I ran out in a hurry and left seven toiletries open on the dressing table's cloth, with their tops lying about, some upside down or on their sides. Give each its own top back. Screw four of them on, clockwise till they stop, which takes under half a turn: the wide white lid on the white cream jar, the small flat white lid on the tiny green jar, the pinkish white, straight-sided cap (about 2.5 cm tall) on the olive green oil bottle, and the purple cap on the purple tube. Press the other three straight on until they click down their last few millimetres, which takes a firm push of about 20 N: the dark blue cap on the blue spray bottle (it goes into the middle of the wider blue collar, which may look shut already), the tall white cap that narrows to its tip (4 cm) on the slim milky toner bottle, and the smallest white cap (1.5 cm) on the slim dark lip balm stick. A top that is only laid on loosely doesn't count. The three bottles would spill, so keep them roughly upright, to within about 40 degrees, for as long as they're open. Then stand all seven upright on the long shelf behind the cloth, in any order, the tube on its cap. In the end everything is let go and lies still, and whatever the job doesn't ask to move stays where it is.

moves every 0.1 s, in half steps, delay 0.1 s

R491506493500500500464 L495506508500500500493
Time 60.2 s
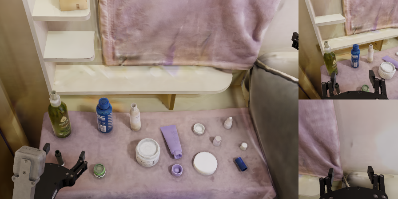C553 R594631405479524595598499522071e614660275 L464666346520525595598500479071e467639207

R479510486500500500464 L492512517500502500493
R458520474498498496476 L484528539500504500495
R443528464499498494493 L475540554
R449524467496494483500 L467548569500504500500
R462516476494492475500e540492504 L466554577500506500500
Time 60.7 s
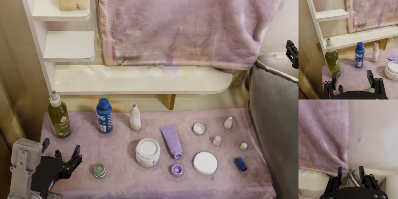C553 R585635400479526594597494523036e613661272 L460673354522526594597499477064e463644216

R475502484494488459500e573480535 L462556581500506502500
R475498484491482447500 L462556581500506502500
R479488486494478441500 L465548575
R479486488494476441500 L469544567502504500500
R481488490499470444500 L479530546
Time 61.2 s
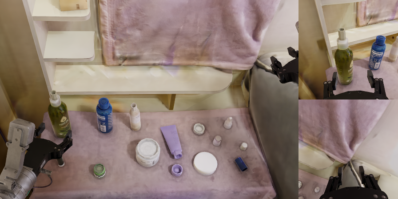C553 R577638394479543588583460539035e629654281 L451687373527526593596500472064e456650236

R495490493493488465500 L488512523
R506486503495502485500e392552498 L497500508
R491494493489494471500e394546518 L495506510
R474508479480482456500e447500551 L495506508
R472510473476472439500e508442585 L497502506
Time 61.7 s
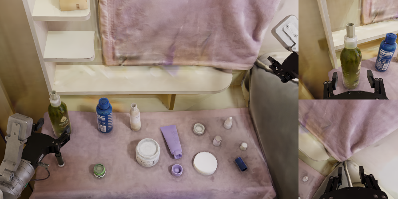C553 R575636393480549585563440549035e636646291 L449690378528525593596500472064e456652244

R470500473478462432500e546398605
R478492480483458430500e575346614
R491480493490460437500e571328597
R498472500495462447500
R490482499494460455500
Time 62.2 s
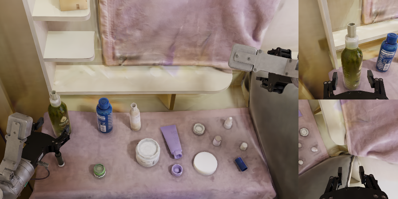C553 R566640386484573567508433574035e643622310 L449691378528525593596500472064e455652245

R486496497492460459500e502394538
R488528497488458461500e495424528
R494546503490458461500
R490568497488454463500
R487576491483452466500
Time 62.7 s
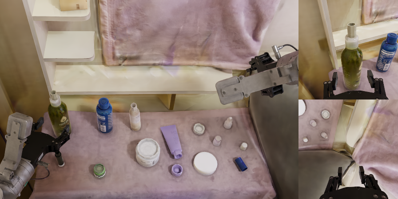C553 R563648384489584553454448573035e643603319 L449691378528525593596500471064e455652245

R487580491481450468500e476472522
R487580491483450470500e471464525
R490570499485448470500
R486572495483448472500
R485576492482448478500
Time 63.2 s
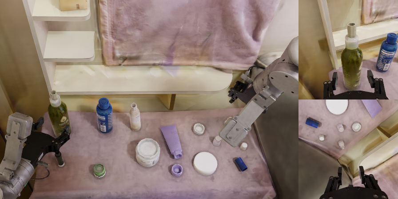C553 R560669381494594534414478546035e636599324 L449691378528526593596500471064e455652245

R485580491480446480500e449482525
R487584489478444480500e441480526
R488572499482444482500
R486568497481448486500
R487570491481452488500
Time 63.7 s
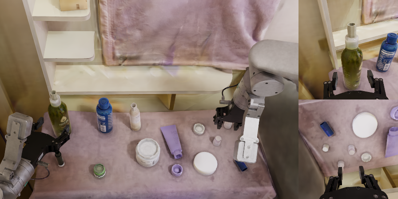C553 R557689379498599514400498499035e623599329 L449691378528526593596500471064e455652245

R489552491487468493500
R493534493492480497500
R496516498496490498500e482498504
R500506498e490492503
R498498502
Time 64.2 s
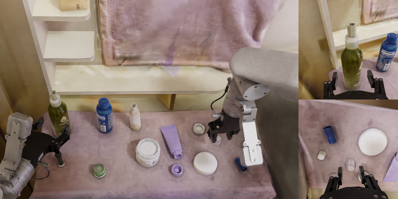C553 R555699377501600505403502477035e614602331 L449691378528526593596500471064e455652245

R498498502
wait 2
R497504506 L502500504
R497508508 L505502511
R497524510500500502500 L508506525
R497538510 L511508535
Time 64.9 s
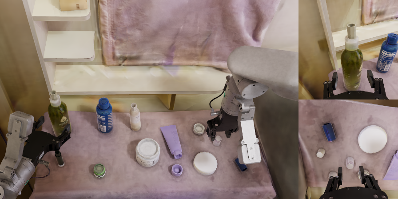C553 R554700379500600505403502477035e612602331 L449691380528526593596500471064e456652246

R502538502 L511506533
R500532496 L509506527
R500522496 L506504517
R500514496 L505500509
R500506498500500500464 L502500502498500500460
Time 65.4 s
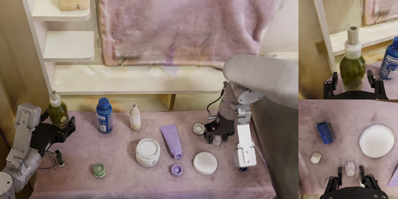C553 R554706380500600505403501477035e610606331 L451692386528526593596500471064e457653252

R502504498500500500464 L502502502498502500460
R502504496500500500477 L502498502500502500460
R502504496500500498482 L500498502502500500460
R502504498500500498482 L500498500502500500460
R500502498500500500482 L500500500500500500460
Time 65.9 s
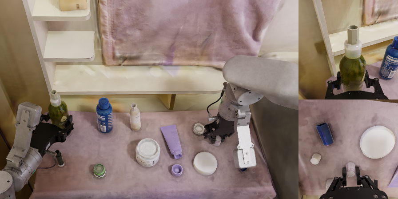C553 R554707380500600505403501478019e610606331 L451693386528526592596500471047e456653253

R500494500 L500494500
R500488500 L500488500
R498462502500494502490 L507468495
R494438503502486502490 L513452489
R485408511505468507490 L535438471504498502490
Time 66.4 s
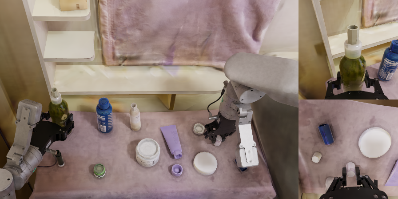C553 R554703379499600505403501474019e611603331 L453689385528527592596500471047e456653250

R477390512507454511490 L552432457504498504490
R476378518509448511490 L569434446504500504490
R474376516511446511490 L572432445504498504490
R471376513513446511490 L581438450503498506490
R471376511513446511490 L587444454505498507490
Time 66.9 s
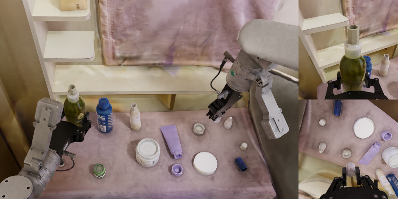C553 R548676381488599508425496434019e618591331 L467672375524526594596505474047e460652235

R475382512513450509490e503398490 L601466474505498507490
R481380514517448508490e499396486 L612484489503496506490
R485402511514460505490e498414484 L619492499504498504490
R491430509510474503490e493430485 L620492504506498505490
R495464508508490501490 L618494507507498507490
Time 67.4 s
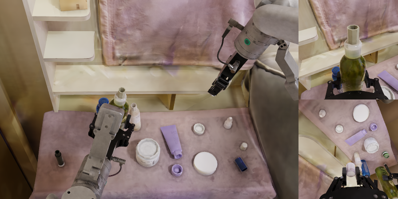C553 R542653382476597509455498410019e619573329 L492667370518524595597513478047e470654229

R500486504 L620492509507498507490
Re487472493 L615510521506498505490
R500496502e483464492 L609526533504498504490
R501494506 L594544547504498504490
R498494502 L583552556504498504490
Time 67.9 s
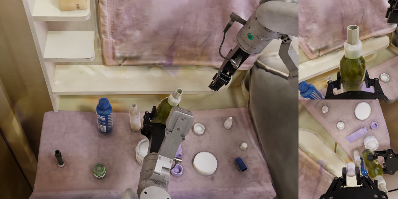C553 R542650383476596511458500409019e617565327 L519671376514521597596521482047e483660237

L571554555504498504490
Re481468492 L567548553504500504490e521510574
Re477464490 L547534537e500504562
R504494504 L532516525504500502490
L515506511
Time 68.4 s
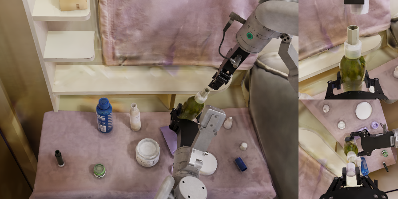C553 R541650383476596511458500409019e615562326 L534683387511520597596524484047e490663251

L508500505e495500510
L502496502e491500507
L502496502
hold
hold
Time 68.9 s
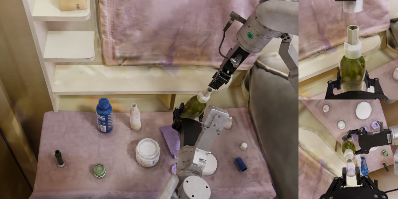C553 R542650383476596511458500409019e614561326 L535683388511519598596525485047e490663254

hold
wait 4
R498510504
R495518506
R496526504
R498526504e486500503
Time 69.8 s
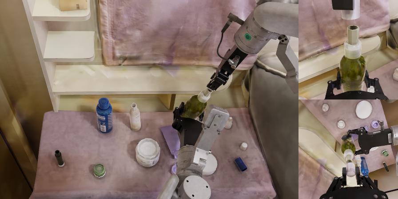C553 R541651383476596511458500409019e613562326 L535683388511519598596525485047e490663254

R498526504e484498502
R497522506
R496514504
R496514502
R496516502
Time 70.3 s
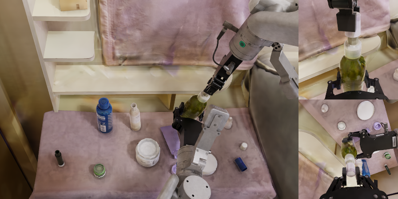C553 R540656384476596511458500409019e610563327 L535683388511519598596525485047e490663254

R496516502
R496516502
R496516500
R496518498
R498514498 L502496500
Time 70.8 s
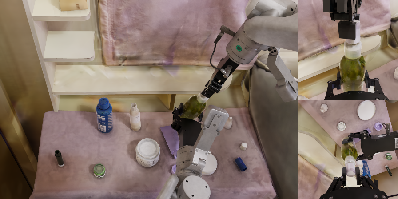C553 R539659384476596512458500409019e610564328 L535684388511519598596525485047e490663254

R498512498494528503490 L504494500
R498510498487558507490 L504492500
R501510494481566508490 L504492500
R501510494481564508490 L504492500
R500508496481564508490e494492497 L504492500
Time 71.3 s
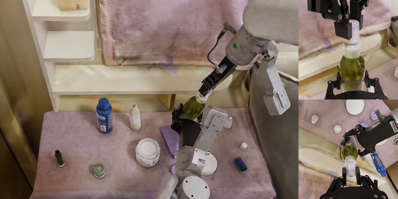C553 R539660385476596513426490434019e611567329 L535685388510520597596525485047e490663254

R500508496483566508490 L504492500
R500508496483564506490 L504490500
R501506494483564506490 L506490501
R500506496483566506490e512514503 L506490501
R499506494483564508490e518520506 L506490503
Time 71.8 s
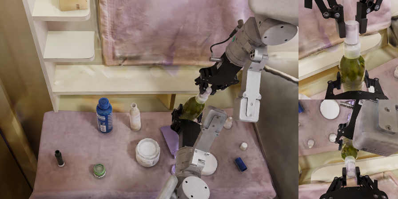C553 R539660385477596513403477492019e611565328 L535684388510520598596525485047e490663254

R499508494481566510490 L504494500
R499508494481566510490 L504496500
R498506496481564510490 L504496500
R498506496481566510490 L504496500
R498506496483566508490 L504498500
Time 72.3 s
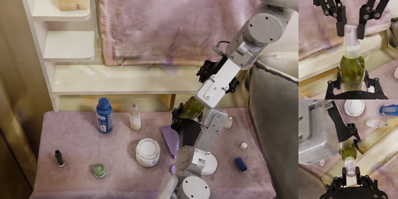C553 R539660385476596512420473554019e614568329 L535684388510519598596525485047e490663254

R496506496483564508490 L504498500
R496506496483566510490e516532506 L504498500
R496506496483566510490e520538506
R496508496483566512490
R496508498483566510490
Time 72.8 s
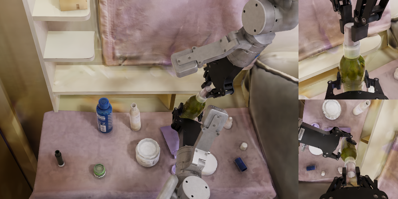C553 R540660384477596513470480593019e617573330 L535684388510519598596525485047e490663254

R496508498481566510490
R496506498481566510490
R496506498483566510490
R496508498483566510490
R496508496481566512490
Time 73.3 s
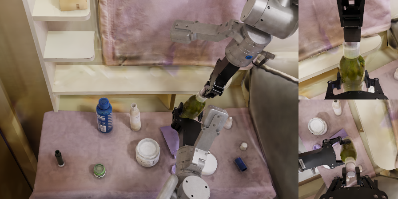C553 R539660384477596513533495594019e619582331 L535683388510519598596525485047e490663254

R498510498481566512490
R500506498487544507490
R502506496492524503490e498490500 L504498500
R500506498498506502490e498488500
R498504498
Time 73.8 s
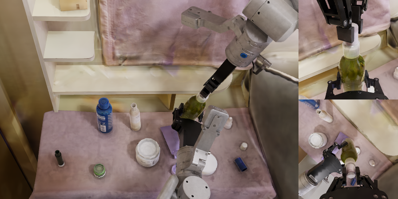C553 R539660384476596512563506577019e619585331 L535684388511519598596525485047e490663254

R498504498
R498506498
R498506498
R498506498
R498506498498500500517
R498506498498500500517
R498506496500500500515
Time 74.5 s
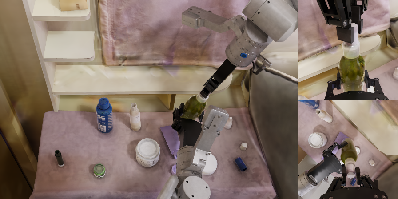C553 R539660384476596513563506577020e619584331 L535684388511519598596525485047e490663254

L492514497
L492514497
L492512497
L494510497
R502494500 L496506500
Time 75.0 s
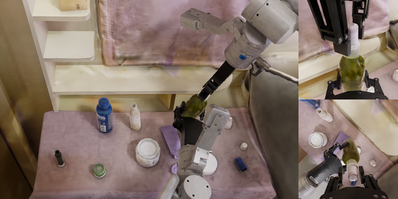C553 R539661384476596512563506577034e619585331 L536682388511518598596525484047e490663254

R502490500
R506476501
R508462499e501446492 Le477498514
R525450508e511436487 Le472498515
R548440523 L504496502
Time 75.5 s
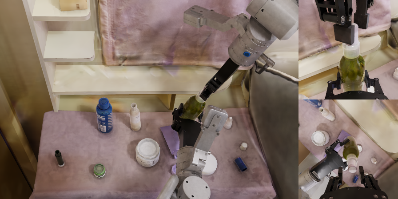C553 R541657383475596511563508577034e621580330 L535684388511519598596524485047e488663255

R562448528 L504486500
R564456528 L500474502
R548468523e515460485 L500440504e476498516
R534476519e503462488 L499418506498500498490e474496522
R517486514 L501412526501502494490
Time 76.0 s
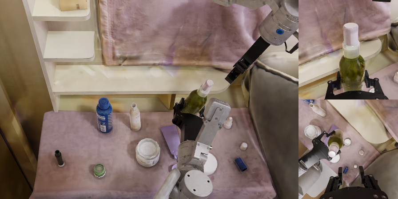C553 R553648388475596511563507577034e626571326 L535676389510520597596525485047e487662257

R505492509 L502422540499504490490
R500496502e488472495 L495444570496504483490
R500496502e485464492 L495458592494504479490
R500490504 L491482598492502479490
R496496500 L491492594492502479490e496474588
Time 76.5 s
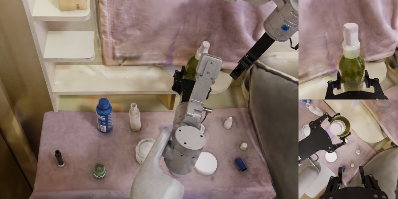C553 R555647389476596512563506577034e625565325 L534663404517523596597511480047e488661269

L493510568493502487490e484478567
Re477460492 L492518543498500496490
Re473454489 L498528516
R506494505 L499526506
L500516502e477494512
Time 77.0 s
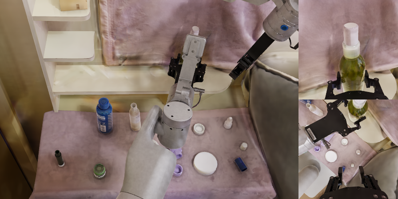C553 R555646389476596513563506577034e622561324 L533667416520525595598501479047e488657281

R504502500 L502512500e473492513
Re484478494 L498502502
Re484480494
L496500502
L496500502
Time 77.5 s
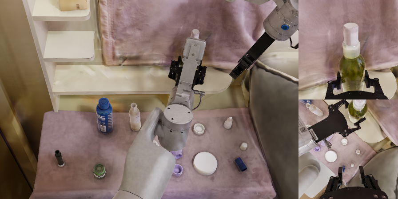C553 R555646389476596513563506577034e621559323 L534669416520525595598501479047e486657282

L496500502
hold
hold
hold
hold
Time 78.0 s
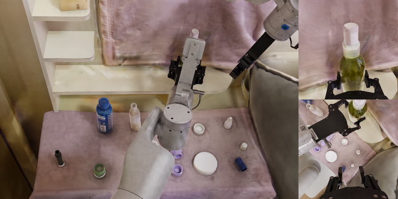C553 R555646389476596513563506577034e621558323 L534669416520525595598501479047e485657282

hold
L500502500500500500515
L500502500500500500515
L500500500500500500513
L500504498
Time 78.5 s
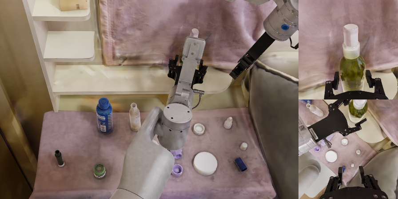C553 R555646389476596512563506577034e621558323 L534669416520525595598501479059e485657282

L500504498
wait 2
R510496501 L499502494
R520490502 L497498488
R548476505 L494492475
R570466507 L491488463
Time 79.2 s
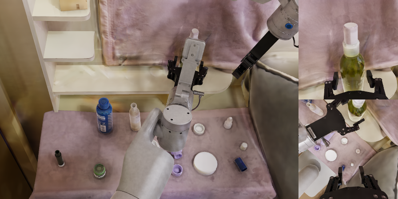C553 R557645389476596512563506578034e622557322 L533668414520525595598501479061e484657280

R579460510 L490488453e471506467
R578460507 L491486449e469506465
R558470506 L505496432500502500471
R538480506 L516506419498502500471
R518492504 L527522404498500500481
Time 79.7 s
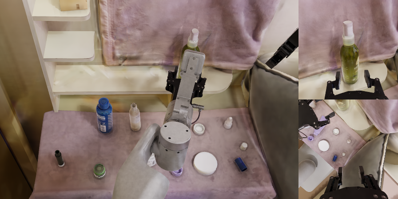C553 R573637390476596512563506577034e631554317 L532666401520525595598501479044e478659270

R508496503 L536528397
R504498502 L542534394
R504500502 L542532398498504502500
R504500502 L547526424489508505500
R504500502 L553520451483512508500e518504484
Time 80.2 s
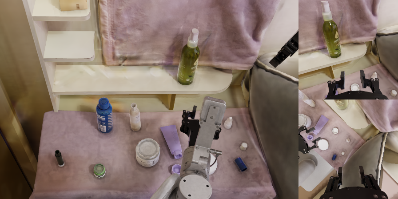C553 R574636390476596512563506577034e632554316 L541673376521527594598502478033e478661254

R504500502 L568504480477520514500
L581502496470528517500
L575498509475530514500
L567514510475530512500
L553554509475534512500
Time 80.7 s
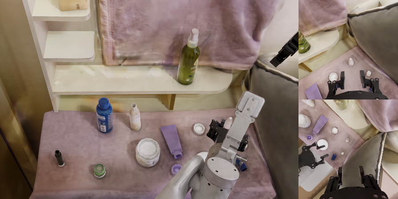C553 R575636390476596512563506577034e632554316 L559678371534553578589507456033e483661263

L545578508477536512500
L527592509479532512500
L527586507481532508500
L517562508487522505500e482474559
L507538509494514503500
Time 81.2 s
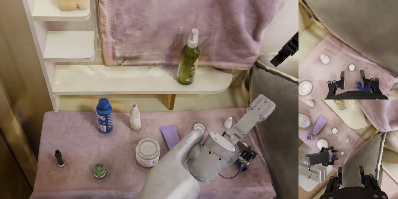C553 R575636390476596513563506577034e632554316 L570698371550569552572501430033e481656281

L503516506498508502500
L499504506
hold
hold
hold
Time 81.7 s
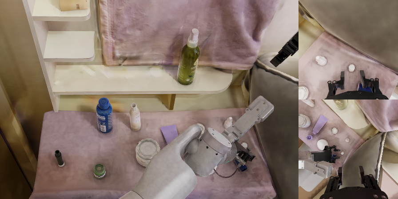C553 R575636390476596513563506577034e632554316 L570702372551571548568500427033e479654286

L504502504
L507508507
L515516511
L521522516
L519522516
L515518513
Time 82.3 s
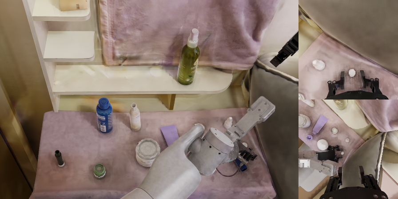C553 R575636390476596512563506577034e632554316 L573706375552571548568500427033e482654287

L509510509
L505504507
L504500504502500500467
L502500502502500500467
L502500500500500500480
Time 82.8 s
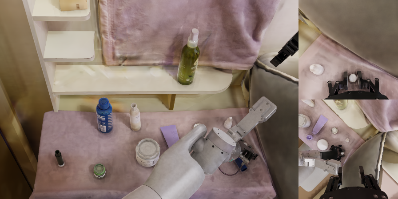C553 R575636390476596512563506577034e632554316 L575708376552571548568500427018e485653289

L500500500500500500486
L500500500500500500486
L500500500500500500486
L500494500
L500488500
L490472499
L478460498
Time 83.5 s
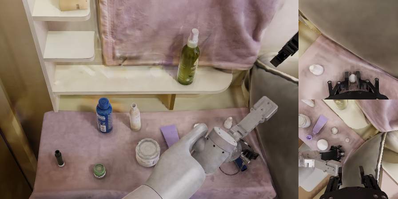C553 R575636390476596512563506577034e632554316 L575707376552571548568500427015e485653289

L442456494e442492492
L417458488500498500490e421490482
L395464488
L397464484
L391470482500498500490
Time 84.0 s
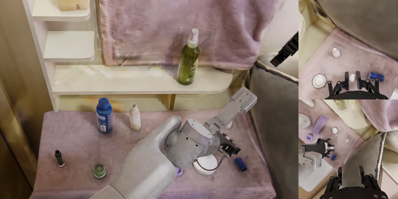C553 R575636390476596512563506577034e632554316 L557696373551571548568500427015e468651285

L391474482
L389482481500496502490
L387488483
L387494481
L387496481
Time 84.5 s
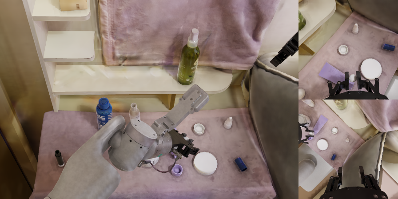C553 R575636390476596512563506577034e632554316 L530691369550571549570500428015e448643274

L387496481
L387494481500498502490
L385496479
L387496479500498502490
L385498481e464446452
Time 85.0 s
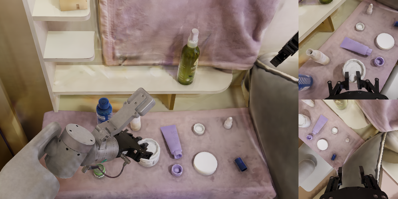C553 R575636390476596512563506577034e632554316 L502689364550571550570500429015e432629262

L385498481500496504490e470448457
L383498481
L383498479
L383500481
L383500479498496502490
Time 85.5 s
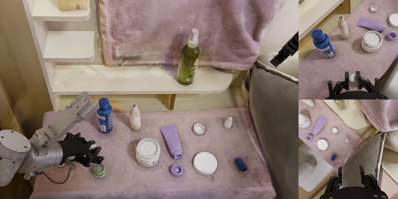C553 R575636390476596512563506577034e632554316 L474687360549571551571501429015e425615253

L393500482
L401500482
L431500487
L452500493
L480500496
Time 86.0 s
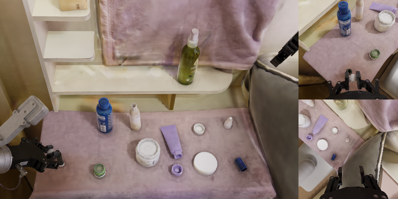C553 R575636390476596512563506577034e632554316 L452687356548572551572501430015e422605251

L492500499
hold
hold
L503500506500498502490
L507502511
L520500520500502502490
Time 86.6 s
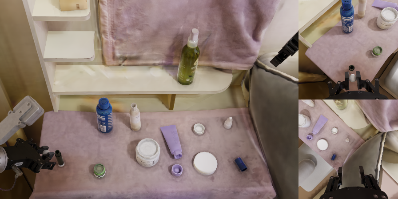C553 R575636390476596512563506577034e632554316 L450687356547572551573501431015e422606251

L526502527
L522506524
L511514513
L503520506
L502520502
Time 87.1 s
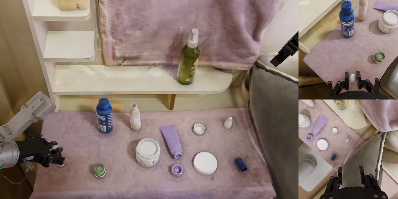C553 R575636390476596512563506577034e632554316 L454690360546573550572502431015e424612253

L502520500
L500520500
L500514500
L500510500
L500504500
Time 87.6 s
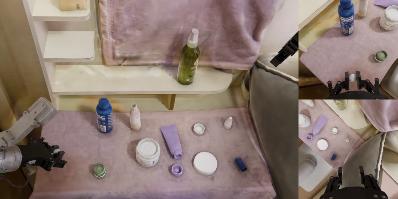C553 R575636390476596512563506577034e632554316 L454694360547573550572502431015e425615254

hold
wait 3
L498512496496498502490
L499520492
L497524488494500501490
L498528484494500501490
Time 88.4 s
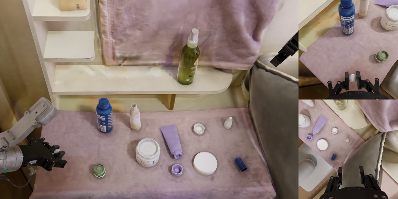C553 R575636390476596512563506577034e632554316 L454695360546573550572502431015e425616254

L498526484494500501490
L498530482494500501490
L496534478492498501490
L496538476490498503490
L496538476490498503490
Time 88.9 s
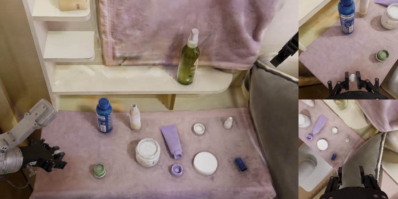C553 R575636390476596512563506577034e632554316 L454696360546573550572502431015e425616254

L497536474490500503490
L497536474490500503490
L497536474490498503490
L497536474490498503490
L497536474490500503490
L497536474490500501490
L497536474490498501490
L497536474490498503490
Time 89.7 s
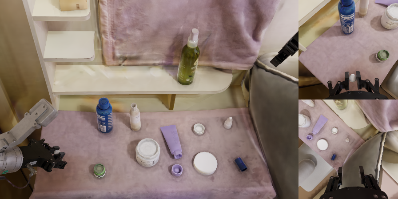C553 R575636390476596512563506577034e632554316 L454696361546573550572502431015e425616254

L497536474490498503490
L497536474490500503490
L497536474490500503490
L496530478492500503490
L498524482494498501490
L497512490496498502490
L498498498500500502490
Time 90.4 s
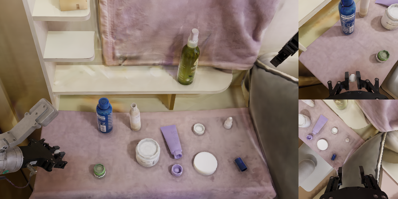C553 R575636390476596512563506577034e632554316 L454696361546573550572502431015e425616254

L498494500
L498492504502500500490
L498488504
L498484502
L510466501500496500490
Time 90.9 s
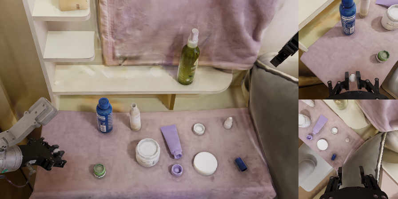C553 R575636390476596512563506577034e632554316 L454694361546573551572502431015e425615254

L520448502498494500490
L542430502498488502490
L560420504498480502490
L588432500498474502490
L600446502498470502490
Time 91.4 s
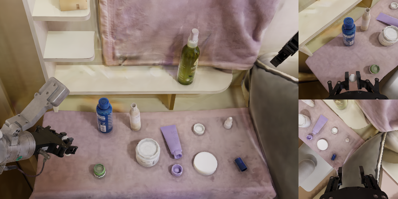C553 R575636390476596512563506577034e632554316 L462680362537575556582502443015e423609252

L610462505498470498490e529594507
L609468516502470496490e552632521
L590470543505478494490
L568472567505486494490
L541474594504488496490
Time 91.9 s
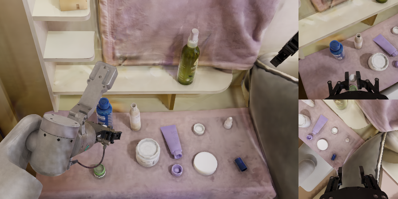C553 R575636390476596512563506577034e632554316 L484673368520576562594502467015e432629258

L532476610502490496490e544524607
L523474617504492498490e536500610
L519472616504492500490
L521476615502492498490
L523478613502492498490e543474597
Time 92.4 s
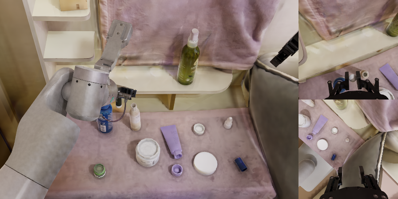C553 R575636390476596512563506577034e632554316 L490669394515575565597501476015e445636282

L517488590502494498490e527468573
L512494567504494500490
L505508535
L505514513
L500512502e488484503
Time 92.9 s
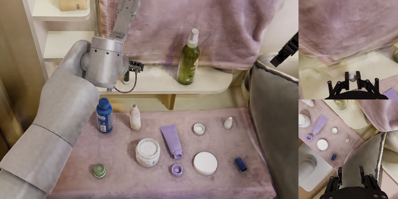C553 R575636390476596512563506577034e632554316 L493669411512574567598501480015e452632297

L502508500e486482503
L494502501
L496502500
L496502500
hold
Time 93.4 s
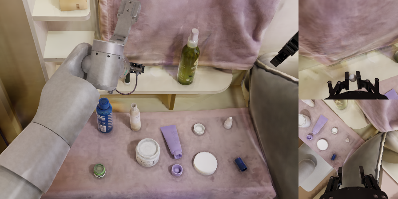C553 R575636390476596512563506577034e632554316 L494671411513573567598501480015e450630297

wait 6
L498500500498500500515
L500500500498500500515
L500500500500500500512
L506494503
L506496501
L504496500
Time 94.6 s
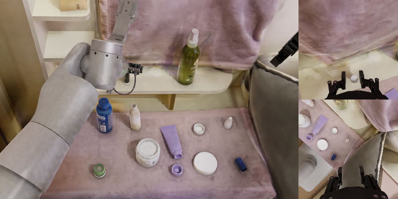C553 R575636390476596512563506577034e632554316 L493671411512574566598501481029e450630297

hold
L500494496
L501490492
L496480483
L492470475e475486488
L507472473500500500508e477486488
L521478474502502500508
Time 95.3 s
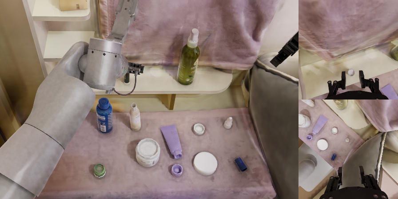C553 R575636390476596512563506577034e632554316 L493667407513574566598500481030e448630295

L563498472502504500505
L589518470502504500500
L617520469500506496500
L617518469500506498500e544522518
L621508469500506498500e548518523
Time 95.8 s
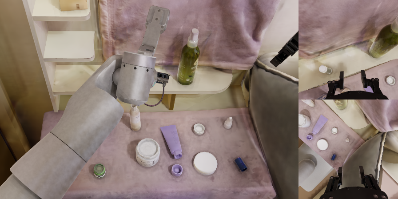C553 R575636390476596512563506577034e632554316 L512668401514573567598501478036e454634296

L617500471502506500500
L621498471502508498500
L619506469500508498500
L603534474
L588560478500504498500
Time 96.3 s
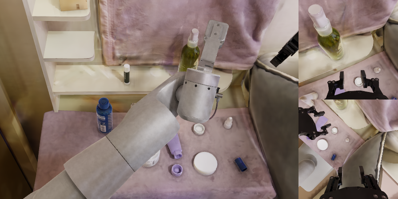C553 R575636390476596512563506577034e632554316 L541669394518572567596500474036e469639301

L575588477
L564600480
L556600481500502502500
L552594481
L538568486
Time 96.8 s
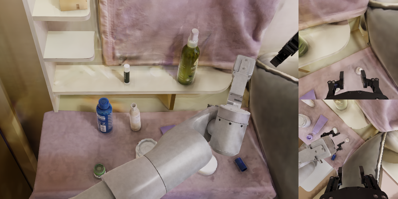C553 R575636390476596512563506577034e632554316 L559689390520570568596500472036e480644300

L523546490
L508520497
L502510496
hold
hold
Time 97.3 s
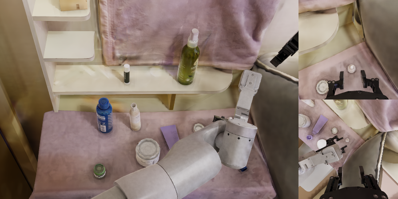C553 R575636390476596512563506577034e632554316 L564697388520571568596500471036e484646299

hold
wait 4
L500504504500502500500
L501510510
L502518520
L507522527
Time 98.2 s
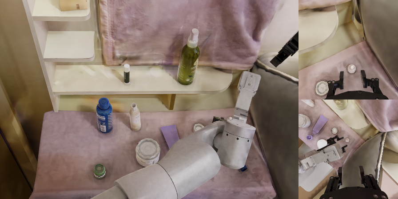C553 R575636390476596512563506577034e632554316 L564699389521571567596500471036e485646300

L508520525
L506516523
L503508514
L501502510
L501498506502502500464
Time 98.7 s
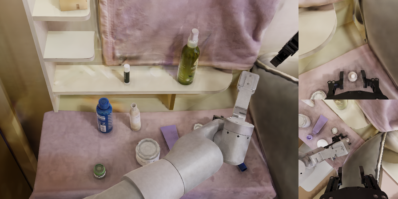C553 R575636390476596512563506577034e632554316 L565704393520571567596500471036e489644302

L500496504502502500464e493492507
L498496502500500500476
L498496504500500500482
L500496502500500498482
L500496502500500498482
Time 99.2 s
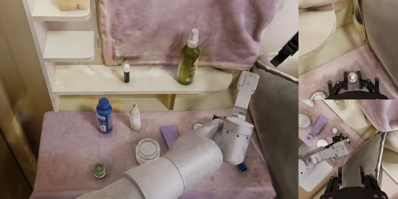C553 R575636390476596512563506577034e632554316 L565704394521571567595500470019e488644303

L500492502
L500486500
L488466497
L479450492500498500490
L454436479500494498490
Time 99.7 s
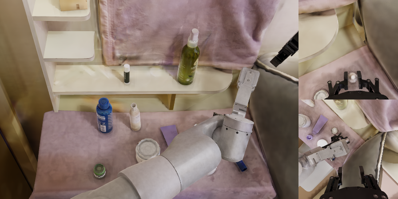C553 R575636390476596512563506577034e632554316 L564700393521571567596500470019e485644302

L435428466500494496490
L415438462498494498490
L407444463498492498490
L396462472498490496490
L390480477498490496490
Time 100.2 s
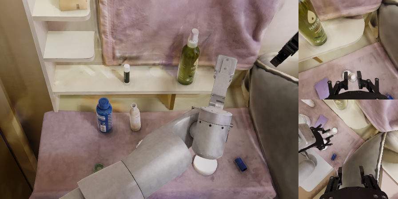C553 R575636390476596512563506577034e632554316 L544683385518571568597498477019e468644295

L381490481498490498490
L383490481498492496490e426490437
L383486489498490496490e433486439
L382482495498488498490
L393474506498490498490
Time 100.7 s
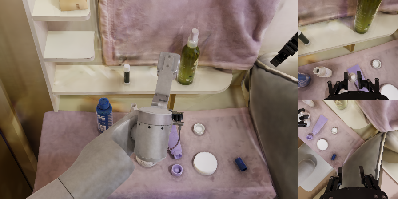C553 R575636390476596512563506577034e632554316 L515679382514571569599495485019e449640283

L402470515500492498490
L430478513
L455486508500496500490
L482494502
L492498501
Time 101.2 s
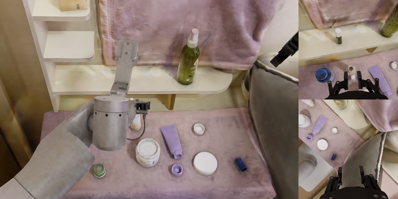C553 R575636390476596512563506577034e632554316 L497673384512571569599494490019e440634277

hold
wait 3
L501502508
L502502516
L508504525
L509506529
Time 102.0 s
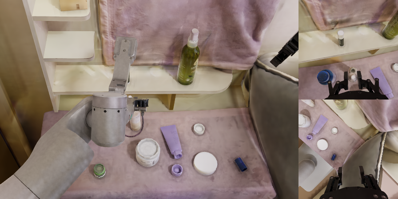C553 R575636390476596512563506577034e632554316 L496674387511571569599493491019e440634278

L508512521
L505518513
L504522504
L504522502
L504524498498500498490
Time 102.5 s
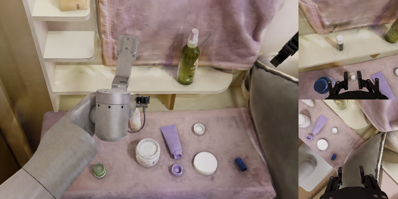C553 R575636390476596512563506577034e632554316 L497677391511571570599494491019e443635281

L504526496
L504520496
L504514496
L502512496
L502510496
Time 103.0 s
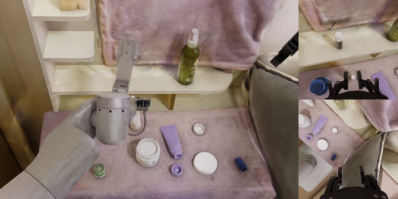C553 R575636390476596512563506577034e632554316 L498680391512571569599492491019e443636281

L502508496
L502506496
L500504498
L500502498
hold
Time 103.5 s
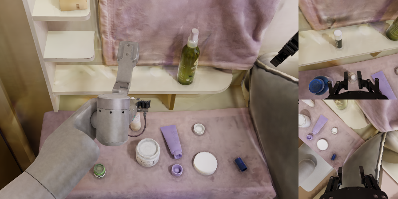C553 R575636390476596512563506577034e632554316 L498681390512571569599492491019e443636281

hold
L500508496498502500490
L501516492496502502490
L499522488
L501526486494500501490
L502530482492500501490
L502534480492502501490
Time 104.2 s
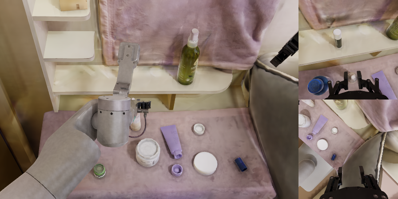C553 R575636390476596512563506577034e632554316 L498682390512571569599493490019e443636281

L500536480490502501490
L500540478490502501490
L500540476490502501490
L500544476488502501490
L500542476488502503490
L500542476490502503490
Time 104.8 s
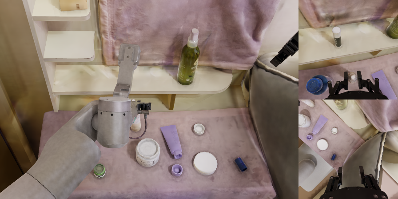C553 R575636390476596512563506577034e632554316 L498683390512572569599493491019e444636281

L500542476490502501490
L500540476490502501490
L500540476488502501490
L500540476488502501490
L500540476488502501490
L500540476490502503490
L500534480490502501490
L500528482492502501490
L499514492496500500490
L498500500498500500490
L498496502500500498490
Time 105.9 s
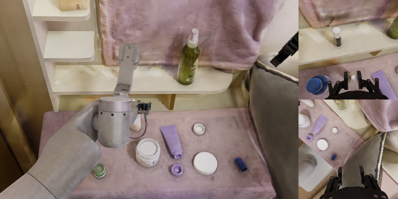C553 R575636390476596512563506577034e632554316 L498683390512572569599492491019e444636281

L500492504
R501512494 L500488504
R499524488500504500500 L500482504
R495552471500510500500 L500458504
R494574459502514498500 L503434506
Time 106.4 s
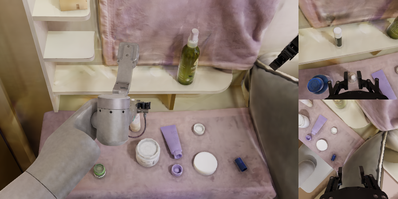C553 R575640389477596514566505575034e634555316 L498681390512573568599492491019e444636281

R495594445500516498500 L503404510
R494602441500518500500 L505386511
R496606439502518500500e536556505 L514386523506504501490e514488540
R496606439502518500500e535568507 L525400531506504503490e521484552
R492608435500520502500 L545428551502506502490
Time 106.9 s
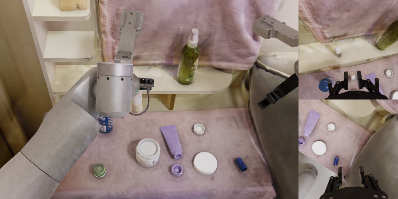C553 R573663378481596522577501564034e640564316 L500660392512573568599493490019e445633288

R494608435500520500500 L560450570501510506490
R494608435500518500500e515578511 L573472577501512506490
R494608435500518500500e515592511 L575482580501512506490e555452580
R492604437500518504500 L555502559499508506490e535456558
R494596439500514502500 L530512543501504506490
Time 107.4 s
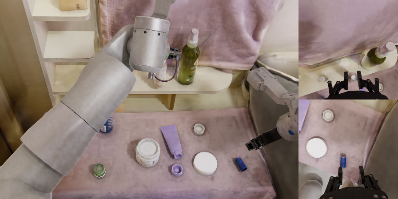C553 R572688365484594529588500548034e644581319 L516653408514574566598498481019e457627305

R496570455498510500500 L514522519
R495546467498506500500e502546500 L507520507
R497520486e507532495 L500514504
R499510490 L500512500e488486501
Le488484501
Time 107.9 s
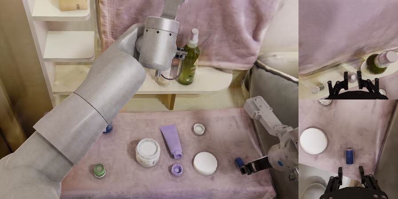C553 R571701357486594531591500542034e644591320 L519658412514574566598500480019e460624309

L496498502
hold
hold
hold
hold
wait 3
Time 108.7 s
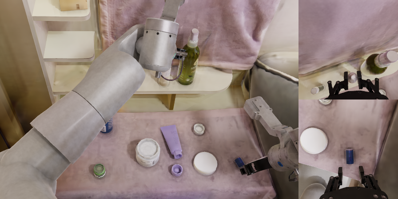C553 R571701357486594531591500542034e644591320 L518658412514574566598500480019e459623309

hold
hold
L502498500500500500515
L502498500500500500515
L502498500500502500512
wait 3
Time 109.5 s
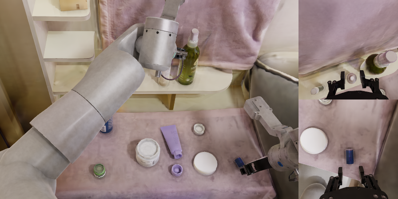C553 R571701357486594531591500542034e644591320 L519658412514574566598500479032e459622309

hold
L498496496
L497490492
L498476482
L499466474
L501474468501500492500
L503484466497498486500e470496481
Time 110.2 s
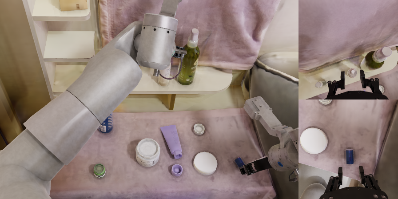C553 R571701357486594531591500542034e644591320 L517653408514574566598499480032e456622307

L506520458491496471500e465512465
L512544455490494457500
L515572445481492444500
L518580439478492440500
L514578443477492444500
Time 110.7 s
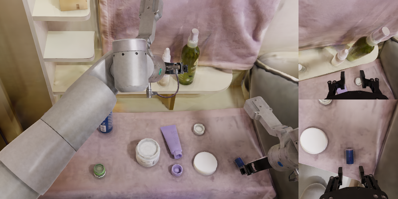C553 R571701357486594531591500542034e644591320 L521661397538570560591462486032e448628297

L513576445477494448500
L506556462482494462500
L500540474486496477500
L501516488495498489500
L498508496
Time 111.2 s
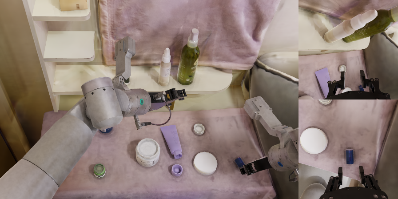C553 R571701357486594531591500542034e644592320 L524674388559561552573432498032e445635285

hold
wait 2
R500506502
R498512504500498500500
R495524506
R495536508
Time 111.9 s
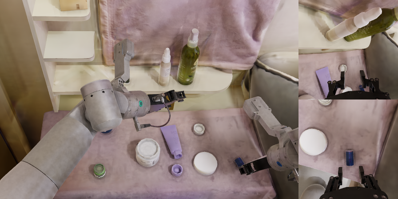C553 R571702358486594531591500542034e643592320 L524675387559561552573431498032e445635284

R495536508
R496528504
R498518502
R500512500
R500506500500498500465
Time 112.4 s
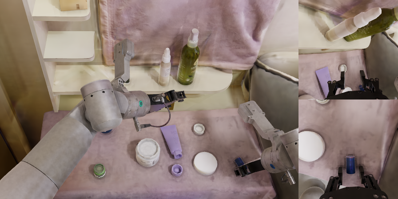C553 R570708359486594531591500542034e640596322 L524675387559561552573431498032e445635284

R500502500500498500465
R500500500498500500478
R500500500498500500483
R500500500500500500483e504506496
R500500500500500500483e504506496
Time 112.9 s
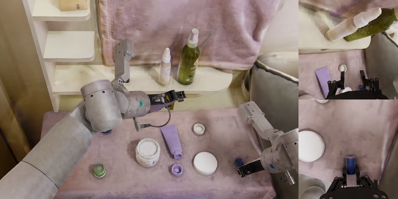C553 R570709360485594530590500543018e640596322 L524675387559561552573431498032e445635284

R500496498
R500488498
R491470505504496502490
R483458514510494503490
R453450532523488508490
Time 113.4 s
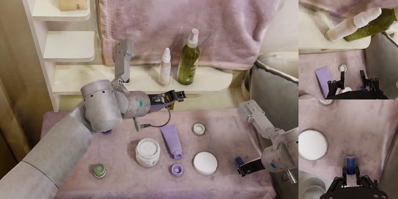C553 R569707359485594530590500544018e641595322 L524675387559561552573431498032e445635284

R428450543535482513490
R411452544541478514490
R406454541543478514490e475530512
R404458539545480512490e467540513
R404462539545482510490
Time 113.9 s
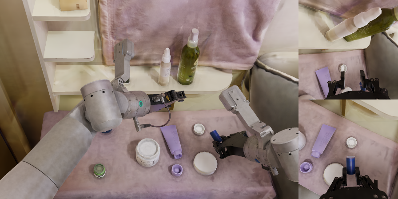C553 R549692372467575558581491558018e636597324 L524675387559561552573431498032e445635284

R410464536541484508490
R416466534540486506490
R441478525528490505490
R463490512516494504490e482526502
R485496507508498501490e496520498
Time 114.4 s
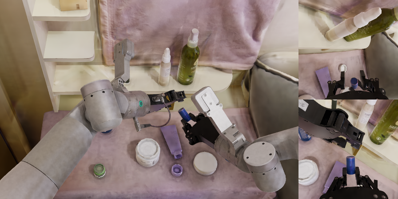C553 R530683381455550574575476562018e625603328 L524675387559561552573431498032e445635284

R496502500
hold
hold
hold
hold
hold
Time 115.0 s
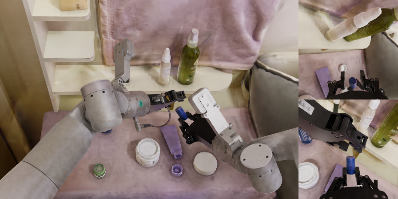C553 R529683381455549575575475562018e625605328 L524675387559561552573431498032e445636284

hold
L504502498
L506506497498502500500
L513512489
L519518488
L522520484498502498500
L520520484
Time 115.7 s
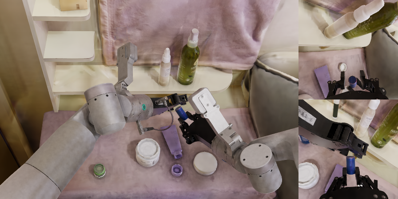C553 R529683381455549575575475562018e625605328 L526677386560561552572431498032e445636284

L513514489
L511508491
L506504497500500500468
L504504498500500500468
L504502498500502500480
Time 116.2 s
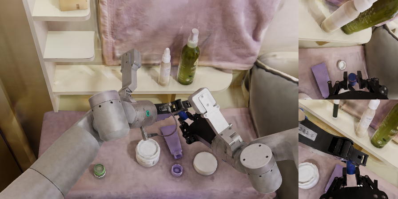C553 R529683381455549575575475562018e625605328 L528679384560561551572431498019e446637283

L504500496498502500484
L504500496498502500484
L504500498500502500484
L504500498
L504500498
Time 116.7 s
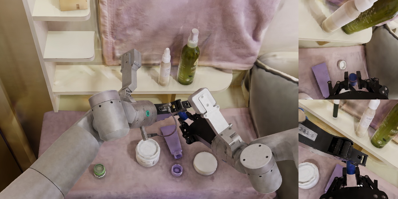C553 R529683381455549575575475562018e625605328 L528680384560561551572431498017e446637283

L504500498
L504500498
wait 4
R500498500500500500517
R500498500500500500517
R500498502500500500514
L496498504
L496498504
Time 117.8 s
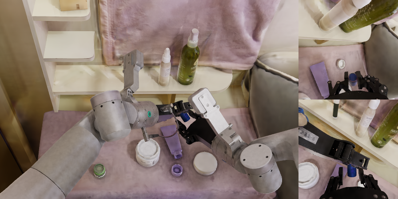C553 R529683381455549575575475562033e625605328 L529680383561561550572431497017e446638283

L496500502
L496500502
R503496494 L496500502
R507494487
R514486475
R519480468
R517482473 L486498499504498504490
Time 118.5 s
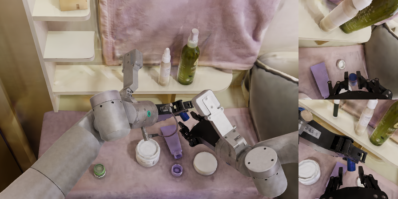C553 R530682379455549575575475561033e627604327 L529680384561561551572431498017e446638283

R512488483 L472494497509498511490
R507494493 L442488492520498522490
R502498496 L419482490527496533490
L399478486532496539490
L395476486534496543490
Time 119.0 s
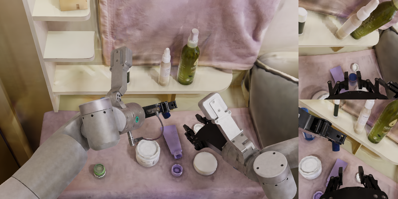C553 R533679375455549575575475561033e630602326 L514676383547562563584447489017e439632276

L391478484532496545490e456460439
L393478484532496545490e462458440
L399480484528494541490
L407482483526494539490
L435490488517496528490
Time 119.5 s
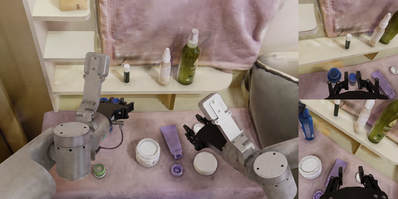C553 R533679375455549575575475562033e630602326 L486668381519552583598490484017e428622263

L461500488508498517490
L484500494503500508490
L497506494
L502504496
L502502498
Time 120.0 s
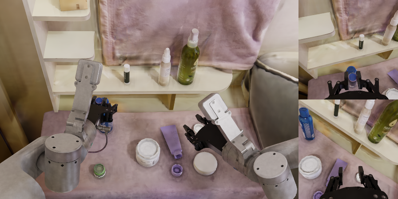C553 R533679375455549575575475562033e630602326 L479667380512549587599502485017e426617260

L502504498
L502504498
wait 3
L501502506
L503504514
L501504534502500500490
L504504547
L502506542
L503508534504500500490
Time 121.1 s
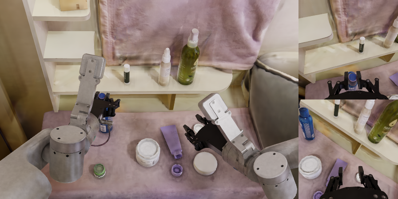C553 R533679375455549575575475562033e630602326 L480669386513549586599502485017e428622263

L500514520
L499518508
L496518502
L496520500
L498518500
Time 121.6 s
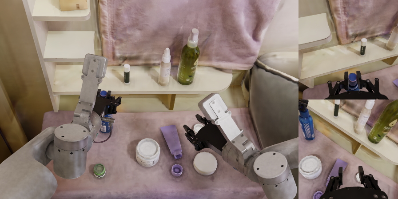C553 R533679375455549575575475562033e630602326 L480673389513547587599502484017e430625266

L498512500
L498508498
L498506498
L498506498
L498506498
L498506498
L498506498
L498506498
L500506498
L498514496496500500490
L499522492494500499490
L499528488492500501490
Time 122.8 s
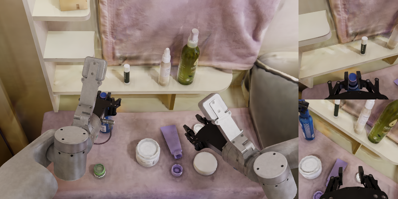C553 R533679375455549575575475562033e630602326 L480674390513547587599502484017e430625266

L500536484490500501490
L498542482488500501490
L498544480488500501490
L500544480488500501490
L500548478488500501490
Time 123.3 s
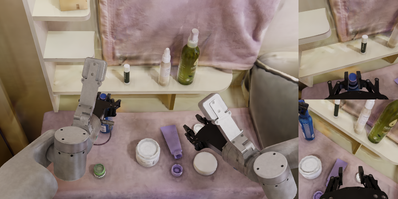C553 R533679375455549575575475562033e630602326 L480675390513548587599502485017e431626266

L498554476486500503490
L499558474484500502490
L499558474484500502490
L499558474486502503490
L497558472486502503490
L497556472484500502490
L497556472484500502490
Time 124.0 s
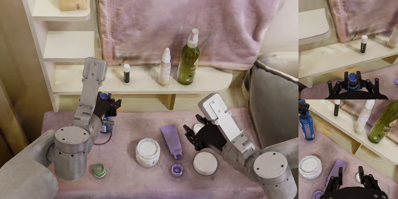C553 R533679375455549575575475562033e630602326 L480675390513547587599502484017e431626266

L497556472484500502490
L497556472484500502490
L497556472484500502490
L499556472484500502490
L498550476486500503490
L500542480488500501490
L499524488494500501490
L500506498500500500490
L502502502
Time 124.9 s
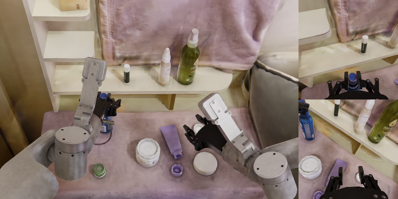C553 R533679375455549575575475562033e630602326 L480675390512547587599502485017e431626266

L502496504502500498490
R502504498497498494537 L500490504
R504510496493494485537 L500486502
R511516493487488471525 L502462498
R515524487480482458507 L505438494
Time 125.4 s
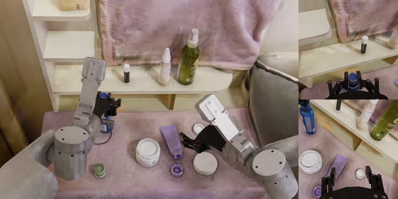C553 R534682373457556571570472565066e629600327 L480674389513548587599501485017e430625266

R515522489477474452500 L507402493
R519522492475472451500 L509384487
R521522494474470453500e463454512 L531392495504504500490
R519524494472468455500e453462512 L550410505504504500490e512516521
R517526494470466459500 L580428522504506498490e536548548
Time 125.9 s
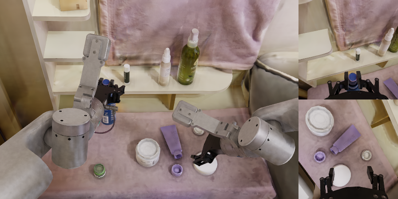C553 R540692367474587542536468588069e621587330 L484656386513549586599502484017e428620266

R519526494468464461500 L601442532503508494490
R520524496469466465500 L588456551503506494490
R517522496471466469500 L564466566
R512516499480476478500e453512504 L532476589504502498490
R506508505487486487500e482526502 L514484608
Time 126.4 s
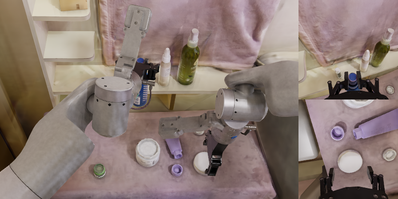C553 R545699363497600509499491600069e604581332 L503648397518549585598500479017e440631282

R500508496490496495500 L497494598
L501498576e538502546
L500504542e524508522
Re516516502 L500506518
Re518518502 L499504506
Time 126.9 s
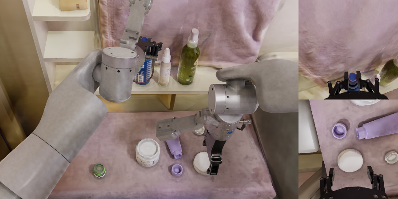C553 R545700363501600505494495600069e602584333 L504650414518549585598500479017e448631293

L500504502
hold
hold
R500496502
hold
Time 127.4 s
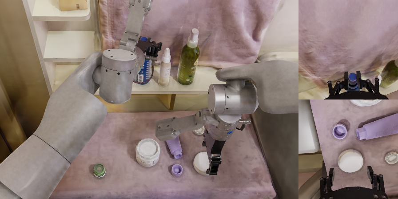C553 R545700363500600504494496600069e603586333 L504651415519548586598500479017e448632293

hold
hold
hold
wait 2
L500500500500500500515
L500500500500500500515
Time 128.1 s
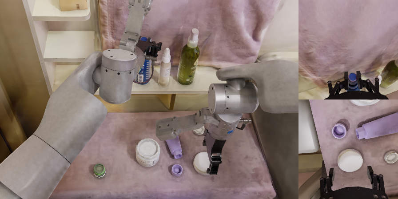C553 R545700363500600504494496600069e604586333 L504651415518548586598500479018e448632293

L500500500500500500512
L502490502
L502490502
L502492502
L502492502
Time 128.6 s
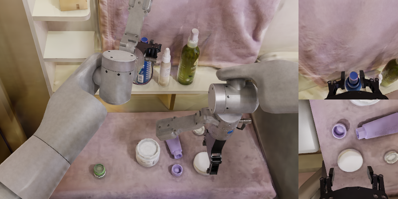C553 R545700363500600504494496600069e604586333 L504652415518548586598500479031e448632293

L500490496
L499490492
L492486477
L489484467
L483490450500500502540
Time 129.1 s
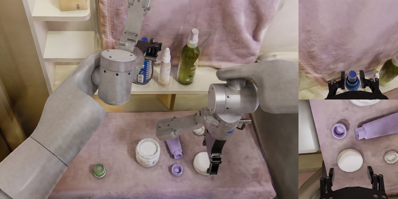C553 R545700363500600504494496600069e604586333 L503648412519548586598499479031e446631290

L476500437502502504540
L463526422505502509527
L454546411507502511509
L451562403505504513500
L449562403505504513500
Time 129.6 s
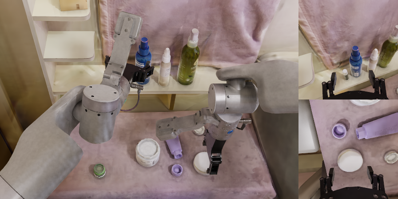C553 R545700363500600504494496600069e604586333 L495651394517544588597506478070e435628274

L460564398507506513500e457456401
L472566393509508513500e466452410
L499566389513512511500
L518560391517514514500
L533564387519514512500
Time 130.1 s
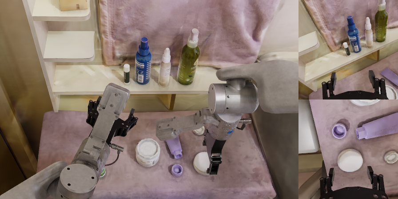C553 R545700363500600504494496600069e604586333 L489663370520532593594521473070e426618253

L537560389519514512500
L531566403515512509500
L528564420514508505500
L526572458505504494500
L525578490497500486500
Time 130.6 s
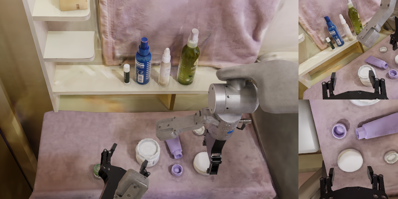C553 R545700363500600504494496600069e604586333 L498675348528517595589533468070e428621246

L524586526492496477500e553586491
L527594549489494469500e566594500
L521590554489492469500
L521584552491494473500
L514558538494496481500
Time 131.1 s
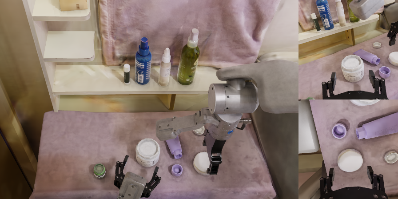C553 R545700363500600504494496600069e604586333 L505698356529517594595508470070e441640246

L508538523495498489500
L503518510
L502506502
hold
hold
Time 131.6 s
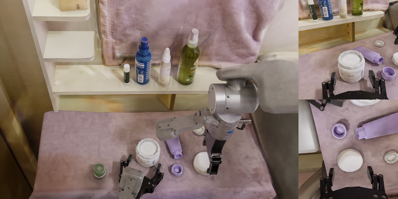C553 R545700363500600504494496600069e604587333 L507704360529518594596501471070e447646249

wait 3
R500508500 L499504506
R500514500 L501506512
R500528502 L506506525
R498538502502498502500 L509508533500500498500
R498536500e502536500 L509504533
R500530500e502534498 L507502527
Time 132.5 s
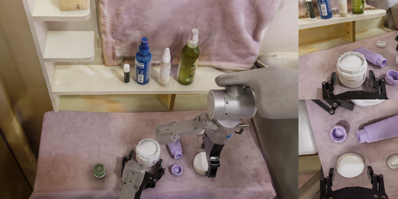C553 R545706363500600505493495600069e603590333 L508706365529518594596500471070e449648252

R500520498 L504502517
R500510498 L501502510
R498502502500500500460 L500500504500500500460
R498500504500500500460 L500498502500500500460
R498500502500500500460 L500500500500500500460
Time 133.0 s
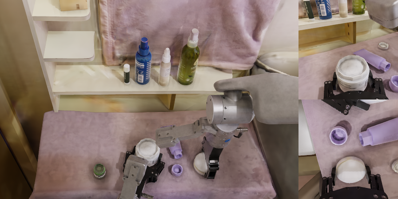C553 R546709363500600504494496600060e604594333 L509706368529518594596500471062e451649254

R500502500500500500460 L500500500500500500460
R500502500500500500460 L500498500500500500460
L500492500
L500488500
R500494500 L496472498506498503490
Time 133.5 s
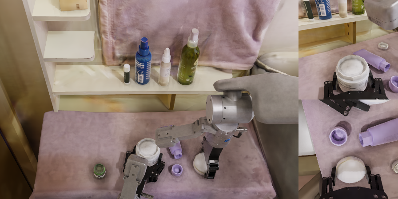C553 R545709363500600504494496600060e604594333 L509706368529518594596500471062e450649254

R500488500 L492460497510496505490
R494470497502498502490 L483460490521492516490
R488454495504496504490 L473466485532486525490
R471436483509488509490 L470474477538480528490e533522475
R459424470515480511490e536466497 L468476475541478532490e542528478
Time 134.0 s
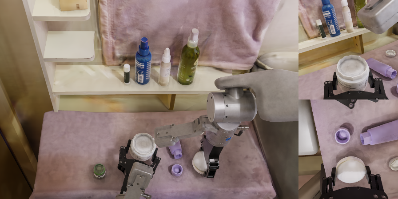C553 R543703361497600506491493599060e606591333 L504696367519502598596520481062e451649252

R443424462519472514490e530470497 L466478477539478530490
R433432463522468518490 L466478481536478528490
R422452470528464519490 L477486488524484518490
R416470478531462517490 L487494493513492509490
R408476477535460515490 L492494497508496505490
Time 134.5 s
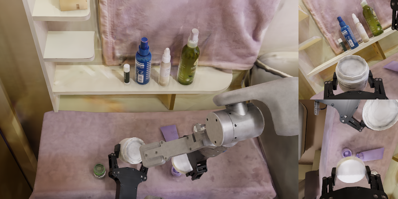C553 R526688354479595524467470589060e609585332 L497690362505475597590544506062e459654250

R406476479539460516490 L496498500
R412472492535464511490
R423468505531468507490
R444470515524480504490e476502500 L500496502
R467480511516488504490e490510501 L500496502e507502491
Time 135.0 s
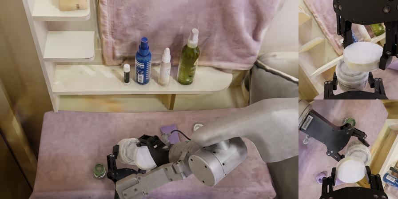C553 R505680353459581543447441561060e600584333 L496690362504474596589545509062e460655250

R486494503506496503490 Le507502491
R496498500
hold
hold
hold
R495506506500502498490
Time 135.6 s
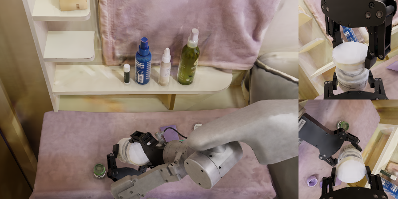C553 R502679354456578545446437556060e598586333 L496690362504473596589545509062e461655249

R493514511
R491520509500502496490
R493520507
R494512503e500524500
R496510504e506526501
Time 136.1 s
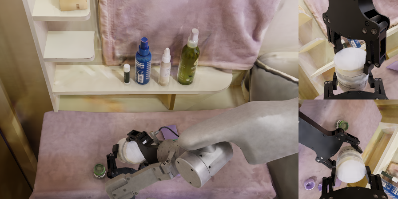C553 R500682357458578546445438556060e595587332 L496690362504473596589545509062e461655249

R495514506
R500510504
R498508504
R495510506
R495510506
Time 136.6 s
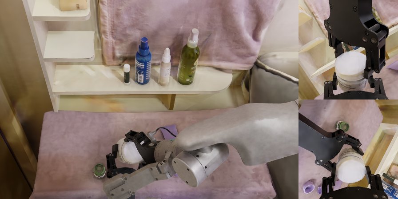C553 R499684357458579546446438557060e596592332 L496690362503474596589545509062e461655249

R500508504487524513490e526558499 L506496499
R502504504475548528490e545598492 L508494499
R504506502468558535490 L510494499
R504506502469556533490 L510496499
R504506502469556533490 L510496499
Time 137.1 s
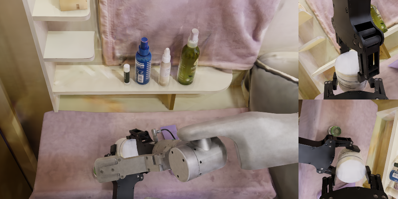C553 R498684357458579546478443579060e601609330 L495690362503474596589545510062e461655249

R502508502469558533490 L510496499
R502508502469558533490 L508500499
R502506500468556535490e500600434 L504502498
R502506500468558535490e491588431 L504502498
R500506500471556533490 L504502498
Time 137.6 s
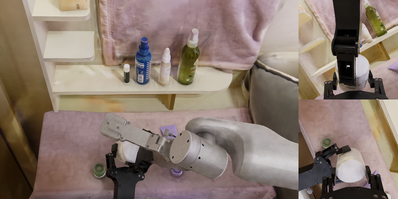C553 R498685358458579545537469588060e604636316 L496689362503473596589545509062e461655249

R500504500471556533490 L504502498
R500504500469558533490 L504502498
R500504500469558533490e474540441 L504502498
R500504500469558533490e480526456 L504502498
R502502502471556531490 L506500499
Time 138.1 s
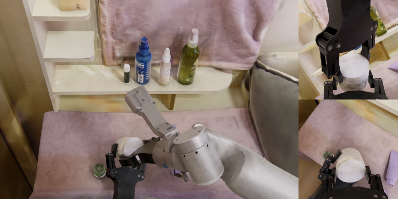C553 R498685357458579545580508560060e597652298 L495690362503473596589545509062e461655249

R502502502471558533490 L504500498
R502502502469558533490 L504500498
R502500502469556533490e481512468 L504500498
R500500500500500500490 L504500498
R500500500500500500490 L504498498
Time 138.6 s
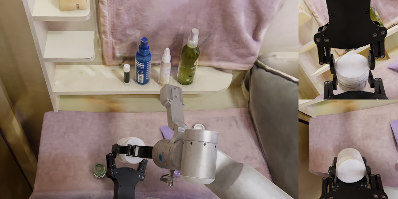C553 R498685357458579545591539516060e591656287 L496690362504473596589545509062e461655249

R502498502493514507490 L504498500
R500498502495510506490
R498498502
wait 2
R500500502493514509490
R500500502484528517490
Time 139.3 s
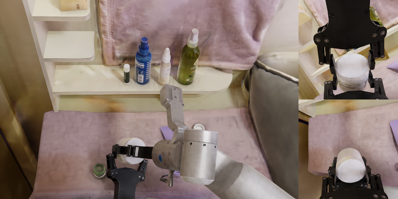C553 R498685357458579545590542510060e591656288 L496690362504473596589545509062e461655249

R500500502482534520490e497502494
R498498502482534522490e502500502
R500498502491518511490
R500498502498506504490
hold
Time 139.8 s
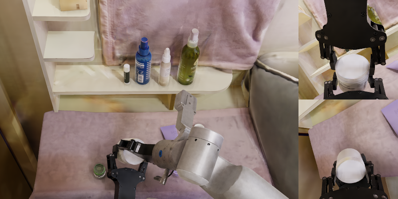C553 R498685357458579545584553485061e590657286 L496690362504474596589545508062e461655249

hold
hold
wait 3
R498498502500502502514
R498498502500502502510
R498498502500500502508
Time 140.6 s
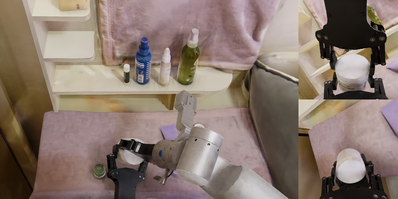C553 R498685357458579545583553484064e590657286 L497690362504473596589545508062e461655249

L496502502
L496502502
L496502502
L496502500
R504494496
R507490495
R511478487e526496523
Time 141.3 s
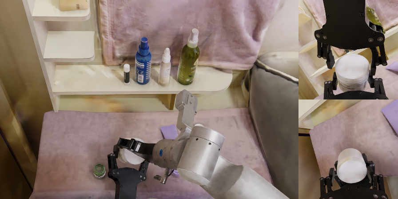C553 R498684357458579545583554485069e591657286 L497690362504473596589545509062e461655249

R518470484e537492532
R520466496508486499478
R514468497508474499478
R514474505512458499486e567476553 L493492507496500498490
R511472515518446502500e582464564 L486484517494500495490
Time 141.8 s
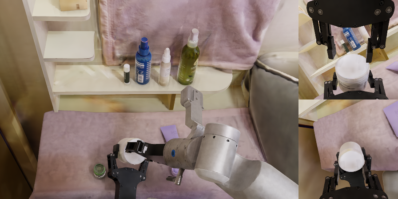C553 R500678353451578539584554498049e600655292 L496690362504474596589544508062e461655249

R520474526526444502500 L476458536489498489490
R516474522528444505500 L467442551483496484490
R516478518529446507500 L455434566484494478490
R518480520533448509500 L449444575482492476490e481488508
R518482518535450511500 L443456587482488474490e496500520
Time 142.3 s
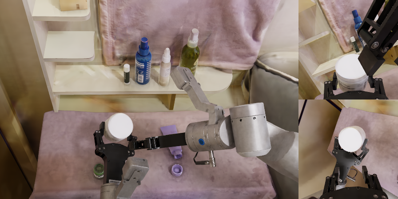C553 R501671355428565524566554552048e618646303 L486681375497489599594533507062e454651250

R518482518537452512500 L439472591481486472490
R518482518539454514500 L439478595483484472490
R516480520541456516500 L438478597484480474490
R516482520544460518500 L438488597486478475490
R514480519546464523500 L438492597488476475490
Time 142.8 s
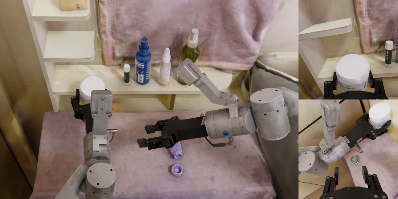C553 R503665357412546507526536590048e631635310 L469678397481511597598511518062e456652260

R513484515544470522500 L451500576492480481490
R511484513542472522500 L464506559495486485490e541506554
R507490509529482515500 L483516533497492492490e531506529
R505494509517490508500e494508497 L497516514
R500496500508494505500e494510495 L504512504
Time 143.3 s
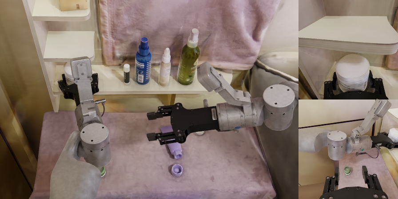C553 R506661360404528498499505600048e633631312 L459681411469521593595500531062e464654273

L506508503
R496502498 L506504501
L506504501
L506504501
L506504501
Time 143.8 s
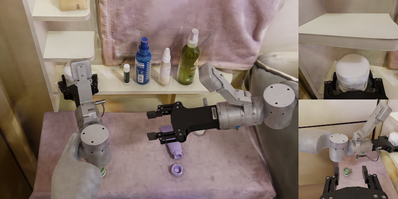C553 R506661360404527497498503600048e632632312 L459682412469520593595500532062e464654273

L506504501
L506504501
L506504501
L506504499
L504504498
L502502498
L502502498
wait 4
L500502500500500500514
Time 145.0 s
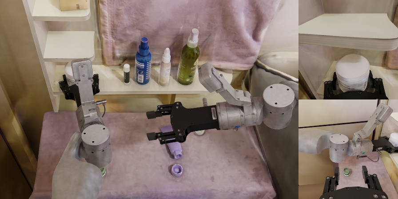C553 R506661360404527497498503600048e632632312 L460682412470520593595500531062e465654273

L500502500500500500510
L500502500500500500508
L496492504
L496492504
L496492504
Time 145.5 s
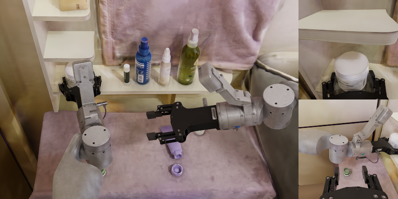C553 R506661360404527497498503600048e632632312 L460683412470521593595500531070e465654273

L498494502
R499486506 L500494496
R499474512 L501494490
R497438528 L506494476
R494412538502502500500 L509494465
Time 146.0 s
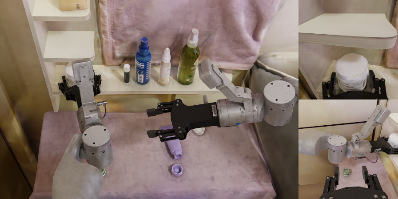C553 R506658361404527497498504600048e632630313 L460682411470520593595500531070e464654272

R491388547 L514492457
R491382549 L515490453
R493386550 L524494454496502500500
R494394546 L534498457494504499500
R495422534e480478520 L566510466486506499478
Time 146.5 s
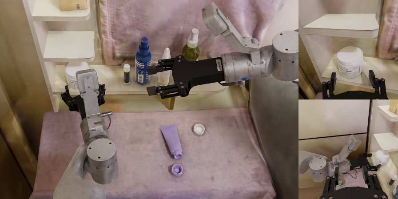C553 R504634372404528497498504600048e629622320 L465679400470522593595500531070e462655264

R496446522e485488513 L591524471476510500478
R497474510 L609524478474514498485
R500486504 L608524480474514498500
R500494500 L612522485476514498500e549516515
R500494500 L612522485476516498500e555516517
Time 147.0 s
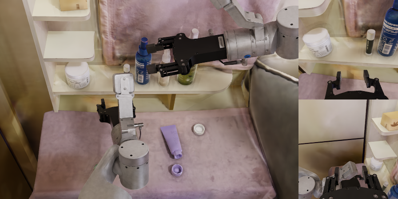C553 R504625376404527498498503600048e626619323 L485685394477540589597505523049e466657263

R500494500 L612522485476516496500
R500494500 L610522484476516496500
R500496500 L610522484476516496500
L608526484476516496500
L608524484476518494500
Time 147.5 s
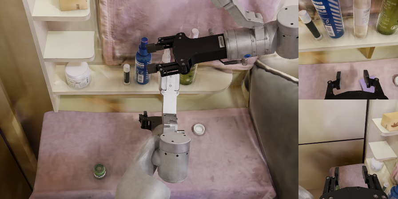C553 R504625376404527498498503600048e626619323 L516693389492562578600506506048e481660269

L608526484476520494500
L598522487480518494500
L592520487482516494500
L563514490488512497500e511490531
L541508494494508497500e493490529
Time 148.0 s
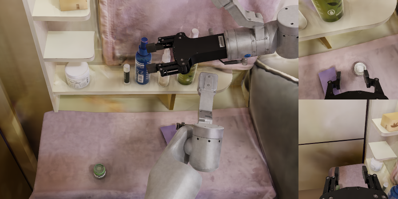C553 R504625376404527498498503600048e626619323 L540700384507576565599500490048e492659276

L510504501
hold
hold
hold
L498506504
L499510508500500502500
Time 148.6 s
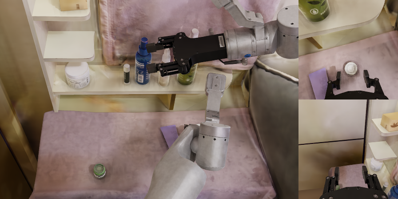C553 R504625376404527498498503600048e626619323 L544701384509576564599499488048e491658280

L500520516
L504526522500500502500e491486533
L502522520e489484533
L496516520
L501512512
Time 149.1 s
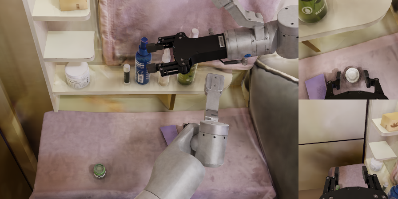C553 R504625376404527498498503600048e626619323 L544706388508577564599500488048e489656284

L501508506
L504500502500500500460
L504500500500500500460e495496510
L502498500500500500464e493496507
L498500502500500502470
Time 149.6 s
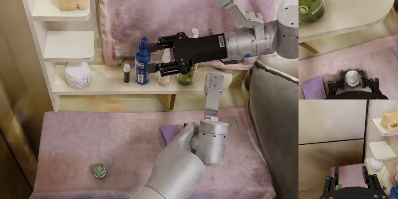C553 R504625376404527498498503600048e626619323 L544707389507577563599500488031e489655286

L500500500500500500470
L502500500500500500470
L500494500
L500488500
L498470498503500494490
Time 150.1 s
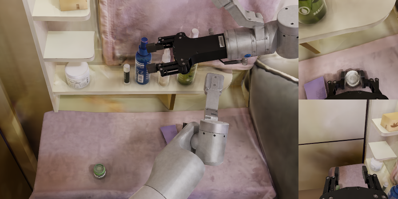C553 R504625376404527498498503600048e626619323 L544707389507577563599501488031e488655286

L492458495503498488490
L473460483507496473490e437508466
L462462476512496457490e413512439
L441464468513494449490
L444462460512494443490
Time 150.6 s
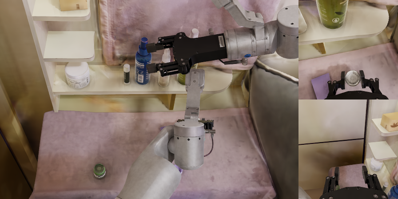C553 R504625376404527498498503600048e626619323 L540696387524568569597477489031e477656278

L437462462510496443490
L439462462510498441490
L435462464508498442490
L438466460506498442490
R500512496 L437464462506500440490
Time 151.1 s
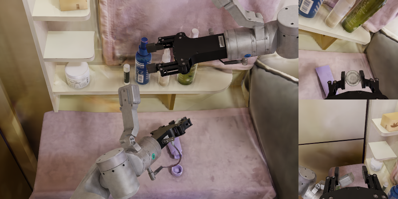C553 R504625376404527498498503600048e626619322 L526683378554538575569429486030e459654256

R501526490 L437468462504504442490
R504562474502500500500 L435468466504506442490
R506590462 L437468466504506442490e497494474
R507612452 L437468466502508442490e499498486
R507616450 L439464466502512442490
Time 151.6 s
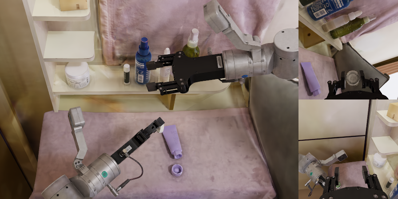C553 R504636371404526499499501600048e629624319 L512671368570498571520404478030e454651246

R509614451 L443468470503512448490
R509608453 L446468475503512452490
R505578464e503538468 L463480484501510468490
R502552476e498528478 L477490492502506482490
R499522488 L490494497501502490490
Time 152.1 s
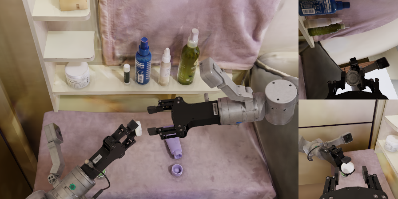C553 R506659361404527499499501600048e632633311 L500663360570467563477406476030e453651247

R499510494
R498504496
R498504496
R498504496
R498504496
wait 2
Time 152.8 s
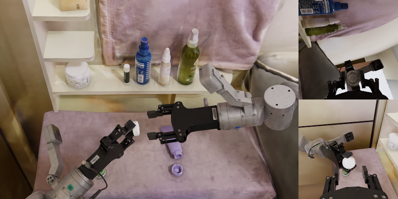C553 R506661360404527498499502600048e631635310 L500662360569465563475406476030e453651248

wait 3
R496502500
R492504499
R482508498498498500500
R474512498
R472508497
R474504500
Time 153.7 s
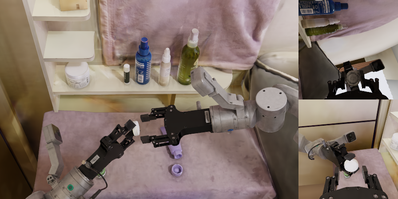C553 R502663359404527497498503600048e628636310 L500662360569465563475406476030e453651248

R482502502
R488500503
R496500504500500500460
R500498504500500500460
R502498502500498500464
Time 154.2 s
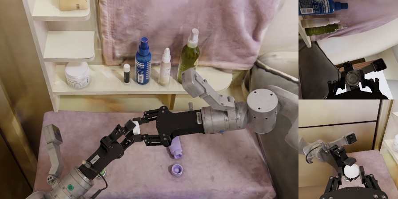C553 R498664359404527497498503600033e625637311 L500662360569465563474406476030e453651248

R500498500500498500470
R500498500500498500470
R500498498500500500470
hold
hold
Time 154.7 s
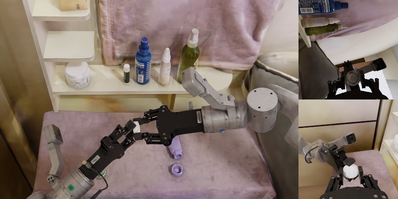C553 R499664359404527497498503600031e625636311 L500662360569465563474406476030e453651248

hold
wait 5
L498500502500500502518
L498500502500500502518
L498500502500500500516
R502502504
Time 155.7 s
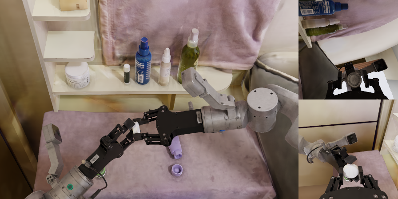C553 R498663359404527496497502600031e625636311 L499662361569465563475406476045e453651248

R502502504
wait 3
L496502496
L491506491
L480514480
L470520473
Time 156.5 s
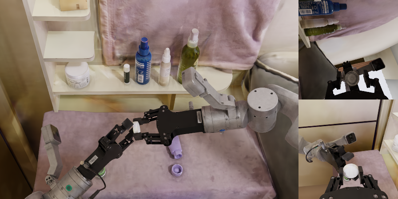C553 R499664359404527497497503600031e625636311 L498662359569464562474407475048e453650248

R500502500506500497490 L470526475501494512500
R500506500511500493490 L474530479504486522500
R502512500524498482490 L482532482509478537500
R504516502537500475490 L485534487512472547500
R504514500545498472490 L487532489513470551500
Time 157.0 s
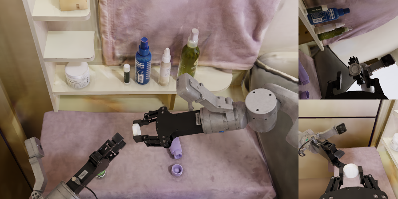C553 R499666360407536501498491600031e626634313 L492669355567475570497405469048e450647240

R506518499549496467490 L487536489513470553500
R506516501550494465490 L487534487513472553500
R504514500548492464490 L487534487513472555500
R504514502546490462490 L487534487513472555500e525494452
R500512500546490462490 L487532489513472553500e528498457
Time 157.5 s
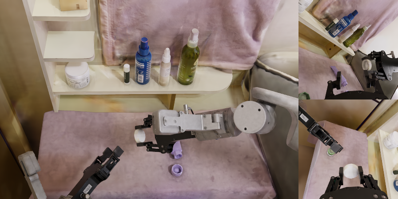C553 R501673360422560518484453587031e627627318 L488679353553497585553423464048e452644228

R498512500544488462490 L487532489513474553500
R498514498544486460490 L489534489511474555500
R500510500540486462490 L481554484511474555500
R498508498533488465490e455466526 L476572478511476555500
R496504502524490476490e464478517 L468590477505478553500
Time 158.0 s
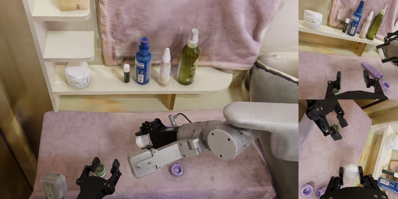C553 R503678361444574537457435563031e620617325 L483690351529508595591467475048e459645221

R492502495513492485490 L468590477506478547500
R498500502507498493490 L477562486505484533500
R498496502 L489542491502490520500
L492516497501496510500
L498506500
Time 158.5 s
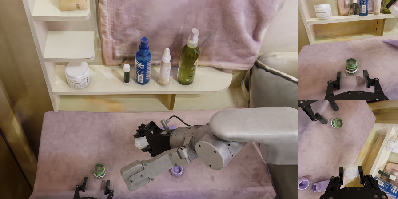C553 R502679361449576541448435556031e615614328 L477707347512510599599500488048e467649221

hold
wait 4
L499500506
L501500512
L502504524
L505506535
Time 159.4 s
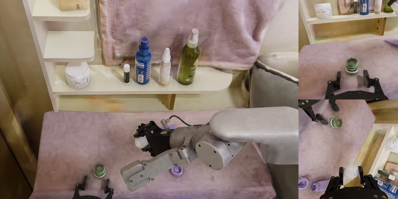C553 R502679361449575542448435555031e615614328 L477707349512511599599500488048e467650222

L505504535
L505502527
L504502517
L503502508
L502502502500500500460
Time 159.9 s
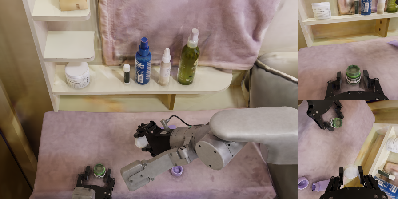C553 R502679361449575542448435555031e615614328 L478708355512511599599500488048e468653227

L502502500500502500460
L502502498500502500464
L500502500500500500472
L500502500500500500472
L500502498500500500472
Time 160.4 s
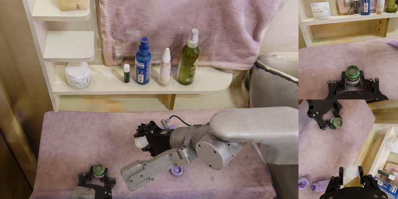C553 R502679361449575542448435555031e615614328 L478708356512510599599500488029e468653227

L500496498
L500490498
L506472503504500504490
L509456507509498509490
L529450515522498522490
L544452520531498531490
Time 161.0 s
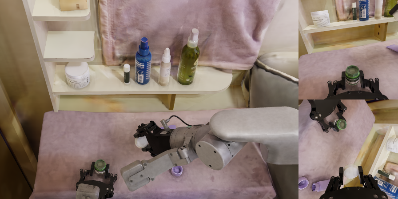C553 R502679361449575542448435555031e615614328 L480702357511506599599507488029e469653227

L557452530537494536490
L559450534540490540490
L557452534539488538490
L551456531535488533490
L534468523524490522490
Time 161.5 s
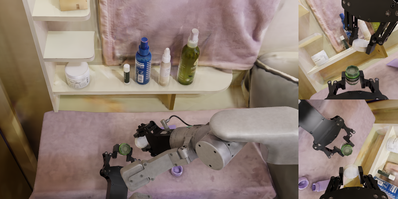C553 R502679361449575542448435555031e615614328 L494689363508476597590544504029e481659235

L521480516515494513490
L509492507507496507490
L504498504
Le492500503
Le490500503
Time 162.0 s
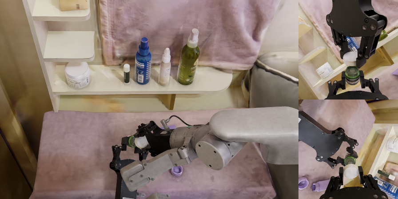C553 R502679361449575542448435555031e615614328 L498686366506467594585551513029e486661240

hold
hold
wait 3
R496508504
R489514509502500500490
R487518509
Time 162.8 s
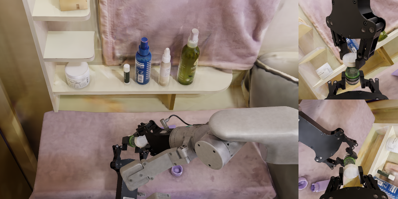C553 R502679362449575542448434555031e614614328 L498686366506467594585551512029e485661241

R487520505
R492516503
R492514501
R492514501
R492514503
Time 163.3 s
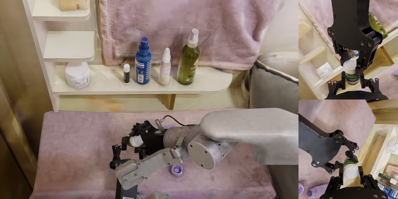C553 R499683364449575542448434554031e612616327 L498686366506467594585551513029e485661241

R491514505
R496510504
R500506502485524513490 L506496499
R500504502472546523490 L508494499
R500506502465554529490 L508494499
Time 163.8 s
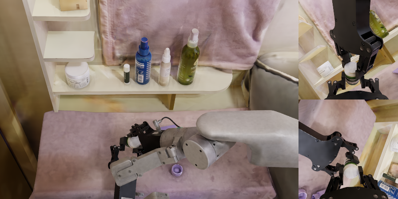C553 R498684364450575542458436564031e610621325 L497686366505468595585552513029e485661241

R500506502463554531490 L508494499
R500506502463554533490 L508494499
R500506502465554533490 L508494499
R502506502465556531490 L510496499
R502506500463556531490 L510496499
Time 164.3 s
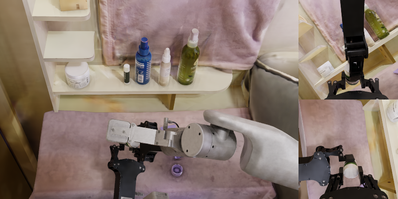C553 R498684364449575542512458590031e607640312 L496686366505468595585552513029e485661241

R500506500463554533490 L508496499
R500508500463556533490 L508498497
R500508500463556531490 L508498497
R500506498461556530490 L508498497
R500506498461556532490e444518436 L506500497
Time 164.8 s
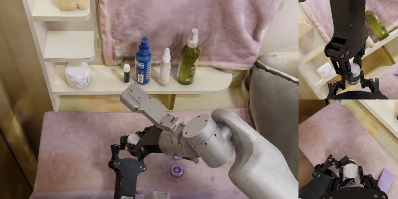C553 R498684364450575543558492581031e594655292 L497686366505467594585551513029e485661241

R500504500463554531490 L504500496
R500504500463554531490 L504500496
R502504500463554531490 L504500496
R502504500465554531490 L504500496
R504504502465552529490 L506502497
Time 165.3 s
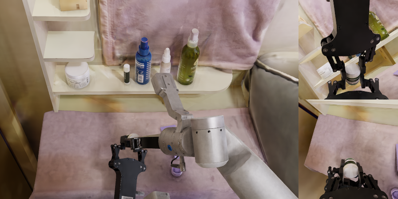C553 R498684364449575542586539534031e587657284 L497685366505467594585551513029e485661241

R504504502463552529490e508500503 L506502497
R504504502463554529490 L504500496
R504504502465552527490 L504500498
R504504502465554529490e506500503 L504500498
R504504502465554529490e508500505 L504500498
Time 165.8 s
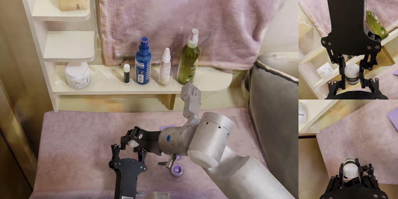C553 R498684364449575542573563475031e587657283 L497686366506467594585552513029e485661241

R504504502465552529490 L504498498
R500500500500500500490 L504498498
R500500500500500500490
R502500502493512505490
R500502500493508505490
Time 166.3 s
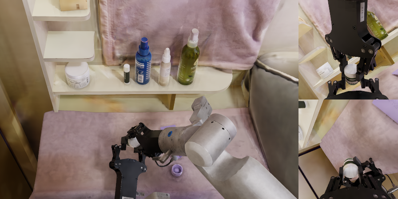C553 R498684364449575542557566451031e588657284 L497686366506467594585552513029e485661241

hold
hold
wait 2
R500502500487520511490
R500502500476538522490
R500502500483524514490e506500505
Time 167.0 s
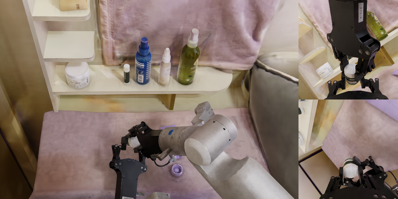C553 R498684364449575542547565441031e587657283 L497686366506467594585552512029e485661241

R500502500496506504490e507500507
hold
hold
hold
R500502500500500500517
R500502500500500500517
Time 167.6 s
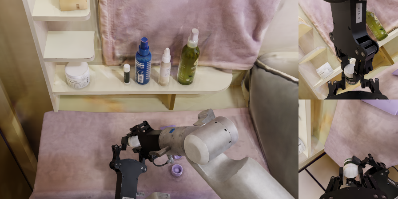C553 R498684364449575542541564435031e588657284 L497686366506467594585551513029e485661241

R500502500500500500515
L496504500
L496504500
L496504500
L496504500
R502496498 L496502500
R507492495
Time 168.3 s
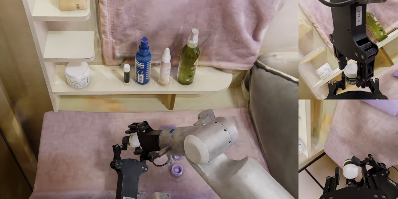C553 R498684364449575542541564435046e589657284 L498685366506467594585551512029e485661241

R513482489e532500519
R520476482e546498526
R537486488509492491500 Le483498504
R544500486513486487500 Le482498504
R558534483522476476500 L506498503
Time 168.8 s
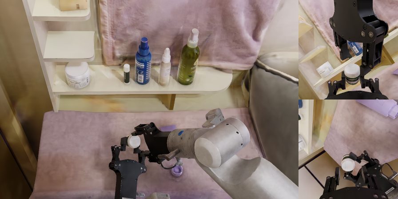C553 R503681360450575542545565438046e597657287 L497686366506468594585551512029e484661241

R568560478529468469500e601492514
R564560480530464465500e596482525
R557544491532462461500
R540526498532462461500 L495498510496502496490
R532522497530462461500 L490494521493502493490
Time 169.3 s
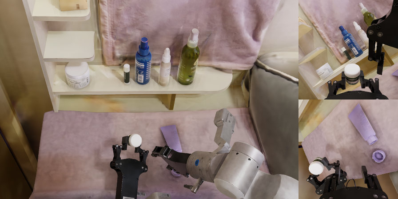C553 R516692356458577548577558473046e616654291 L498686366506468595585551512029e483661242

R528518497530462461500 L481478546487502485490
R528520497528460458500 L473470568482502476490
R526520497526460458500 L468464583479502472490e477500526
R528518499526462458500 L465466593475500469490e480502538
R526518499524464460500 L466466599475498467490
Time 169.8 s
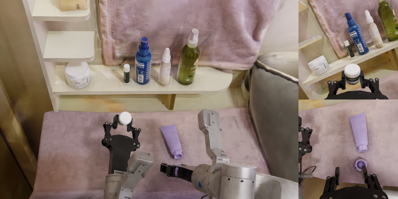C553 R523699354468578554595527517046e622649298 L491683382502485599594534503029e480661245

R524516498522468464500 L464468601477496466490
R518510502514478475500e503494506 L464476599479494468490
R512506501509486485500e502500498 L465482597479492468490
R504504498503494492500 L473498572484492476490
R500504496 L483504551489494485490
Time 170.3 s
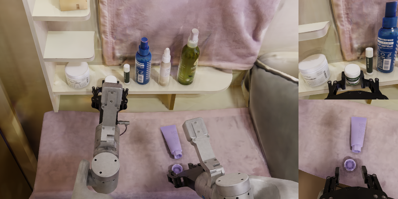C553 R528702354474577559592501539046e624646301 L482679406496508600600505503029e481661260

L494520524493498491490
L499516508
L500518500e485496505
L502510502e483496504
L500504502
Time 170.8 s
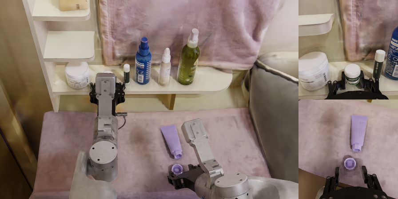C553 R528702353475577558592500539046e623646301 L480683410495512599600500505029e481661266

hold
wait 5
L500502498500500500515
L500502498500500500515
L500502498500500500512
hold
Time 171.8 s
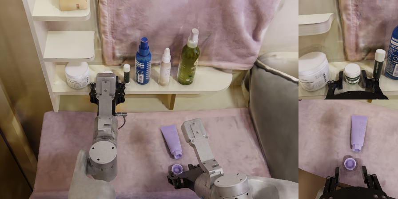C553 R528702354475577558592500539046e623646301 L480683410495512599600500505040e480661267

hold
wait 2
L501498494
L501498488
L502494474
L501490464
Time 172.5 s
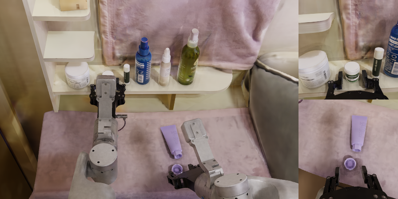C553 R528702354475577558592500539046e623646301 L481683408495512599600500505042e479661264

L503488452496502502500
L505488446492506501500
L512484443482520502500
L515482443469530505500
L515472443467540507500
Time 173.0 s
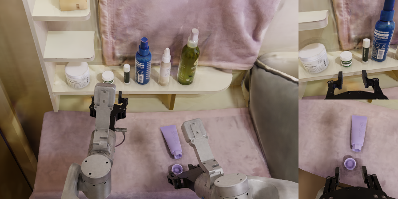C553 R528702354475577558592500539046e623646301 L483682395505524597600501494042e473660253

L522468440469550505500
L516468437474554501500
L516470437478554498500
L514470441484556494500
L516470441489558493500
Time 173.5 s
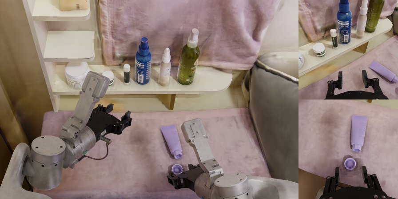C553 R528702354475577558592500539046e623646301 L491676378549546574585493448042e450649250

L512476443495556487500
L515474443500556482500
L513480447502550478500
L513478453504544476500
L509486469504528482500
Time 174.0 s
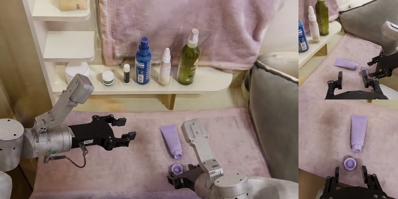C553 R528702354475577558592500539046e623646301 L497669361585536538546481413042e439639257

L505490486505516488500e488484519
L505494494503508494500e487484511
hold
hold
hold
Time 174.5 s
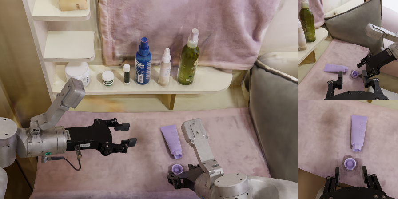C553 R528702354475577558592500539046e623646301 L498668358591528529535480409042e438637261

R500504504
R497510508
R492518515
R490524521504498500500
R490522519
R492518515
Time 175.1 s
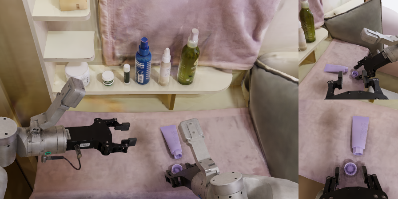C553 R527706356475577558592500540046e622646302 L498667358591529529535480408042e438637261

R495510512
R497504506e495508491
R498500504500500500460e497508492
R498504498498500502460
R498502498500500502465
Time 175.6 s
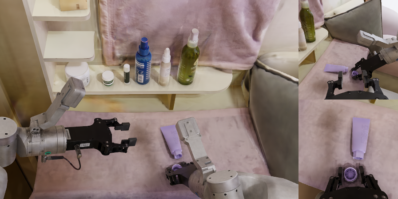C553 R526708359475577559592500540031e620647301 L498667358591529529535480408042e438637261

R500502498500500500474
R502502498500500500474
R502502498500500500474
R502496498
R500488500
R496472500499502506490
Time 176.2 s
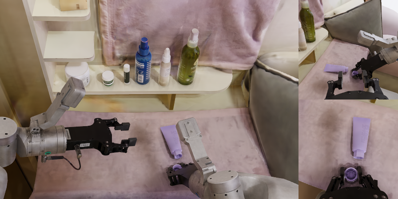C553 R526708358474577559592500540027e621647301 L498667358591529529535480408042e438637261

R494458503499504512490
R487458505493508529490
R479462506490510545490
R480466504487512553490
R480468504485512557490e535516451
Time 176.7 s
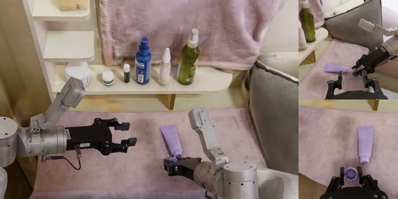C553 R521698359458571556590526534027e625647298 L498667358591529529535480408042e438637261

R480468504480512558490e529518447
R480470500476512560490
R480466504476508558490
R481470506477508556490
R479468508475506556490
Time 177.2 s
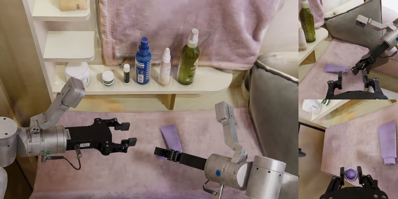C553 R514688360428549549564575517027e631651288 L498667358591529529535480408042e438637261

R478470504472504558490
R475464508472502558490e477522470
R475466506471500555490e468522475
R473466505469496555490
R473466505469494555490
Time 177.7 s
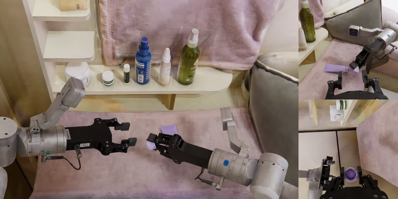C553 R507678361410518541517598494027e627655282 L498667358591529529535480408042e438637261

R475466510471494551490
R475466508474492546490
R483474508483494533490
R489480509490496521490
R493488505495498510490e480506498
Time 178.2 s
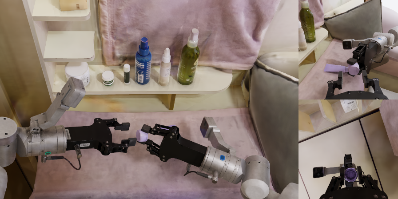C553 R502671361406490534480594471027e619657283 L498667358591529529535480408042e438637261

R497492506e486504495
hold
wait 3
L506502501
L514502501500498504500
L526504504
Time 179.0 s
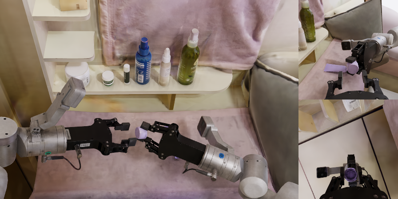C553 R501669362407488533478593470027e616658282 L498668358591529529536480409042e438637261

L534506503500500504500e493490507
L530506505e491488509
L518502502
L508498501500500500460
L506496499500500498460
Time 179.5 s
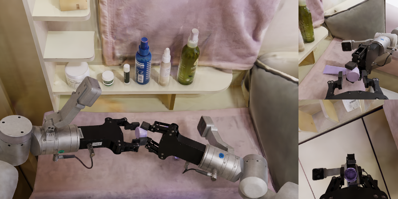C553 R501669362407488533478593470027e616658282 L503669360590532530537481409036e437636262

L504498498500500498471
L502498500500500500474
L502498500500500500474
L502498500500500498474
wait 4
R498500500500500500517
R498500500500500500517
R498500498500500500515
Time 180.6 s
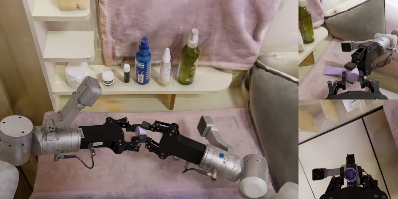C553 R501669362407488533477593470033e616658282 L504669360590531530537480409027e437636262

R500500500
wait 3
R506500499
R512500497
R525504492
R535504489
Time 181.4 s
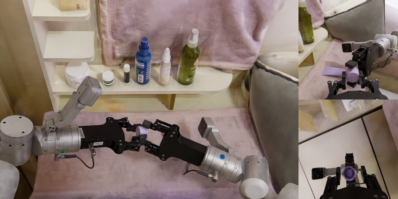C553 R503670361406488533478593470043e618658281 L504669360590531530537480409027e437636262

R539510492501500492506 Le490486503
R539514496504502484506 Le487484505
R532520505507502469500e529496487 L505504488505494507490
R523528508510500455500e524494496 L514508477509486509490
R521522516513498449500 L527522446517474514490
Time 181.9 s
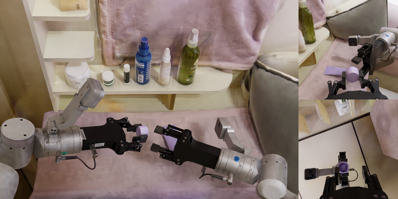C553 R510674360406504534495596473048e625656279 L505669359588533534541484410027e435634259

R520526518514496443500 L539530427525464516490
R520520522514492443500 L540530423517474510490
R518520520514490443500 L530522443510482503490
R518518524514488443500 L515512473504492500490
R516520522512484443500 L509504485
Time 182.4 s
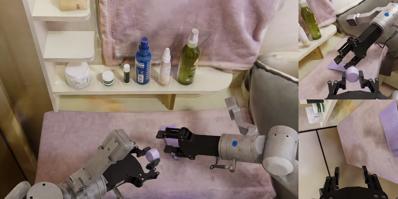C553 R516684364418549530546587484048e628652288 L511674348573533559562504421027e433628239

R514516523511480445500 L504500496
R514516525509480445500e455474568 L504500496
R514518525507478444500e443470569 L504500498
R508516523503476448500 L504500498
R512516523501474448500
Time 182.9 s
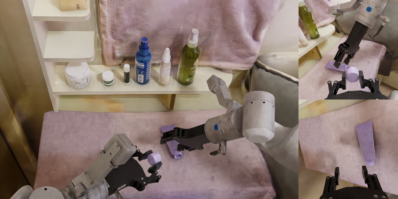C553 R522693367449583522585552500048e618645304 L511675346574533559561503421027e433628238

R512516525499474448500
R510516523497474451500
R506512521496476457500e430428562
R502506516497484472500e451434548
R508496523500490480500
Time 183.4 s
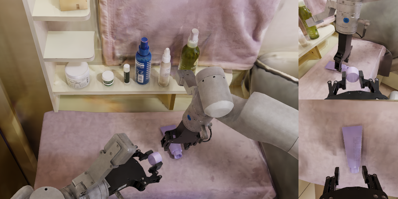C553 R525700370484598510597513520048e602633319 L512674346574533559561503421027e432628238

R503496510501494490500
R498496504
hold
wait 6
R500506500
R500512502
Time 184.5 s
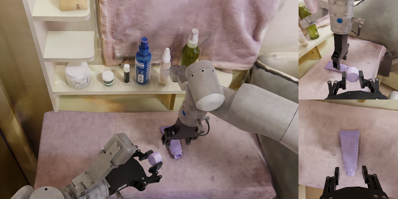C553 R526700373491599510597507523048e598628322 L512674346574533559561503421027e432628238

R500526502498502500500
R498536500e493490505
R498536498e495488506
R501524506
R500514504
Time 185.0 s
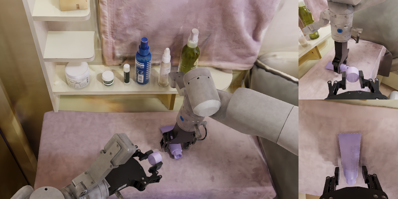C553 R526706373491599509597507523048e597627322 L512674346574533559561503421027e432628238

R498508500
R498504498500500500460
R498504496500500500460
R500502496500500502464
R500502496500500502468
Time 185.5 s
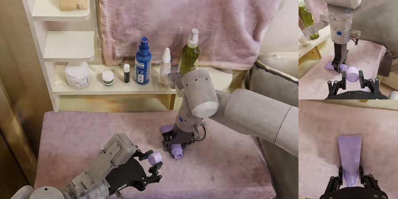C553 R525707374491599510597507523033e596627322 L512674346574533559561503421027e432628238

R502504498498500500468
R500504498498500500468
R500496498
R500488498
R502474502502506502490
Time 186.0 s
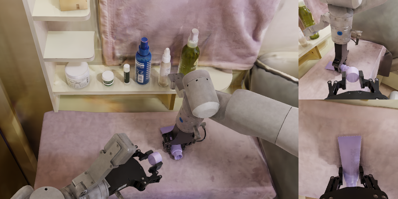C553 R525707373490599509597507523033e597627322 L512674346574533559561503421027e432628238

R504460504504510504490
R511458507507522515490e556496503
R517460512510532523490e577506495
R531462515509540527490 L509502509502494502490
R529462509507546535490 L520502518506490505490
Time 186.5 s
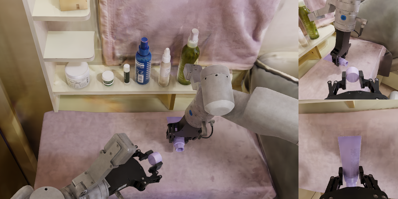C553 R527697375480596518598519504033e608628322 L511675347573533560562504422027e434629239

R531466507507548537490 L553500537514484503490
R534466505505546537490 L573502557522476504490
R532466505500544540490 L586500565524474502490
R530466505498542542490 L584500564524474502490
R528472503496538540490 L562502546518480500490
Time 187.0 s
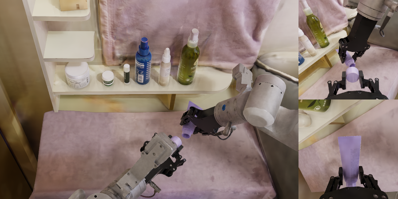C553 R533686378459584535579552467033e626636311 L525677360557526578576520438027e445643241

R526474502496534538490e531546431 L543502528510488499490
R520484500498524526490e512544443 L517502514504494500490
R513496495496514516490 L508498505
R504500496497506508490
hold
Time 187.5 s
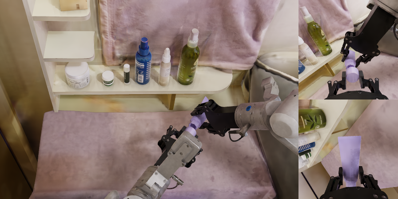C553 R537681379448574544555568451033e633643300 L532677365551520584580524446027e455651244

hold
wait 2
L503504508500502500490
L508506517
L512504521
L512504519
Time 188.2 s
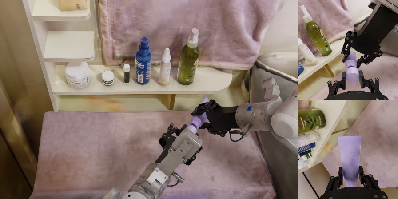C553 R537681379448573544554568450033e633643299 L533678368551521583580524445027e456652246

L507502511
L507502509
L509502511
L509500509
L509500509
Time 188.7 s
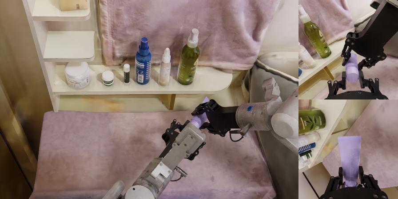C553 R537681379448573544554568450033e633643299 L535678371551521583580524445027e459654249

L509500511
L511500511
R494500495 L507500509
R491500493 L504498504514508525490
R489500491 L500498502529514549490
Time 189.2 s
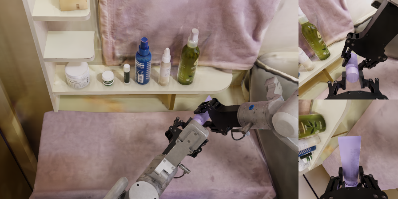C553 R539681380449573545554568450033e633643299 L536679373551521583578528445027e459654251

R487498489 L500498500537516558490
R489498489 L500498500537516558490
R491500491 L502498500535516558490
R493500493 L502498500535514556490
R492498495 L502498500535514556490
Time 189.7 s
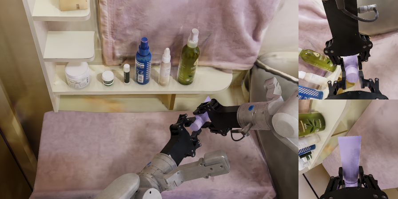C553 R538681380449573544554568450033e633643299 L536679373551521583542578454027e452650258

R494500495 L502498498535516558490
R494500497 L502498498535516558490
R496498498 L502498498535516558490e484484519
R496498498 L504498498535516558490e486486519
R496498498 L504498498535516556490
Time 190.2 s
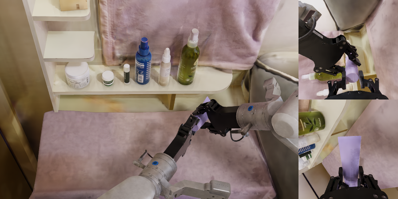C553 R538681379448573544554568450033e633643299 L536679373551521583488598482027e447645264

R496498498 L500500500500500500490
R496498498 L500500500500500500490
R496498498 L500500498511504515490
R496500498 L498500496503502506490
hold
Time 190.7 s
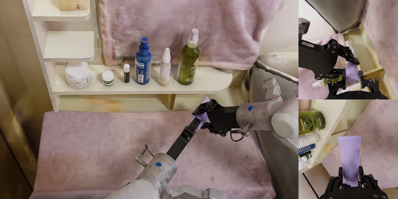C553 R538681379448573544554568450033e633643299 L536678373551521583472596493027e445644266

hold
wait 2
L500500498514506523490
L500500498526512545490
L500500500529514551490
L502500500531512551490
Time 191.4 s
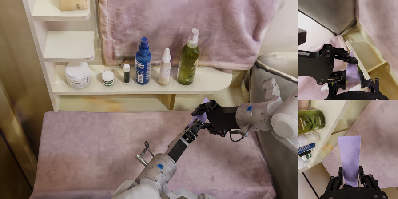C553 R537681379448573544554568450033e633643299 L536678373551521583452588508027e444642268

L500500500500500500490
L500500500500500500490
L498500498509502513490
L500500498503502506490
hold
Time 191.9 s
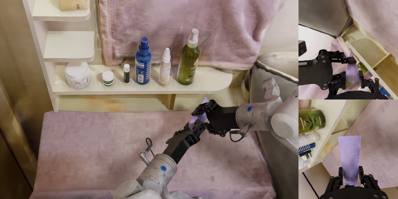C553 R537681379448573544554568450033e633643299 L536678373551520584441579517027e443640270

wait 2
L500500500500500500518
L500500500500500500518
L500500500500500500515
R506500505
R506500505
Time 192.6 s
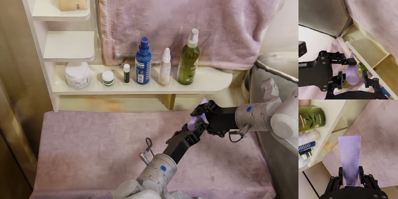C553 R537681378447573543554568451033e633643299 L536678373551521583440579517043e443640270

R506500505
R506500505
R504500504 L497498494
R504500502 L493496487
L484496474
Re487514489 L479496464
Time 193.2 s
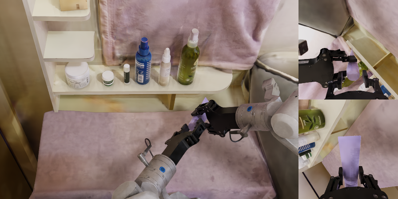C553 R537681379448573544554568450033e633643299 L535677371551520584440578517043e441639269

R501492506508498497490e487516489 L483498470
R496490504513498495490 L490498479
R506484521530498485490 L495498489
R511482533544496478490 L499500494
R516484540553496473490
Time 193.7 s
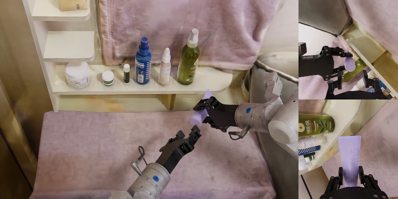C553 R539678383454569556560571463033e632645298 L532676366551520584440578517043e438636266

R518488542555498469490
R516492540553500467490
R518494542553500467490e490510495
R516492542553502467490e482512494
R514500538550504465490
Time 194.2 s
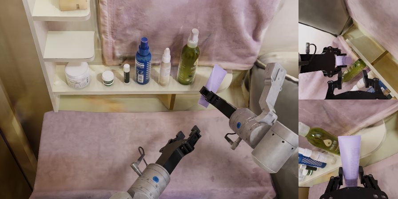C553 R544674395470542586580560498032e633644298 L532676366551521583440578517043e438636265

R512500537550506465490
R514492544552508465490
R514494544550510463490
R516492546550514463490
R514494544548516464490
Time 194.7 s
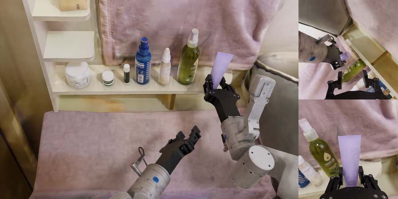C553 R549672406485504599595527513032e624646300 L532676366551521583440579517043e438636265

R510496541546516464490e416512514
R507510533535514473490e415510508
R506528523522512484490
R501528512511506491490
R496526504
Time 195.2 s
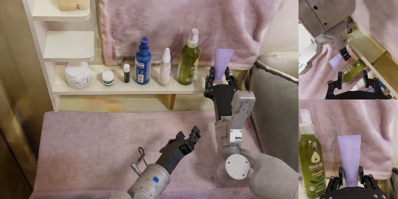C553 R553674414494475597600500507032e606648303 L532676366551521583440579517043e438636265

R496516500
R496512500
R496508500
R498504500
hold
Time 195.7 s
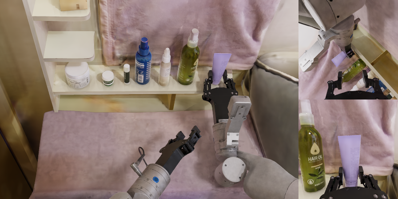C553 R552677415494474596600499506032e601648303 L532676366551521583440579517043e438636265

hold
hold
R500500500500502500515
R498500498500502500515
R498500498500500500513
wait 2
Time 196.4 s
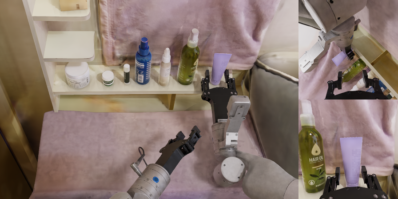C553 R552676414494474596600500506045e601648303 L532676366551521583440579517043e438636265

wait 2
R501502494
R501504486
R501506468
R502510456
R503514444
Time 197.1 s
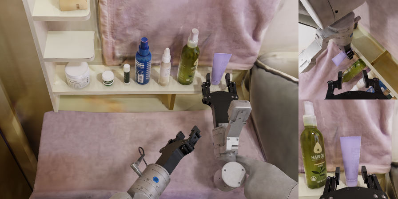C553 R552677410494474596600500506045e604650302 L532676366551521583440579517043e438636265

R504516438
R504516440
R503516446
R502510462
R500508476e507516471
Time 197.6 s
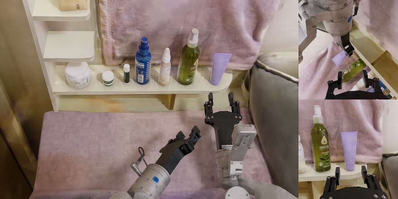C553 R553680397494474596600500506045e611653296 L532676366551521583440579517043e438636265

R501504488e500512476
R503508494
hold
hold
hold
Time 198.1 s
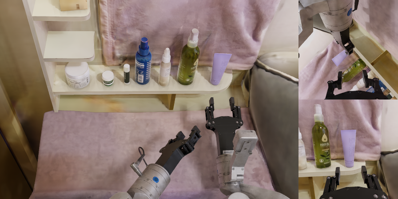C553 R553681395494474597600499506045e612654292 L532676366551521583440579517043e438636265

hold
hold
hold
hold
hold
hold
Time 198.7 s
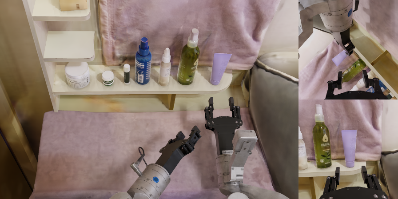C553 R553681395494474597600499506045e612654292 L532676366551521583440579517043e438636265

hold
hold
hold
hold
hold
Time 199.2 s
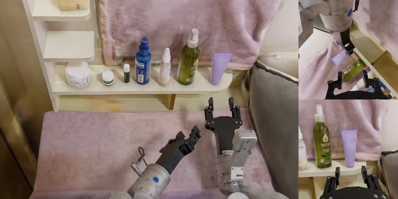C553 R553681394494474597600499506045e612654292 L532676366551521583440579517043e438636265

hold
hold
hold
hold
hold
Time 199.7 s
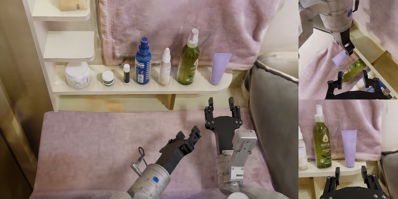C553 R553680395494474596600499506045e612654293 L532676366551521583440579517043e438636265

done
